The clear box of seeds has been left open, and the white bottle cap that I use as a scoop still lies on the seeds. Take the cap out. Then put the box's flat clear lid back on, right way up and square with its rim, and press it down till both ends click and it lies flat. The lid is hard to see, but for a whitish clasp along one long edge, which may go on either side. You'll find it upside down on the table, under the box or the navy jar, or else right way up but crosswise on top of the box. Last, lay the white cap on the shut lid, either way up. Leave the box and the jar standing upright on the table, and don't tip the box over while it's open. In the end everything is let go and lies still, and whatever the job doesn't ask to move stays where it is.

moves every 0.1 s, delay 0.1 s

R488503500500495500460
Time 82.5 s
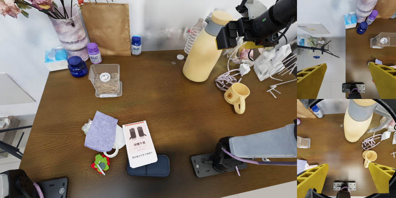C555 R572565348491589545599502515094 L397563319490587549599502516094

R477506500500491499460
R464509500500486499460
R459508501501484498479
R462506502503485498488
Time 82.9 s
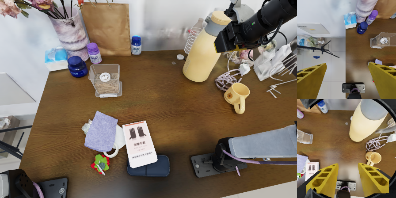C555 R563568347487590541596502527041 L397563319490587549599502516094

R462506503503486499500
R462508504503485499500
R462507505503486499500
R461509506502485499500
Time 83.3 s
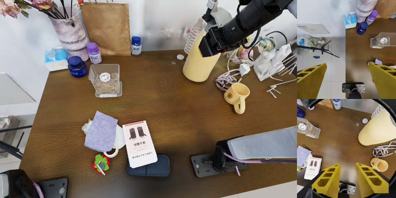C555 R550571346481590538590501544035 L397563319490587549599502516094

R459510506502485498500
R461510506502485498500
R460510505503484498500
R459509505503483499500
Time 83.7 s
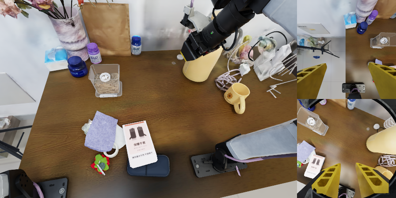C555 R537574346476591534581500558035 L397563319490587549599502516094

R460509505503484499500
R458509505503483499500
R456508505503482500500
R457505505504483501500
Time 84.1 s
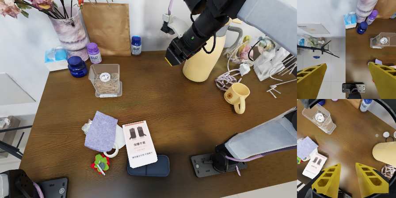C555 R524579346473592529570498571035 L397563319490587549599502516094

R455502506504482502500
R453499505505481503500
R453499505504481503500
R452501503504481503500
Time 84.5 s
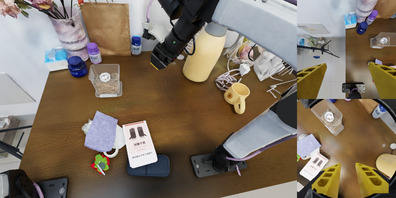C555 R512583346470592525557496582035 L397563319490587549599502516094

R451502503503481503500
R453502502503481503500
R451502501503480503500
R451503500502480503500
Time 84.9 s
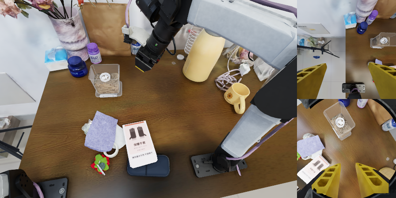C555 R497587347466592519539495592035 L397563319490587549599502516094

R453502500502481503500
R452504499502480503500
R453505498501480502500
R455505497501480502500
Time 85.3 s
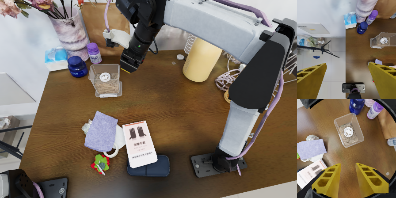C555 R484590348463592515524494597035 L397563319490587549599502516094

R455507495500480501500
R459509494499480500500
R461509493499481500500
R475507492498486500500
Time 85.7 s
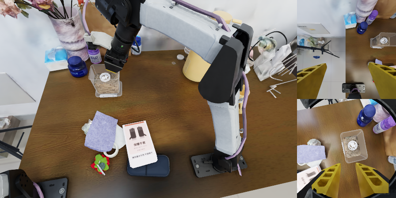C555 R469592349460591510507491599035 L397563319490587549599502516094

R485512490498489499500
R490513491497491499500
R488514493498492500500
R486517494497492500500
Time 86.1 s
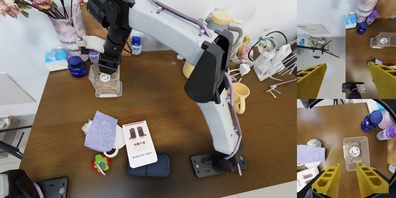C555 R465595348460591507497492600035 L397563319490587549599502516094

R488513494498493500500
R489509495498495501500
R492506496499496502500
R493506496499497502500
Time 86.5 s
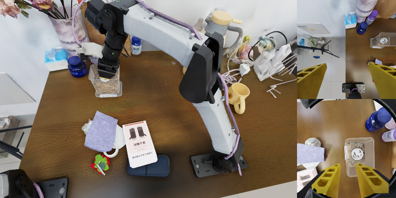C555 R463600347462592504493493600035 L397563319490587549599502516094

R493509496499497502500
R494510495498497502500
R494505496499497502500
R494500496499497503500
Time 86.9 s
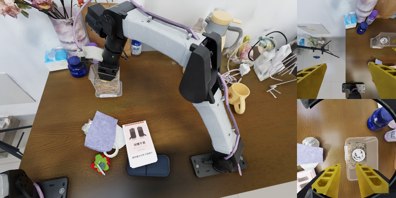C555 R463604348463593503493494600035 L397563319490587549599502516094

R494496496499497503500
R495497495499497503500
R495497495499498503500
R495497495499498502500
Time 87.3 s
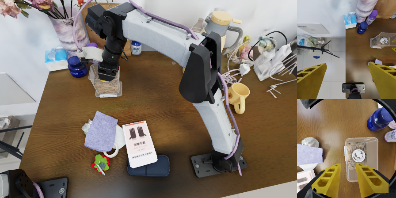C555 R463604348462593503493494600035 L397563319490587549599502516094

R496496495499498502500
R496495495499498503500
R496495495499498503500
R496495495499498503500
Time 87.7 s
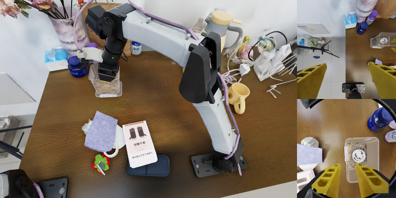C555 R462605348462593503493494600035 L397563319490587549599502516094

R496494495499498503500
R496493495499498503500
R497493495499498502500
R497493496
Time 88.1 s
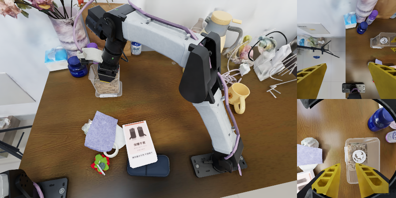C555 R462605348462592503493494600035 L397563319490587549599502516094

R497493496
R497500500
R496506504500500502500
R496506504
R497511502
R497512501
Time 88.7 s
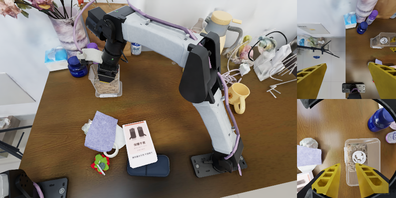C555 R462607348461592503492494600035 L397563319490587549599502516094

R497512500
R497505501
R496502501
R497501501
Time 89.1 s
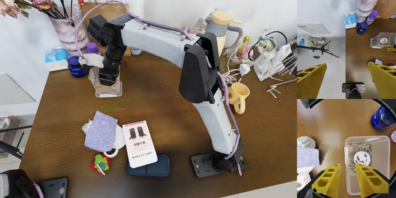C555 R462612348462593502492495600035 L397563319490587549599502516094

R497502500
R498502500
R498499500
R498496500
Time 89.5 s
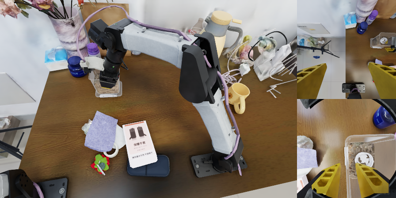C555 R462615348463593502492495600035 L397563319490587549599502516094

R497492500500500503500
R497490500501500503500
R498489500
R498489500
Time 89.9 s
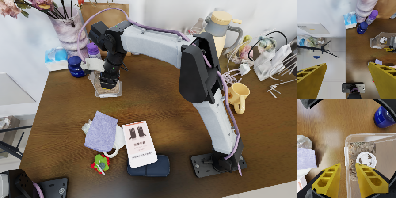C555 R462616348463593502492495600034 L397563319490587549599502516094

R498490500
R498490500
R499490500
R499490500
R499490500
R499490500
R499490500
R499490500
R499490500500500502466
R499490500500500502466
R499490499500499502487
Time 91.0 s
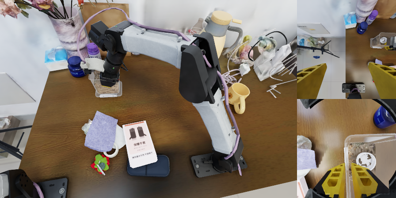C555 R461616348462593502492494600008 L397563319490587549599502516094

R499490498
R499490498
R499490498
R496481500501499505499 L505506504499504501500
R493471501503499507499 L510511507498509501500
R493464501503499507499 L516520513496516503500
R494456501503499507499 L520525518495521504500
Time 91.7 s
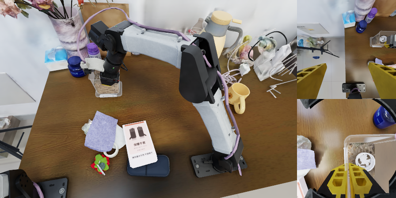C555 R461616348462593502492494600002 L399565320492587548599502512094

R494443502504499508499 L523529522494525505500
R491433504505499510499 L523531523495526505500
R493432503506500510499 L523530523496526505500
R497438501505500509499 L523529523497527504500
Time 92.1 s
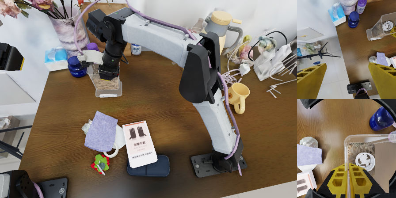C555 R462604348461592503492494599002 L406575325500591541599506488094

R513464494502504505499 L522526522497525504500
R527481489501507503499 L521524520498524503500
R533488488501509503499 L519520517498521502500
R532478493505511507499 L518519515499520501500
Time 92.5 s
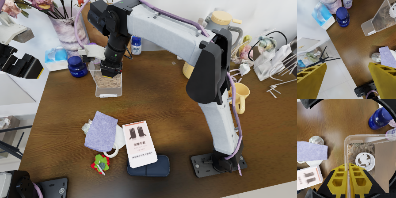C555 R471603341467594498496501600002 L413584331506593535592509462094

R525467503511512512499 L518520515498519501500
R525466506513513513499 L519521514498520500500
R513468510513510512499 L515516511498515500500
R514474509511510511499 L515516510499515499500
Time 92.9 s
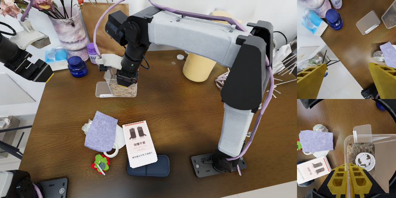C555 R484602336467594502506500600002 L418590335509594532585509447094

R517481507511511510499 L517517510498516500500
R527485503510512508499 L520520512497518500500
R520481506509510507499 L516517509497515499500
R518481508510510508499 L516518510498516499500
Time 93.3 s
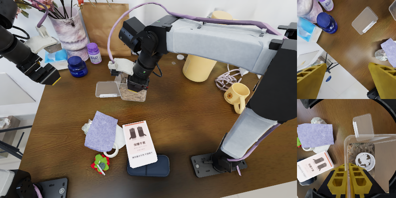C555 R492604332468594505513499599002 L421595338512595528577509437094

R518486508511511509499 L518517512499518499500
R521491505510510507499 L520518512498518499500
R513500508509508506499 L524524515497522499500
R500508515509506507499 L525525517498524499500
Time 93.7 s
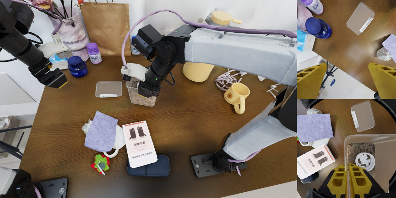C555 R501606329468595509521498598002 L425601340514596523567507426094

R491513518510504508499 L528525521498527498500
R489513519510503508499 L529525522499528498500
R487505521511503509499 L530525523499529497500
R485499522511502509499 L529525521499530497500
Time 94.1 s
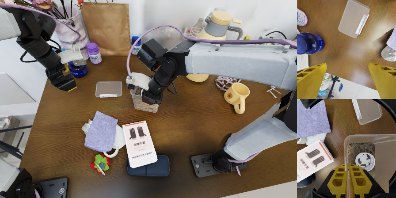C555 R504615327469595509523498597002 L432611346518597514547504412094

R487497520509502507499 L529526520498529497500
R490497517507502505499 L527525517498527497500
R492497515506502504499 L521518510498521496500
R494499514505502503499 L516516505498516496500
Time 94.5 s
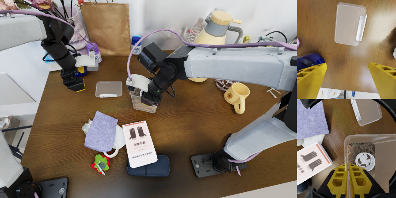C555 R503617328467594511523497597002 L440621353521597507523502403094

R494499514505502503499 L512515502499512496500
R494499514505502503499 L512516503499509497500
R494499513504502502499 L512516502498508497500
R495499512504502502499 L511513500498506497500
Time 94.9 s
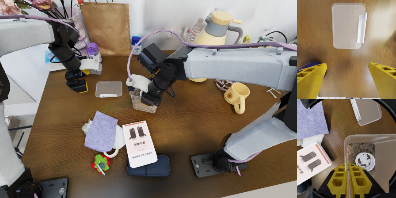C555 R503618328467594511523497597002 L442626354522597505513502401094

R495499512504502502499 L509511499498505497500
R495499512504502502499 L507509498498503496500
R495499512504502502499 L507511497497503497500
R495499512504502502499 L506515495496502497500
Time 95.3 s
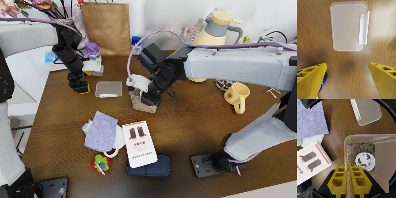C555 R503618328467594511523497597002 L442628356523597506510504401094

R495499512504502502499 L506517493496502497500
R495499511504502502499 L506515492496502497500
R497499509503502501499 L506511492496502497500
R498498506 L506508493496502497500
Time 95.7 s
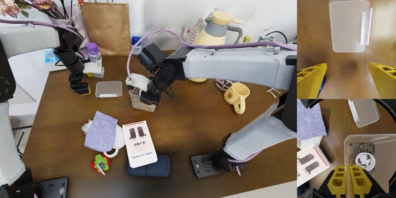C555 R502618330466593513525495597002 L442630356523597506509504401094

R499498504 L506507493496502497500
R499498503 L506507492496502497500
R499498503 L506507492495502497500
R499498503 L506507491495502497500
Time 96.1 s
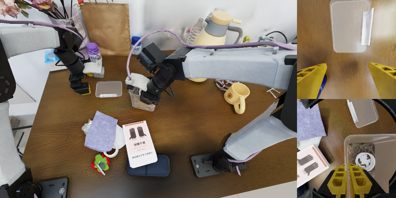C555 R502618331466593514525495597002 L443630356523597506509504401094

R499498503 L506507491495502497500
R499498503 L506507491495502497500
R499498503 L506507491495502497500
R499498502 L506507491495502497500
R499498502 L506507491495502497500
R499498501 L505506492495501498500
R499498501 L503504493496501498500
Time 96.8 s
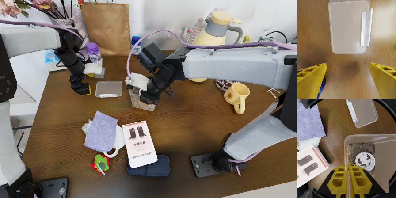C555 R502618331466593514525495597002 L443632355524597504508502400094

R499498501 L502501495
R499498501 L501500497
R499498501 L500500497
R499498501 L500500498
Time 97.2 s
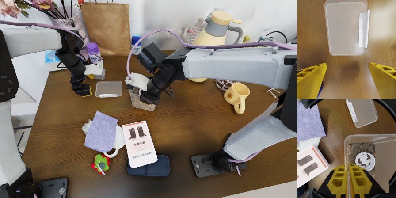C555 R502618331466593514526495597002 L444632355525597503508501400094

R499498501 L500500498
R499498501 L500500498
R499498501 L500500498
R499498501 L500500498
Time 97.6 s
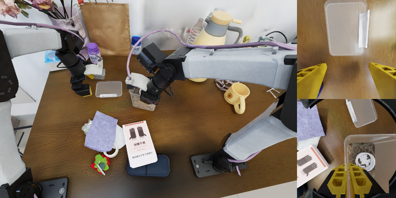C555 R502618331466593515526494596002 L444632355525597502508500400094

R498498501 L500500498
R498498500
R498498500
R498498500
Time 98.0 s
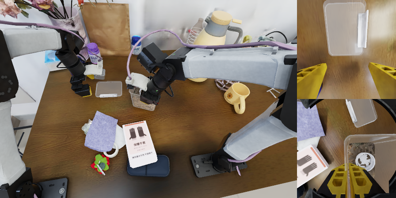C555 R502618331466593515526494596002 L444632354526597502508500400094

R498498500
R498498500
R498498500501499501533
R498498500501499501533
R500499499500499500521
R504502495498500498500
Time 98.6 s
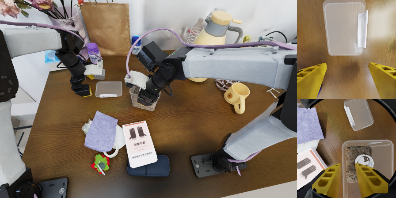C555 R500617333463591518526492596034 L444632354526597502508500400094

R507504493497500497500
R508505492496500496500
R508491491496499496500 L502505501
R508480491496499496500 L505509502501500501500
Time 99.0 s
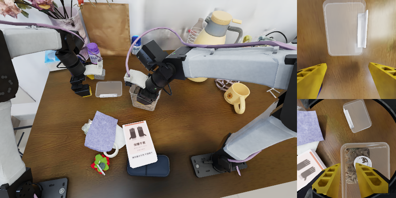C555 R499616334462591519526491596034 L444632354526597501508499400094

R509480490496499496500 L506509503
R512482487495500495500 L507510503
R516489484493500493500 L506509504
R516491484493499493500 L505509504
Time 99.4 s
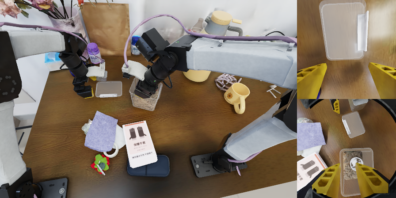C555 R498607335460589521527490596034 L446635354526597501506499400094

R515493485493499493500 L504508504
R515495485494499493500 L504507504
R514499485494499494500 L502505504
R514503486494499494500 L504504503
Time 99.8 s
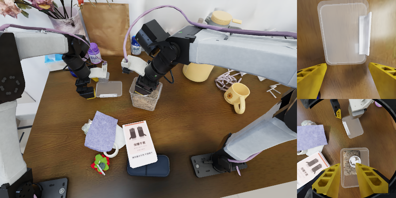C555 R498602335461590520527490596034 L448637355526597501506500400094

R514506486494500494500 L505504503
R513505487494499495500 L507504503
R512505488495499495500 L507505503
R511505488495499495500 L506504503
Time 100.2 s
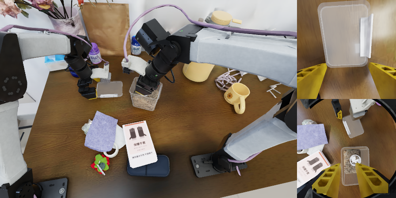C555 R499602335462590519526491596034 L450638355526597501506500400094

R511505488495499495500 L503502504
R511505488495499495500 L501500505502498501500
R511505488495499495500 L499500505502498501500
R511505488495499495500 L499500505502498501500
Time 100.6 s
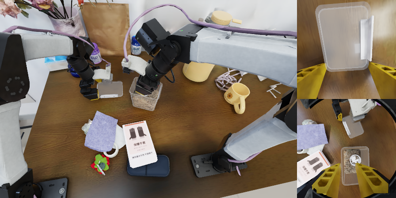C555 R499602335462590519526491596034 L451638354526597501506499400094

R511505488495500495500 L499500505502498501500
R511506488495500495500 L499500504
R511506488495499495500 L499500504
R511506488495499495500 L499500504
R511506488495499495500 L499500503
R511506488495499495500 L499500503
R511506488495499495500 L498500503
R511506488495499495500 L499500503
R511506488495499495500 L499500503
R511506488495499495500 L499500503
R510505489496499496500 L499500503
R507504491497500497500 L499500503
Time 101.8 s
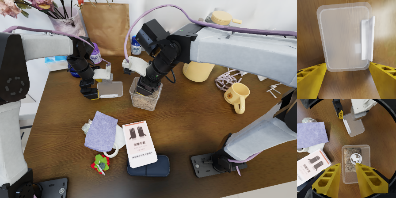C555 R500603334464592518526492596034 L451638355526597501506500400094

R505503494 L498500503
R504504495 L498500502
R503504496
R503504496
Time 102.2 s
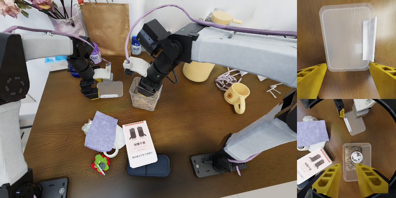C555 R501602333465592517526492596034 L451638355526597502507500400094

R503504496
R503504496
R503504496
R503504496
R503504496
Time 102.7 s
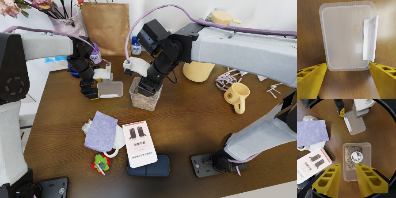C555 R501602333465592517526492596034 L451639356525597503507501400094

R502504496
R502504497
R502504498
R502504498
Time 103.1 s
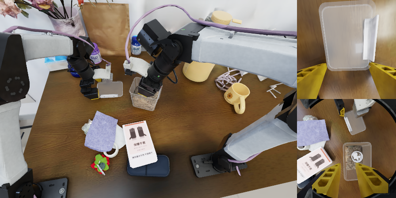C555 R501602332465592517526493596034 L451639356525597503507501400094

R502504498
R502504498
R502504499
R501503499
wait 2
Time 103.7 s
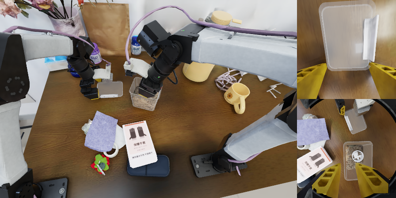C555 R501603332466593516526493596034 L451639356525597503507501400094

hold
R500501500499500500540 L500499500500500500492
R501501500499500500540 L501499500500500500492
R500501500499500500540 L500499500500500500484
R499501499499499500522 L500499500500500500484
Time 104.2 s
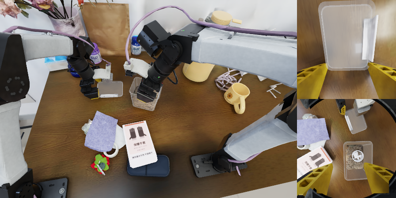C555 R501603332466593516526493596078 L451639356525597503507501400089

R499501499499499500512 L500499500500500500484
L500499500500500500492
L500499500500500500492
L500499500500500500492
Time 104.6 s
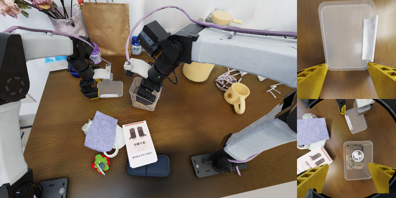C555 R502603332466593516526493596094 L451639356525597503507501400089

R499498500497502503500 L500488500
R499496500495505505500 L500477500
R500493501492509509500 L501462500
R500491501490512511500 L502449502503500499490
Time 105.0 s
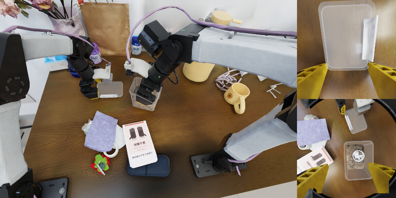C555 R502603332464592514528496596094 L451637355524597501507499400089

R500490501491512511500 L502448503505500499490
R499488500490513513500 L505447500509501496490
R498486500488515515500 L508449498513501494490
R497484502486517517500 L513453496519502491490
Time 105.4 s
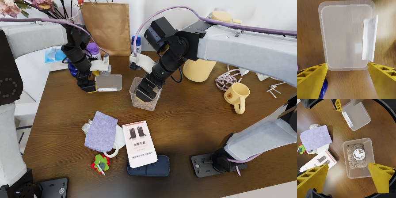C555 R503601332457590510542510590094 L451624356526596507507505400089

R496483503486517518500 L518458496523503488490
R496483502485517518500 L521461500526504485490
R496483502484516518500 L523461507529505484490
R495482502483516518500 L524460511531505483490
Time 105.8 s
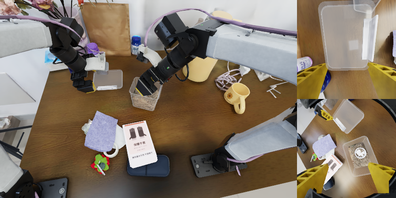C555 R504597333446584506554529579094 L454615350534591523506522403089

R495481502483515519500 L525457512532506483490
R495481502483514519500 L526454512532507483490
R496480502483514519500 L526452512533508483490
R495479502482513518500 L525451511533508484490
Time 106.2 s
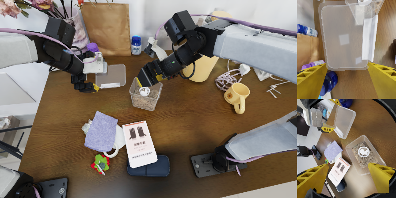C555 R505594334436577503560548564094 L458609349545580540506542409089

R495478502482513518500 L525450509533508484490
R496478502481512518500 L524448509534509484490
R497478502481511519500 L524447508534509484490
R497477503480510519500 L523445507535510484490
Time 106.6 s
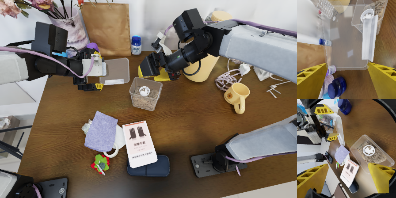C555 R505590335426567500560567544094 L463601348556563554507562422089

R497477502480509518500 L524444505535511484490
R497475502480508518500 L523442503535511485490
R497476502480508518500 L523440501536511485490
R498475502479507518500 L519445501531509488490
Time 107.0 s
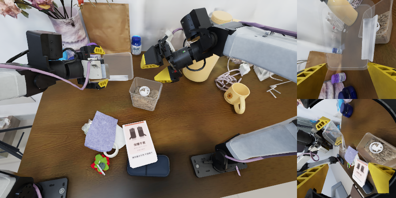C555 R506586336416555497553582521094 L468594348567541562509578438089

R499475502479506517500 L515451500526508490490
R499473503479504517500 L510458501521506492490
R500474502478503517500 L507465499517504493490
R500475502477502517500 L506472499513503495490
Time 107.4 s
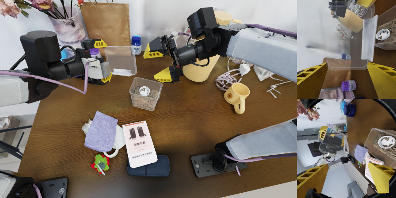C555 R507579337408539493540592495094 L472586348573523564512588454089

R500476502476501516500 L505476498511503496490
R500476502477500515500 L504478498509503496490
R500476502477499514500 L503479499509502496490
R493480500481498512500 L503481499508502497490
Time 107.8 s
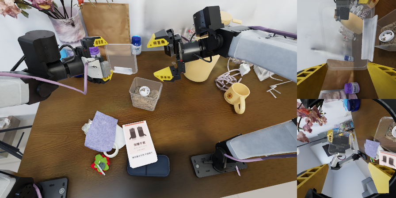C555 R507575337404526489528592474094 L472584348574520564513589457089

R489485498485497510500 L503483499507502497490
R486487497490497508500 L502483499507502497490
R489488497495497506500 L502483499506501497490
R490489498499498505500 L502484499506501497490
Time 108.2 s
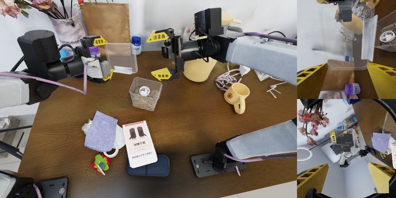C555 R505572337402517486521588458094 L473584348575519564513590458089

R491492498501498504500 L502484499506501497490
R490494497502498503500 L502484499506501497490
R490494497503499502500 L502484499506501498490
R491495498503499502500 L502484499506501498490
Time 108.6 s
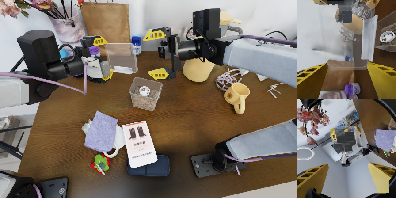C555 R502571336402514484520587455094 L473584348575519564513590457089

R493497500503500501500 L502485499506501498490
R494498501504501501500 L502484499506501498490
R495498502504501501500 L502484499506501498490
R496498503504501501500 L502485499506501498490
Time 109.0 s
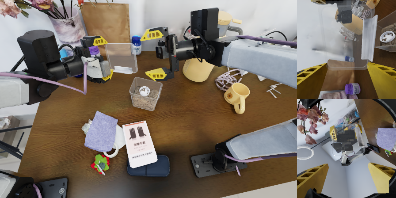C555 R501571335403514483520587455094 L473584348575519564513590457089

R497498503504501501500 L502485499506501498490
R497499503504502501500 L502484499506501498490
R497499503504501501500 L502484499506501498490
R497498502504501501500 L502484499506501498490
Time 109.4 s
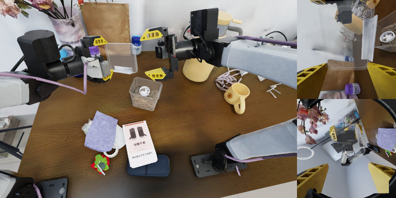C555 R500571335402514483520587455094 L473584348575519564513590457089

R497497502504501501500 L502484499506501498490
R497497502504501501500 L502485499506501498490
R497497503504501501500 L502485499506501498490
R498498503504501501500 L501487499505501498490
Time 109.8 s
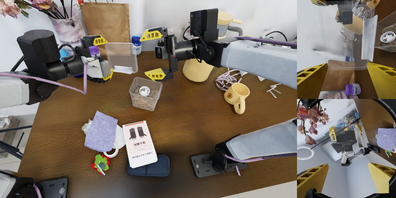C555 R500571335402514483520587455094 L473582348575518564514590459089

R498498503504501501500 L501489499504501498490
R498498502504501501500 L501491499504501498490
R498497502504501501500 L501491499503501498490
R498498503504501501500 L500492499503501499490
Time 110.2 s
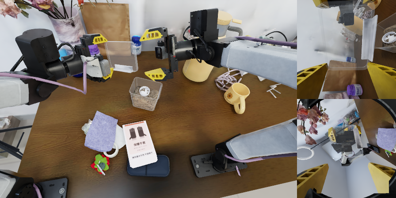C555 R500571335402514483520587455094 L473581348575516564514591460089

R498498502504501501500 L500494499
R498498502504501501500 L500494500
R498498502504501501500 L500493500
R498498503504501501500 L500493500
R498498502504501501500 L500493500
R498498502503501501500 L500494500
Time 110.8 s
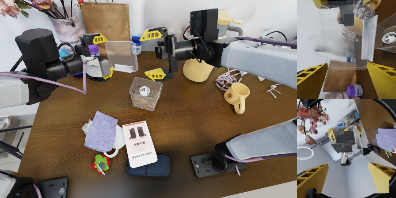C555 R500571335402514483520588456094 L473581348576516563514591460089

R498498502 L500493500
R498498501 L500494500
R498498501 L500494500
R498499501 L500494500
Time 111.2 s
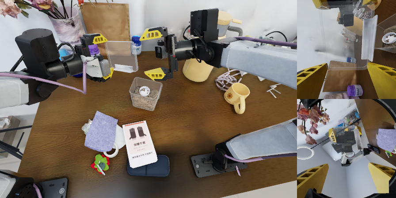C555 R500571335402514483520588456094 L473581348576516563514591460089

R499499501 L500494500
R499499501 L500494500
R499498501 L500494500
R499498501 L500495500
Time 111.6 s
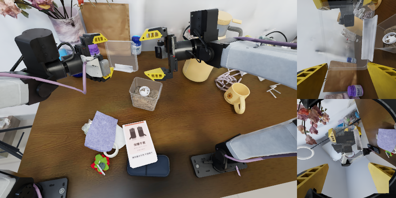C555 R500571335402514483520588456094 L473581348576515563514591461089

R499498501 L499497500
R499498501
R499498501
R499498501
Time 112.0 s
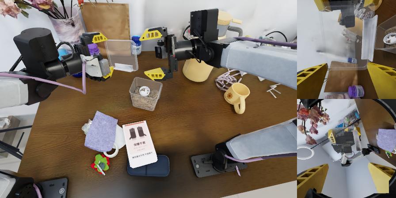C555 R500571336402514484519588456094 L473580348576514563514591462089

hold
hold
hold
hold
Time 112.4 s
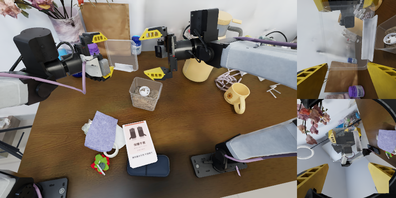C555 R500570336402513484519588457094 L473580348576514563514591462089

R495499500502500501500
R490499501503500502500
R491499501
R491500504
R491502506
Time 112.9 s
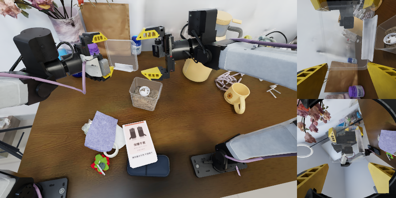C555 R497569335402512484518590461094 L473580348576514563514591462089

R491504506
R490506507
R490508509
R492507508
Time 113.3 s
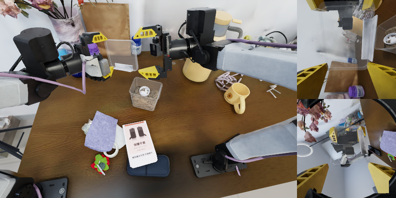C555 R495569335402512484517591461094 L473580348576514563514591462089

R493506508
R493504508
R494504507
R495504507
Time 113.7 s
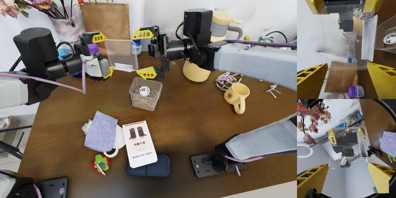C555 R494570336402512484517590461094 L473580348576514563514591462089

R496502506
R497502506
R497502506
R497502506
R497502506
R497502506
R497502506
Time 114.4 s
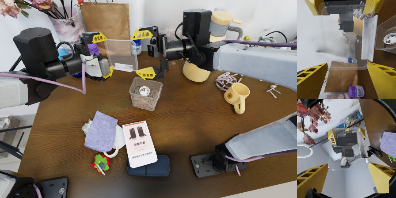C555 R493571336402512484518590460094 L473580348576514563514591462089

R497501505
R498499504
R499498502
R499498501
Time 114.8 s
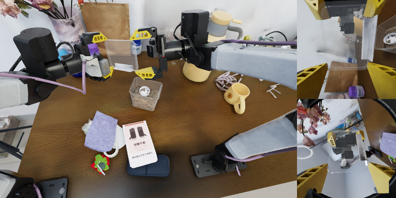C555 R493572337402513485518590459094 L473580348576514563514591462089

R500498501
R500498501
R499498501
R499498501
R500498501
R500498501
R500498501
R499498501
R499498501501500501492
R500498501501500501492
R500499501501500501484
R500499501501500501484
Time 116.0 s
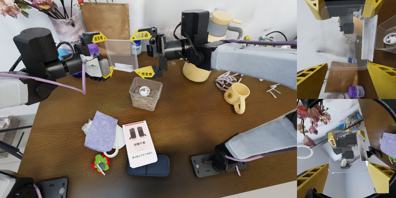C555 R493571337402512485518590460089 L473580348576514563514592462089

R500499501501500501484
R500499501500500500492
R500499501501500500492
R500499501501500501492
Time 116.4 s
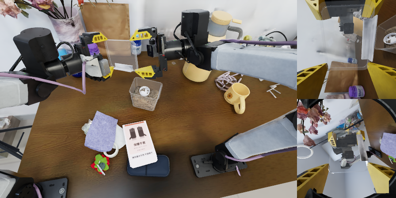C555 R493571337402512485517590460089 L473580348576514563514592462089

hold
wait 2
L500500500500499499514
L500500500500499499506
L500500501500499499505
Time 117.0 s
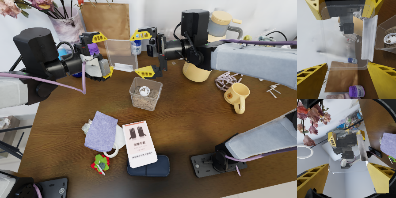C555 R493571337402512485517590461089 L473579348576513563514592463094

L499502501
R501502499 L499504500
R501503499 L499504500
R500503499 L493505499
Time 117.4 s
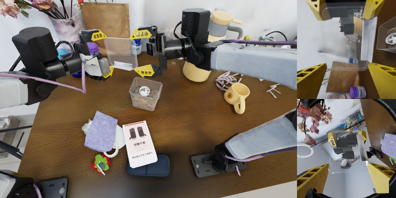C555 R492570338402511485516591462089 L473579348576512563515592464094

R500503499 L487505499
R501503499 L478505491497499500500
R501503499 L469507484495499500500
R501504499 L479509482489498499500
R501504499 L493513484483499497500
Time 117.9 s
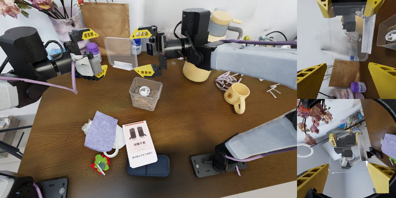C555 R492570338402511485516591462089 L467576346575511566517592466094

R506505501502501498490 L506520490475498495500
R512507503507503497490 L511526495470496494500
R519510503514505495490 L509521498475496495500
R526511503520506494490 L503513501484496497500
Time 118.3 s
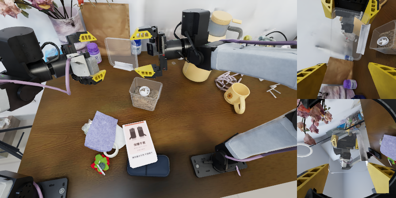C555 R493571338402512486517592465089 L468578342575518564521584451094

R530510501524506493490 L503513503482494497500
R531511499526506493490 L508513503478492496500
R531515498526505491490 L512513503473491495500
R531518498526504490490 L513517503470490495500
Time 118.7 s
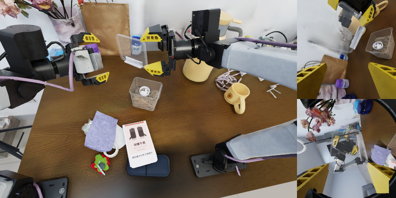C555 R503573341402520498520597489089 L471578342573525563528574438094

R531518498526503489490 L511522504468488496500
R531518497526502488490 L511527503467487496500
R532519497525501487490 L511528502466486497500
R532518496525499486490 L511527502467485498500
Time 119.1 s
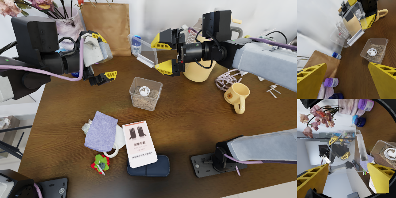C555 R510575343404527508527596510089 L476579342571535561536557426094

R532518496525498485490 L511525502467484499500
R532516495525497485490 L511525501468483500500
R532513494525495485490 L510526501469483501500
R532510494525494485490 L509528500469482502500
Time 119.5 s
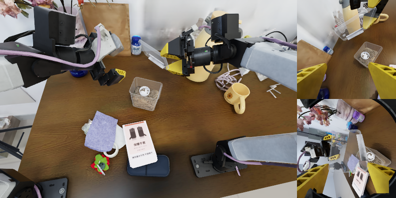C555 R520581344408536516540586532089 L482582343565549558547535419094

R531508495525492484490 L509528500469481503500
R531507495525491484490 L510528499470480504500
R531508494524489484490 L510527498471480505500
R531511494522488483490 L509528497472479507500
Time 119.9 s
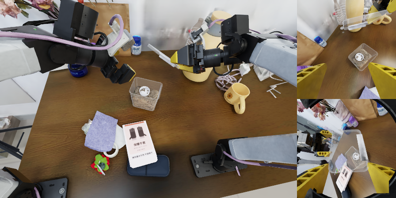C555 R530583346413545522549569553089 L488584344557563553559514420094

R531513493520487483490 L509528497473478508500
R531514493519486484490 L508528496473477509500
R531514492518484484490 L508529496475476511500
R530513492518483485490 L507530495476475512500
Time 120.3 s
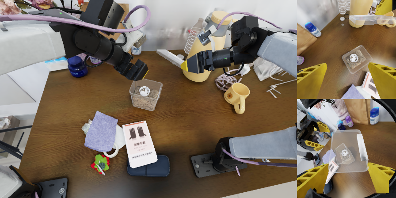C555 R541587348420554526553543573089 L495587344545576546574498432094

R530512491517481485490 L506530494477475514500
R529512490516480486490 L505531493478474515500
R529512489516479487490 L504531493480473517500
R527511488514479489490 L502531492482474519500
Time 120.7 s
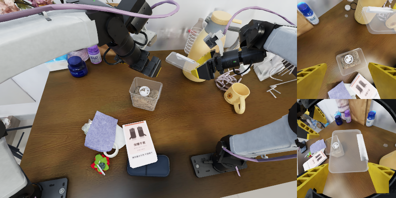C555 R551590350424560526547522586089 L502590345532585541585493448094

R518507486509483492490 L495529491486480517500
R511503486506486495490 L489532490487483518500
R507501485503488497490 L485533489487486518500
R507501486502490498490 L489531493489488517500
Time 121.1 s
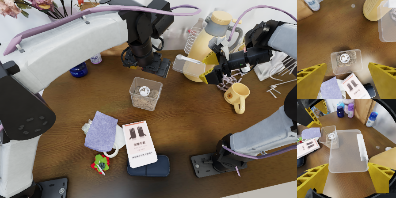C555 R558593351427564525535504594089 L507594345518591536593496464094

R505500487499493499490 L488531492490491515500
R500499486497495501490 L486530490491494514500
R498497486495497502490 L485526490492497513500
R497497487494499503490 L487524494493498512500
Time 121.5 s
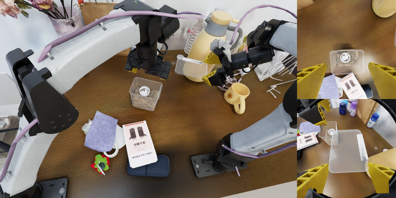C555 R560594351428565524528497596089 L507599344509595531596500472094

R497497487494499503490 L489524495494499511500
R497497487493500503490 L489527495494499511500
R497497487493500503490 L488526494494499511500
R497497487493500503490 L489525495494499511500
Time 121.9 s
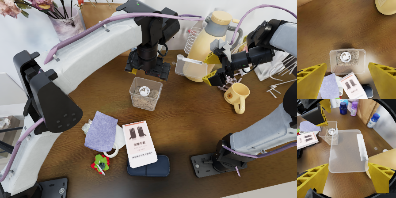C555 R560594351428566523528496596089 L507600344508595530596501472094

R497497487493500503490 L489524495494499511500
R497496487493500503490 L489522495495499510500
R497496487493500503490 L489519495496499509500
R497497487493500504490 L489516495496499509500
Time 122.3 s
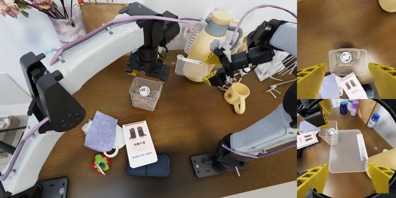C555 R560594350428566523528496596089 L507602344506596528596502473094

R497496487493500504490 L489515495496500509500
R497496488493500504490 L489515495497500509500
R496496487493500504490 L489515496497500509500
R496496488493500504490 L490516496497500509500
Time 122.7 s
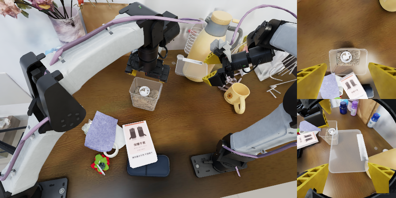C555 R560594350429566523528496596089 L507602344505596528596503473094

R496496488493500504490 L490516496497500508500
R496496487493500504490 L490516495497500508500
R496496487493500504490 L490515495497500508500
R496496487493500504490 L490512496497500508500
R496496488493500504490 L491509496498500507500
R496496488493500504490 L491509496498500507500
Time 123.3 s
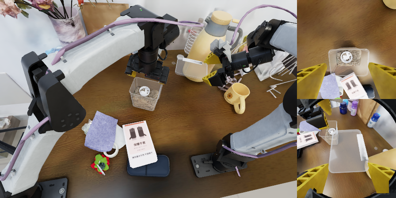C555 R560594350428566523528496596089 L506603344504596527596503473094

R497496489494500503490 L491510496497500507500
R497497489494500503490 L490510496497500507500
R497497490495500503490 L491510496498500507500
R497497490495500503490 L490511496497500508500
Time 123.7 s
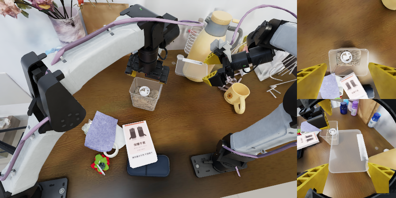C555 R560594350428566523528497596089 L506603344505596527596503473094

R497497490495500503490 L490511496497500508500
R497497490495500503490 L490511496497500508500
R497497490495500503490 L490513496497500508500
R497497491495500503490 L490515495497500508500
R497497493496500503490 L492514496497500507500
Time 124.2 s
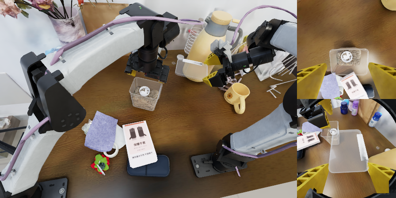C555 R560594348428566521528500596089 L506602344504596528596504473094

R497497496498500502490 L492514496497500507500
R498497498 L493512497497500506500
R498497498 L493512496497500506500
R498497498 L493512496497500506500
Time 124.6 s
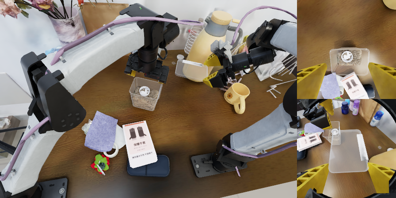C555 R560594348427566520528502596089 L506603344504596527596504473094

R498497498 L493512497497500506500
R498497499 L493512497497500506500
R498497499 L493512497497500506500
R498497499 L494512497498500506500
R498497499 L494512497498500506500
R498497499 L494511498498500505500
R498497499 L495510497498500505500
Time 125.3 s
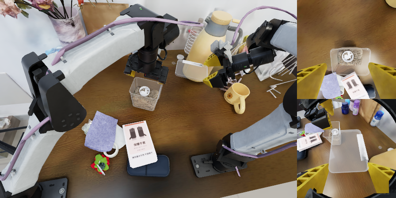C555 R560594348427566520528502596089 L505603344502596527596505473094

R498497499 L495510497498500505500
R498497499 L495510497498500505500
R499497500 L495510497498500505500
R499498500 L496510497498500505500
R499498500 L496509497498500504500
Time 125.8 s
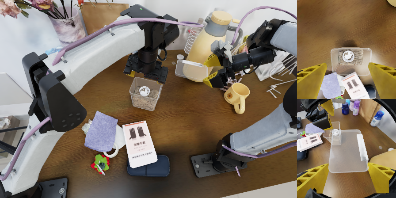C555 R559593347427566519528503596089 L505604344501596527596507473094

L497507498498500503500
L497504498
L497504498
L498504499
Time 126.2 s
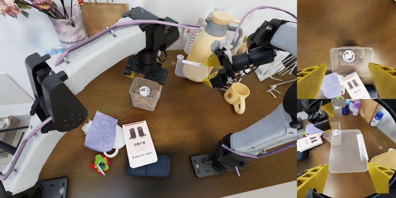C555 R559593347427565519528503596089 L504605343500597526596508473094

L498504499
L498504499499500502492
L498503499499500502492
L498503499499500502484
L498503499499500501484
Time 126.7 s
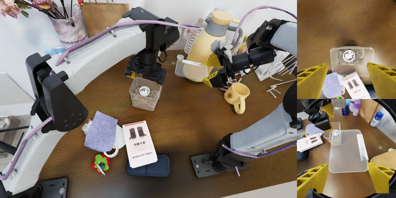C555 R559593347427565519528503596089 L505605343500597526596508473081

L498503499499500502484
L498503499499500502484
L498503499499500502484
L498503499499500501490
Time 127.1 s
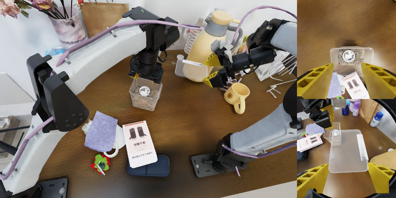C555 R559593347427565520528503596089 L505605343500597526596508473056

L497503499
L498503499
L498503499
L498503499
L500510498500500504500
L502517497501500507500
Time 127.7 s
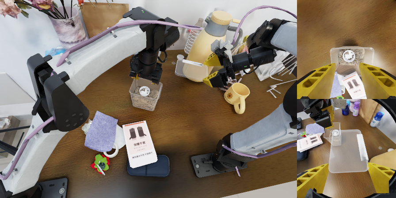C555 R559593347427565520528503596089 L504605343499597526596508473053

L503526497501500507500
L502532496500499506500
L500531498500499504500
L499516502
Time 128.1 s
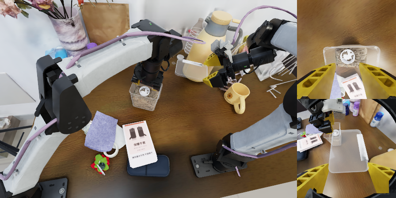C555 R559593347427565520528503596089 L505613341492597524595514472053

L500507506504498498500
L500501507504498497500
L498500506504498498500
L498496506504499498500
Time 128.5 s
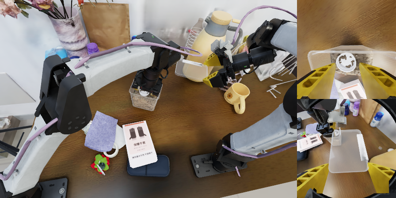C555 R559593347427565520528503596089 L505621342491597524595516472052

L498495504503499498500
L498497502502499498500
L497499502
L497501501
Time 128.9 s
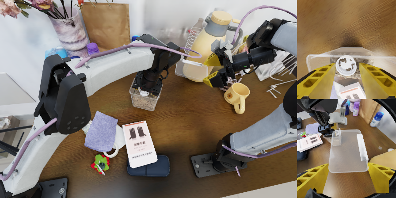C555 R559593347427565520528503596089 L505621342491596526595516473052

L497500500
L497500500
L497499499
L496499499
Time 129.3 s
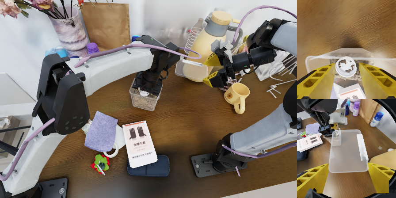C555 R559593347427565520528503596089 L506622343492596527595516473051

L496499499
L497499499
L496499499
L496499499
L496499499
L496499499
L496499499
L496499499
L496499499
L496499499
L496499499
L497499499
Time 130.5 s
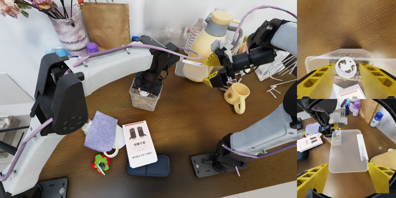C555 R559593347427565520528503596089 L506622343493596528595515473051

L497499499
L497498499499500500492
L497498499499500500492
L498497500500500500484
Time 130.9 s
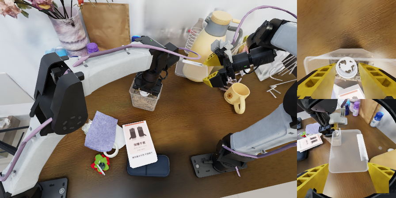C555 R559593347427565520528503596089 L506622343493596527595515473047

L498497500500500500484
L498497500500500500484
L498497500500500500492
L498497500500500500492
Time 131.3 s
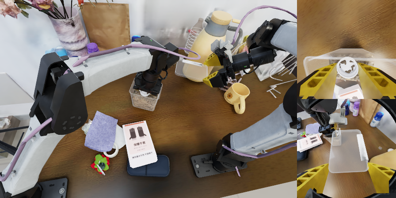C555 R559593347427565520528502596089 L506622343493596527595515473044

L498489500500500500492
L498480500
L499466500501500499490
L502453502503500497490
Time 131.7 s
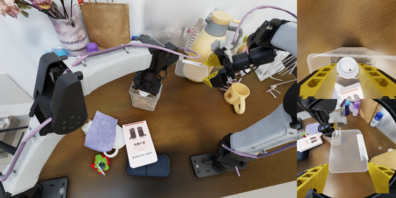C555 R559593347427565520528502596089 L504620342492596526595515473044

L501462501502500498490
L501465498503501497490
L500468496504501497490
L501466496506501496490
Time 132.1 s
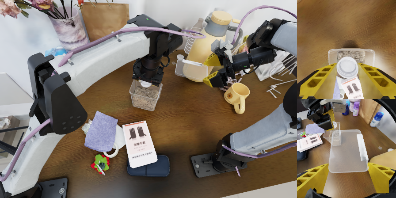C555 R559593347427565520528502596089 L505608343495595529596513474044

R489500497 L490459496508501493490
R477500494500499500490 L479454495510500492490
R477501494 L479462496509500493490
R471502493 L479472501508500493490
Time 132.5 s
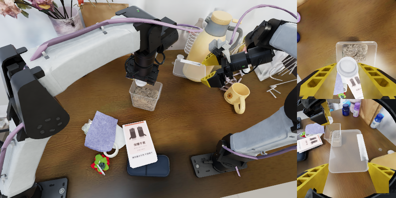C555 R554592346426565519526500597089 L497598339498595532596510476044

R468504494497502500490 L477487501507501495490
R462505492497502500490 L471497496504502498490
R459504492498503500490 L469494495504503497490
R462505495498505499490 L471487496506503495490
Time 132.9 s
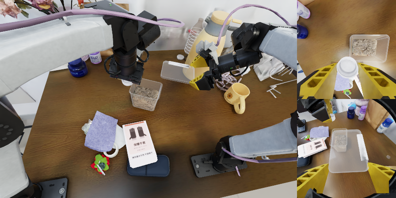C555 R543591342425564516523502597089 L487598336497594533597511477044

R463507498498506498490 L472486496506503495490
R464507501498507497490 L472488496506504495490
R465507503499507497490 L473491496505504496490
R469506505500508497490 L476493496504504497490
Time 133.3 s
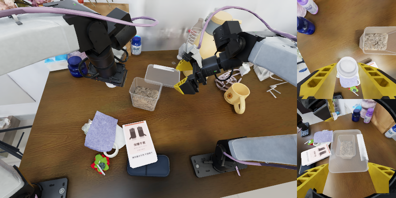C555 R527592336425565513521505598089 L472596331499594534597509478044

R477505507501508497490 L484492499504504497490
R484508509501508498490 L489492501504504497490
R488511510502507498490 L491493501504504497490
R490513509502506498490 L492494501504504497490
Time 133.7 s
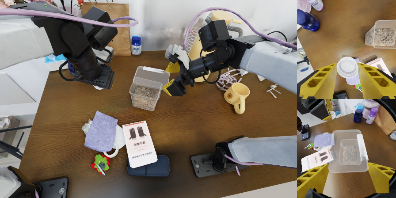C555 R520593335425565513523506597089 L465596329500594535597509478044

R491512509503505498490 L494493502504503497490
R493509509503505498490 L498492503504503497490
R497510510503505498490 L502493505504503498490
R499512510503504498490 L505494506504503498490
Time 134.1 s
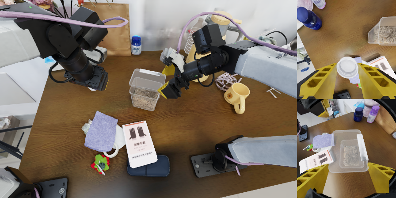C555 R517595335426566514524507597089 L461595328500594535597508477044

R501513510503504498490 L505494506503503498490
R501514509503503498490 L506494506503503498490
R500511509503503498490 L505494506503502498490
R500509509504503498490 L506494506503502498490
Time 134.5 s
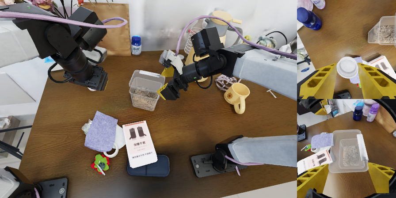C555 R517598335426566515525507597089 L461595328501594535597508476044

R500507509503502498490 L506494506503502498490
R500507508503502498490 L506494506503502498490
R501506508503502498490 L505494506503502498490
R501506508503502498490 L505494506503502498490
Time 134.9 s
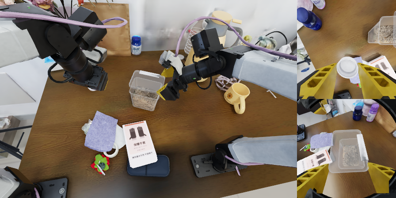C555 R517598335426566515526506596089 L461595328501594535597508476044

R501507508503502498490 L505494506503502498490
R501506508503502498490 L505494506503501498490
R501506508503502498490 L505494505503501498490
R501507507502502498490 L505494505503501498490
R501507508502502498490 L505494505503501498490
R501507507502502498490 L505494505503501498490
R501507508502502498490 L504494505503501498490
R501507508502502498490 L504494505503501498490
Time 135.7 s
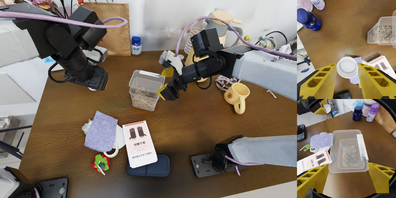C555 R517598335426566516526506596089 L461595328501594535597508476044

R501507507502502498490 L503495504
R501507507502502498490 L503495503
R501507507502502498490 L502495503
R501507507503502498490 L502495502
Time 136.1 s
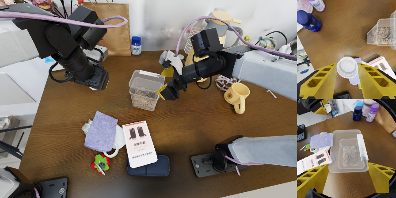C555 R517598335426566516526506596089 L462595329502593536597507475044

R501507507503502498490 L502496502
R501506507502502498490 L502496502
R500504507502502498490 L502496502
R500504506502502498490 L502496502
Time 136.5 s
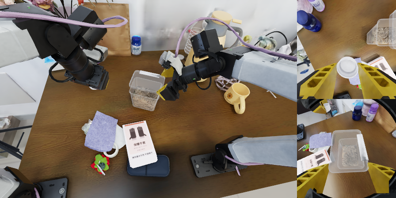C555 R517599335426566516526505596089 L462595329502593536597507475044

R500504506502502498490 L502496502
R500504506 L502496502
R500504506 L501496501
R500504506 L501496501
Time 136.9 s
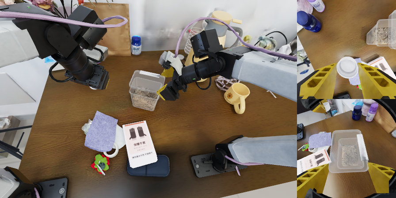C555 R517599336427566517526505596089 L462595329503593537597507475044

R500504506 L501496501
R500504506 L501497501
R500504506 L501497501
R500504504 L501497501
R500503503 L501497501
R500502501 L501497501
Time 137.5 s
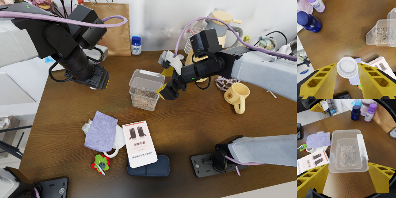C555 R517599337428566518527503596089 L462595329503593537597507475044

R500502501 L501497501
L501497501
L501497501
L501497501
L501498501
hold
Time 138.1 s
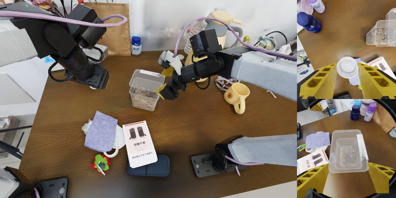C555 R517599337428567519528503596089 L462594329503593537597507475044

hold
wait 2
R500505500
R499510500
R499513501
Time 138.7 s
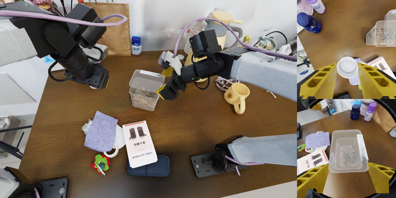C555 R517600337428567519528503596089 L462594329503593538597507475044

R498512501
R498509503
R498505503
R498505503
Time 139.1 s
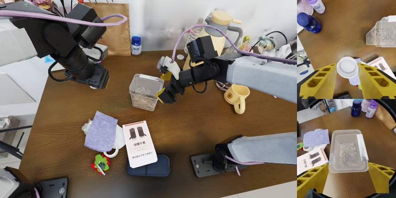C555 R517605337428567518528504596089 L462594329503593538597507475044

R499506502
R499505502
R500504502
R500505500
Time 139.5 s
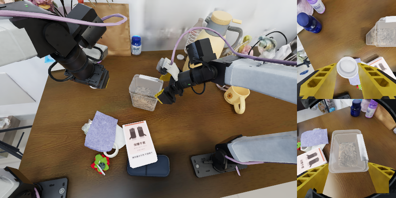C555 R516607337428567519528503596089 L462594329503593538597507475044

R500505499
R501505499
R501503499
R501502499
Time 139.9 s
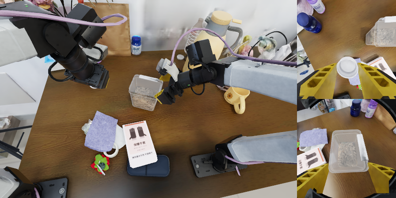C555 R516607338428566519528502596089 L462594329503593538597507475044

R501502499
R501502499
R501502499
hold
R501502499
R500502499
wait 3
R500501499500500500514
R501501499500500500507
R501501499500500500505
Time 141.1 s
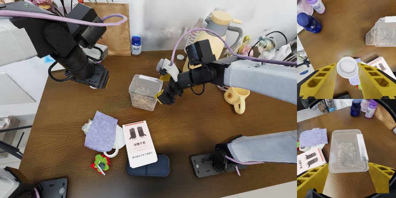C555 R516608337428567519528503596094 L462594329503593538597507475044

hold
R499496501
R499496501
R501491502
R504485502
R503477501501501499500
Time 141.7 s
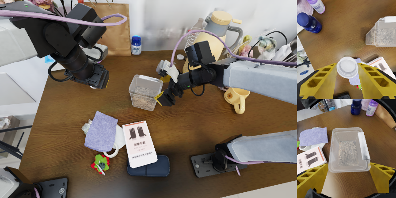C555 R516609337428567518528504596094 L462594329503593538597507475044

R500469500500502497500
R496469502499505492500
R494474503497508487500
R493483502495511483500
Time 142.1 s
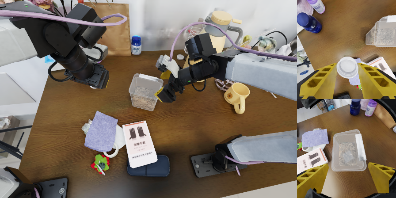C555 R516603337432571518529504596094 L462594329503593538597507475044

R496492503493513481500
R502498504493513484500
R504498504494512485500
R503495504495512486500
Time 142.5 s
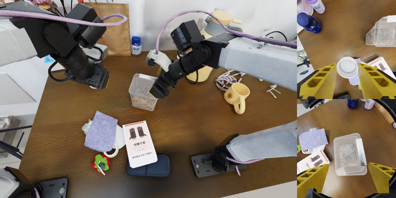C555 R512601338445581518537504593094 L462594329503593538597507475044

R498492504496511486500
R500492503498509489500
R502493504498509490500
R502493503497509489500
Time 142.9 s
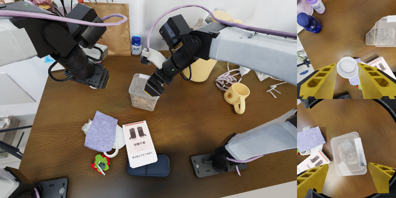C555 R510600338457588518544503590094 L462594329503593538597507475044

R501492504498507492500
R501492503500505495500
R505493501501504497500
R503492501501502498500
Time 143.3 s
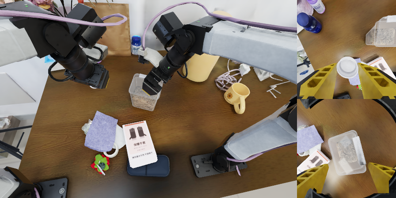C555 R510601339464592517549503587094 L462594329503593538597507475044

R501491502
R500491502
R499490503
R499491503
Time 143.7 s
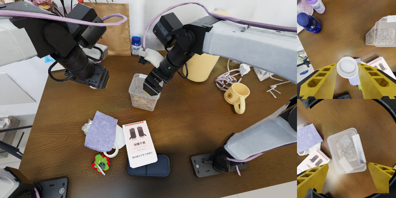C555 R511601339466592517549503587094 L462594329503593538597507475044

R499491503
R499491503
R499491503
R499491503
R499492503
R500494502
R500497500
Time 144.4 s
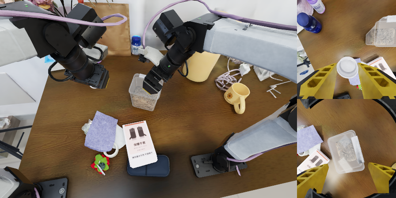C555 R510599339466592518550501587094 L462594329503593538597507475044

hold
hold
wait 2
R492501503501501501492
R484503505500500501492
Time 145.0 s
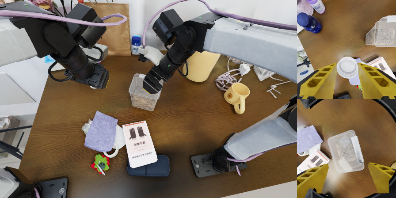C555 R510599339466592518550501587092 L462594329503593538597507475044

R470507509500500500484
R461509513501501501484
R469507512502501501484
R477509510502502502484
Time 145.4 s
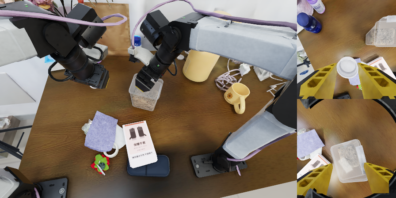C555 R502601341467593517549502587071 L462594329503593538597507475044

R481511510502502502484
R486513509502502502488
R489515507502501502494
R498518503500501499500
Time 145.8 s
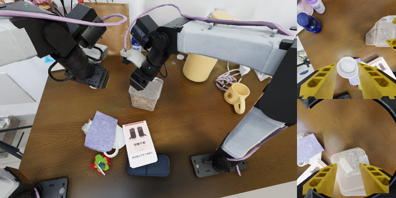C555 R496605342467593518550501587051 L462594329503593538597507475044

R504525499498501497500
R512538493494501492500
R517546488491501488500
R521550486489501486500
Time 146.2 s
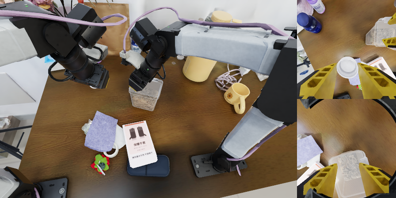C555 R496607343466592519550501587051 L462594329503593538597507475044

R521547485489501486500
R520547485489501486500
R514533489492500491500
R508520493495500495500
R505513496497500497500
R511500497498500499500
R517486498500501501500
R517486498
R529487493
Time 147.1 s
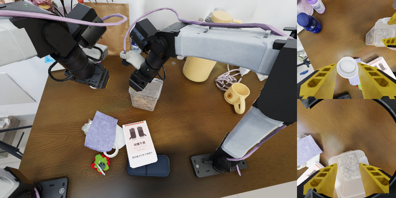C555 R497607343467592519551501586051 L462594329503593538597507475044

R538492490
R537497488
R531506489
R522513490499497501500
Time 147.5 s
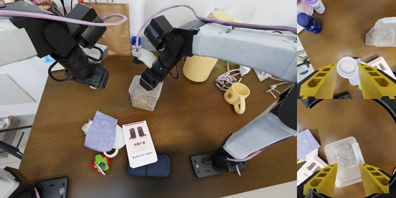C555 R507604342467592521553500585051 L462594329503593538597507475044

R518521489497497499500
R513522491497497498500
R515529488494498494500
R522541482489499489500
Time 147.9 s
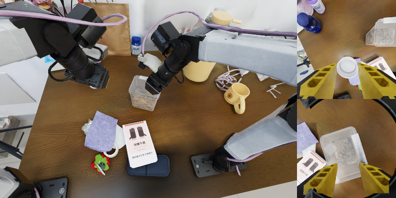C555 R511607340467593519552500585051 L462594329503593538597507475044

R523541482488499488500
R523540482488499488500
R522540482489499488500
R516527487492499492500
R509514493496499497500
R507509495497498498500
R504498497499498500500
R501487499500498502500
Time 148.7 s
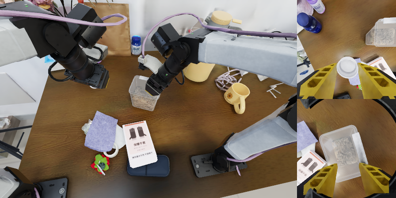C555 R511608339467593519551500586051 L462594329503593538597507475044

R501475499
R501465500
R515465499 L511500503
R530472496 L522500505500501501490
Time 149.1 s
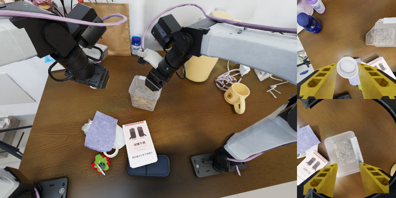C555 R510601341466592521551500586051 L462594330503593538597507475044

R533482493 L522501506
R536486491 L527508506498499503490
R536490491499496501500 L528511508497497504490
R542492492500496502500 L534509511497497504490
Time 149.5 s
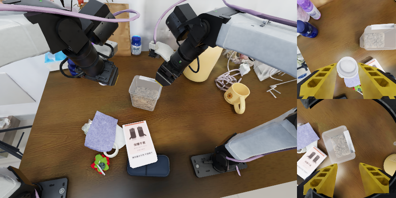C555 R522594341467592521553500585051 L473592332506592539596505472044

R545497490499496501500 L536509511497497504490
R545500488498495501500 L534509510497496504490
R542501487497494501500 L532510509497496505490
R535502487497494501500 L532511509497496505490
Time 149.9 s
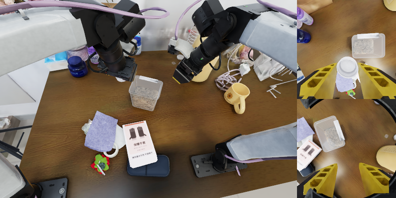C555 R537592342468592522555499583051 L488591337507592539596505471044

R527502486498493502500 L531512509497496506490
R519503486498493502500 L527513507497496506490
R513503487498494502500 L516514504496496507490
R505503489498495502500 L510517501496496508490
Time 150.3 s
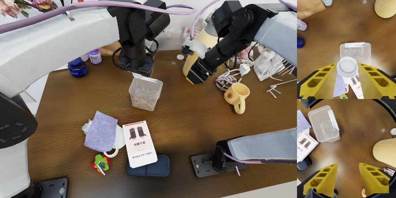C555 R545591341468592522554499584051 L499591340508592539596504471044

R501503490498496503500 L507518501495496508490
R499503491498496503500 L507519501496497508490
R499503491498497503500 L505520500496497508490
R499503492498498503500 L502520499495497508490
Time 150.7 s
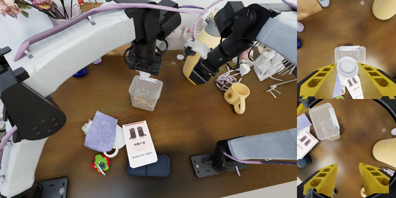C555 R546591341467592520552500585051 L505592342506592538596505472044

R499503492498498502500 L500518499496497507490
R500503492498498502500 L496520499496498508490
R500503492499498502500 L493523496495498509490
R500503492499498502500 L494524497495498508490
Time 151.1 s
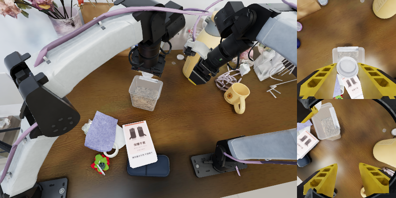C555 R546591340467592520551500586051 L506594342504593536596506472044

R500503493499499502500 L495524498496498508490
R500503493499499503500 L496521499497498507490
R500503493499499503500 L496519499497498506490
R499502493499499503500 L496518499497498506490
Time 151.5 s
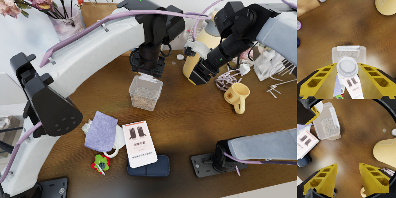C555 R546592340467592520551500586051 L506596342503594535596508472044

R499502493499499503500 L496517499497498506490
R499502493499499503500 L496516499498498506490
R499502493499499503500 L495516499498498506490
R499502493499499503500 L495515498498498506490
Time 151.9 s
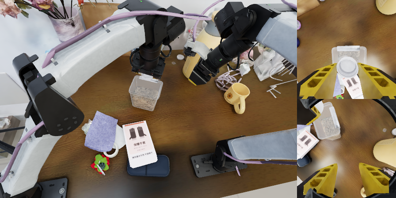C555 R546592340467592520551500586051 L506596342502594534596508472044

R499502493499499503500 L495516498498498506490
R499501495 L495515498498498506490
R499501497 L495516498498498506490
L495516498498498506490
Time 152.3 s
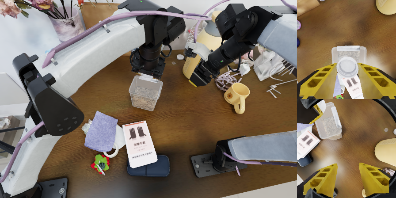C555 R546592339465592519551502586051 L506596342502594534596508472044

L495515498498498506490
L495515498498498506490
L495515499498498506490
L494521499496498505490
L493526499495498505490
L494530498494498505490
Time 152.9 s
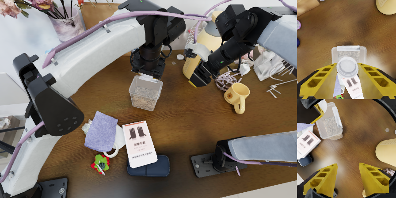C555 R546592339464592519551502586051 L506597342502594534596508472044

L497526497495498504490
L499519498496498502490
L498516498497498501490
L498518497496498502490
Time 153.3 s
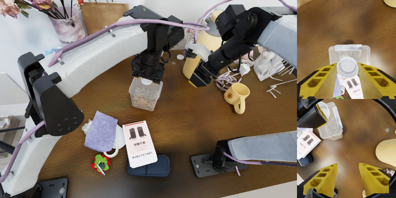C555 R546592338464592519551502586051 L506602342500595531596509472044

L497519496495498502490
L498515497496498501490
L497516497496498501490
L496515497496498502490
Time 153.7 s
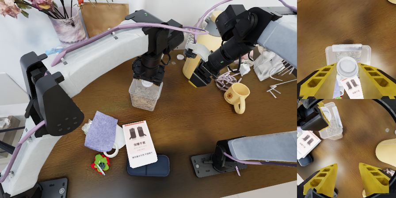C555 R546592338464592519551502586051 L507605341500596529595509472044

L496511497497498502490
L496508498498498502490
L495508498498498502490
L495508498497498502490
L495508498497498502490
L495508498497498502490
L494508498498498502490
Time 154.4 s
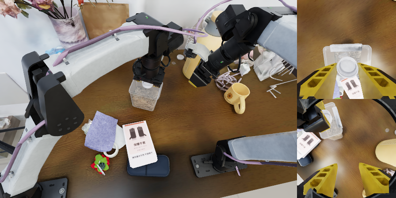C555 R546592339464592519551502586051 L507606341500596528595508471044

L494508498498498502490
L494508498498498502490
L495505499498498502490
L495504499
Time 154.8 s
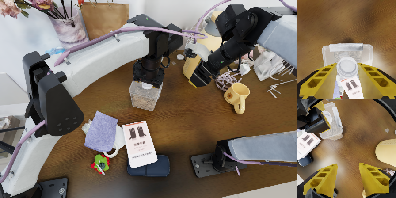C555 R546592339464592519551502586051 L507607341500596527596509472044

L496504499
L496504500
L496503499
L496503499
L496503500
L496503500
L496503500
L496503500
L496503500
L496503500499499501530
L496503500499499501530
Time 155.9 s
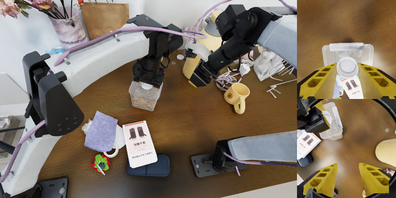C555 R546592339464592519551502586051 L507607340499596527596509472048

L496503500499499501519
L496504500
L496504500
L497503500
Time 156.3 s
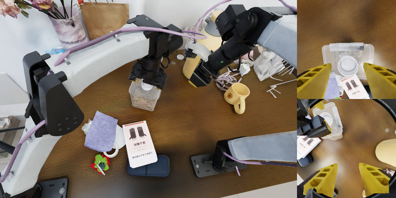C555 R546592339464592519551502586051 L506608340499596527596509472072

L498493500501499499500
L498484500502499498500
L498470498505499496500
L498456496507500494500
L488449485507500494500
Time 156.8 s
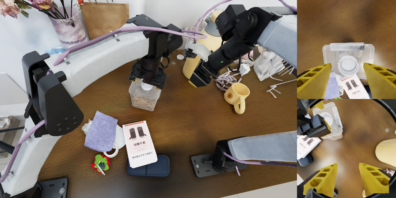C555 R546592339464592519551502586051 L506606340500596528596508472072

L478448475506500494500
L477462474504500497500
L485477482503500498500
L494491491
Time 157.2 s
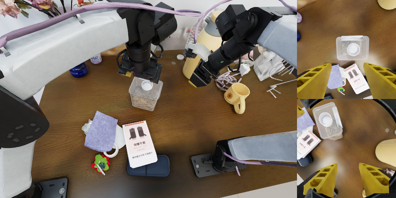C555 R546592339464592519551502586051 L499589334506594534596503473072

L496502494
L496501493
L496495493
L495491492
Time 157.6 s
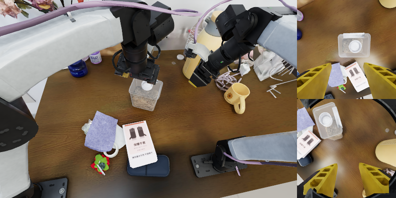C555 R546592339464592519551502586051 L497591332504595532596505473072

L497490494
L499493495
L501496497
L501497497
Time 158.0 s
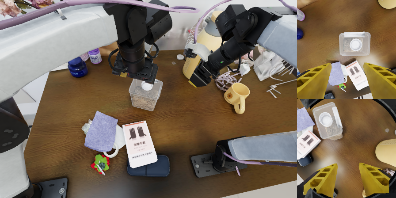C555 R546592339464592519551502586051 L496589331505594533596504474072

L501497497
L501497497
L501497497
L501498497
L500497498
L499498499
L499498500
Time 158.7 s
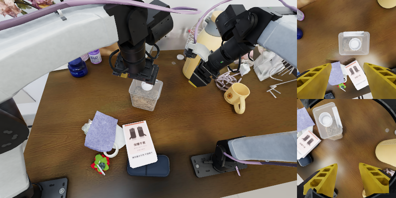C555 R546592339464592519551502586051 L497589331505594532596504473072

L499498500
L499497500
L499498500
L499497500
L499497500
L499497500
L499498500
L499498500
L499497500
L499497500
L499497500
L499497500
L499497500
L499497500
L499497500
L499497500
L499498500
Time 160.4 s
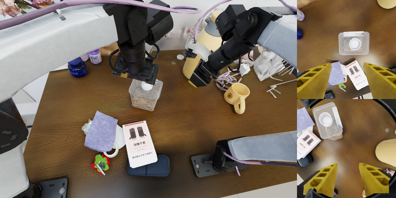C555 R546592339464592519551502586051 L497589331505594533596504473072

done
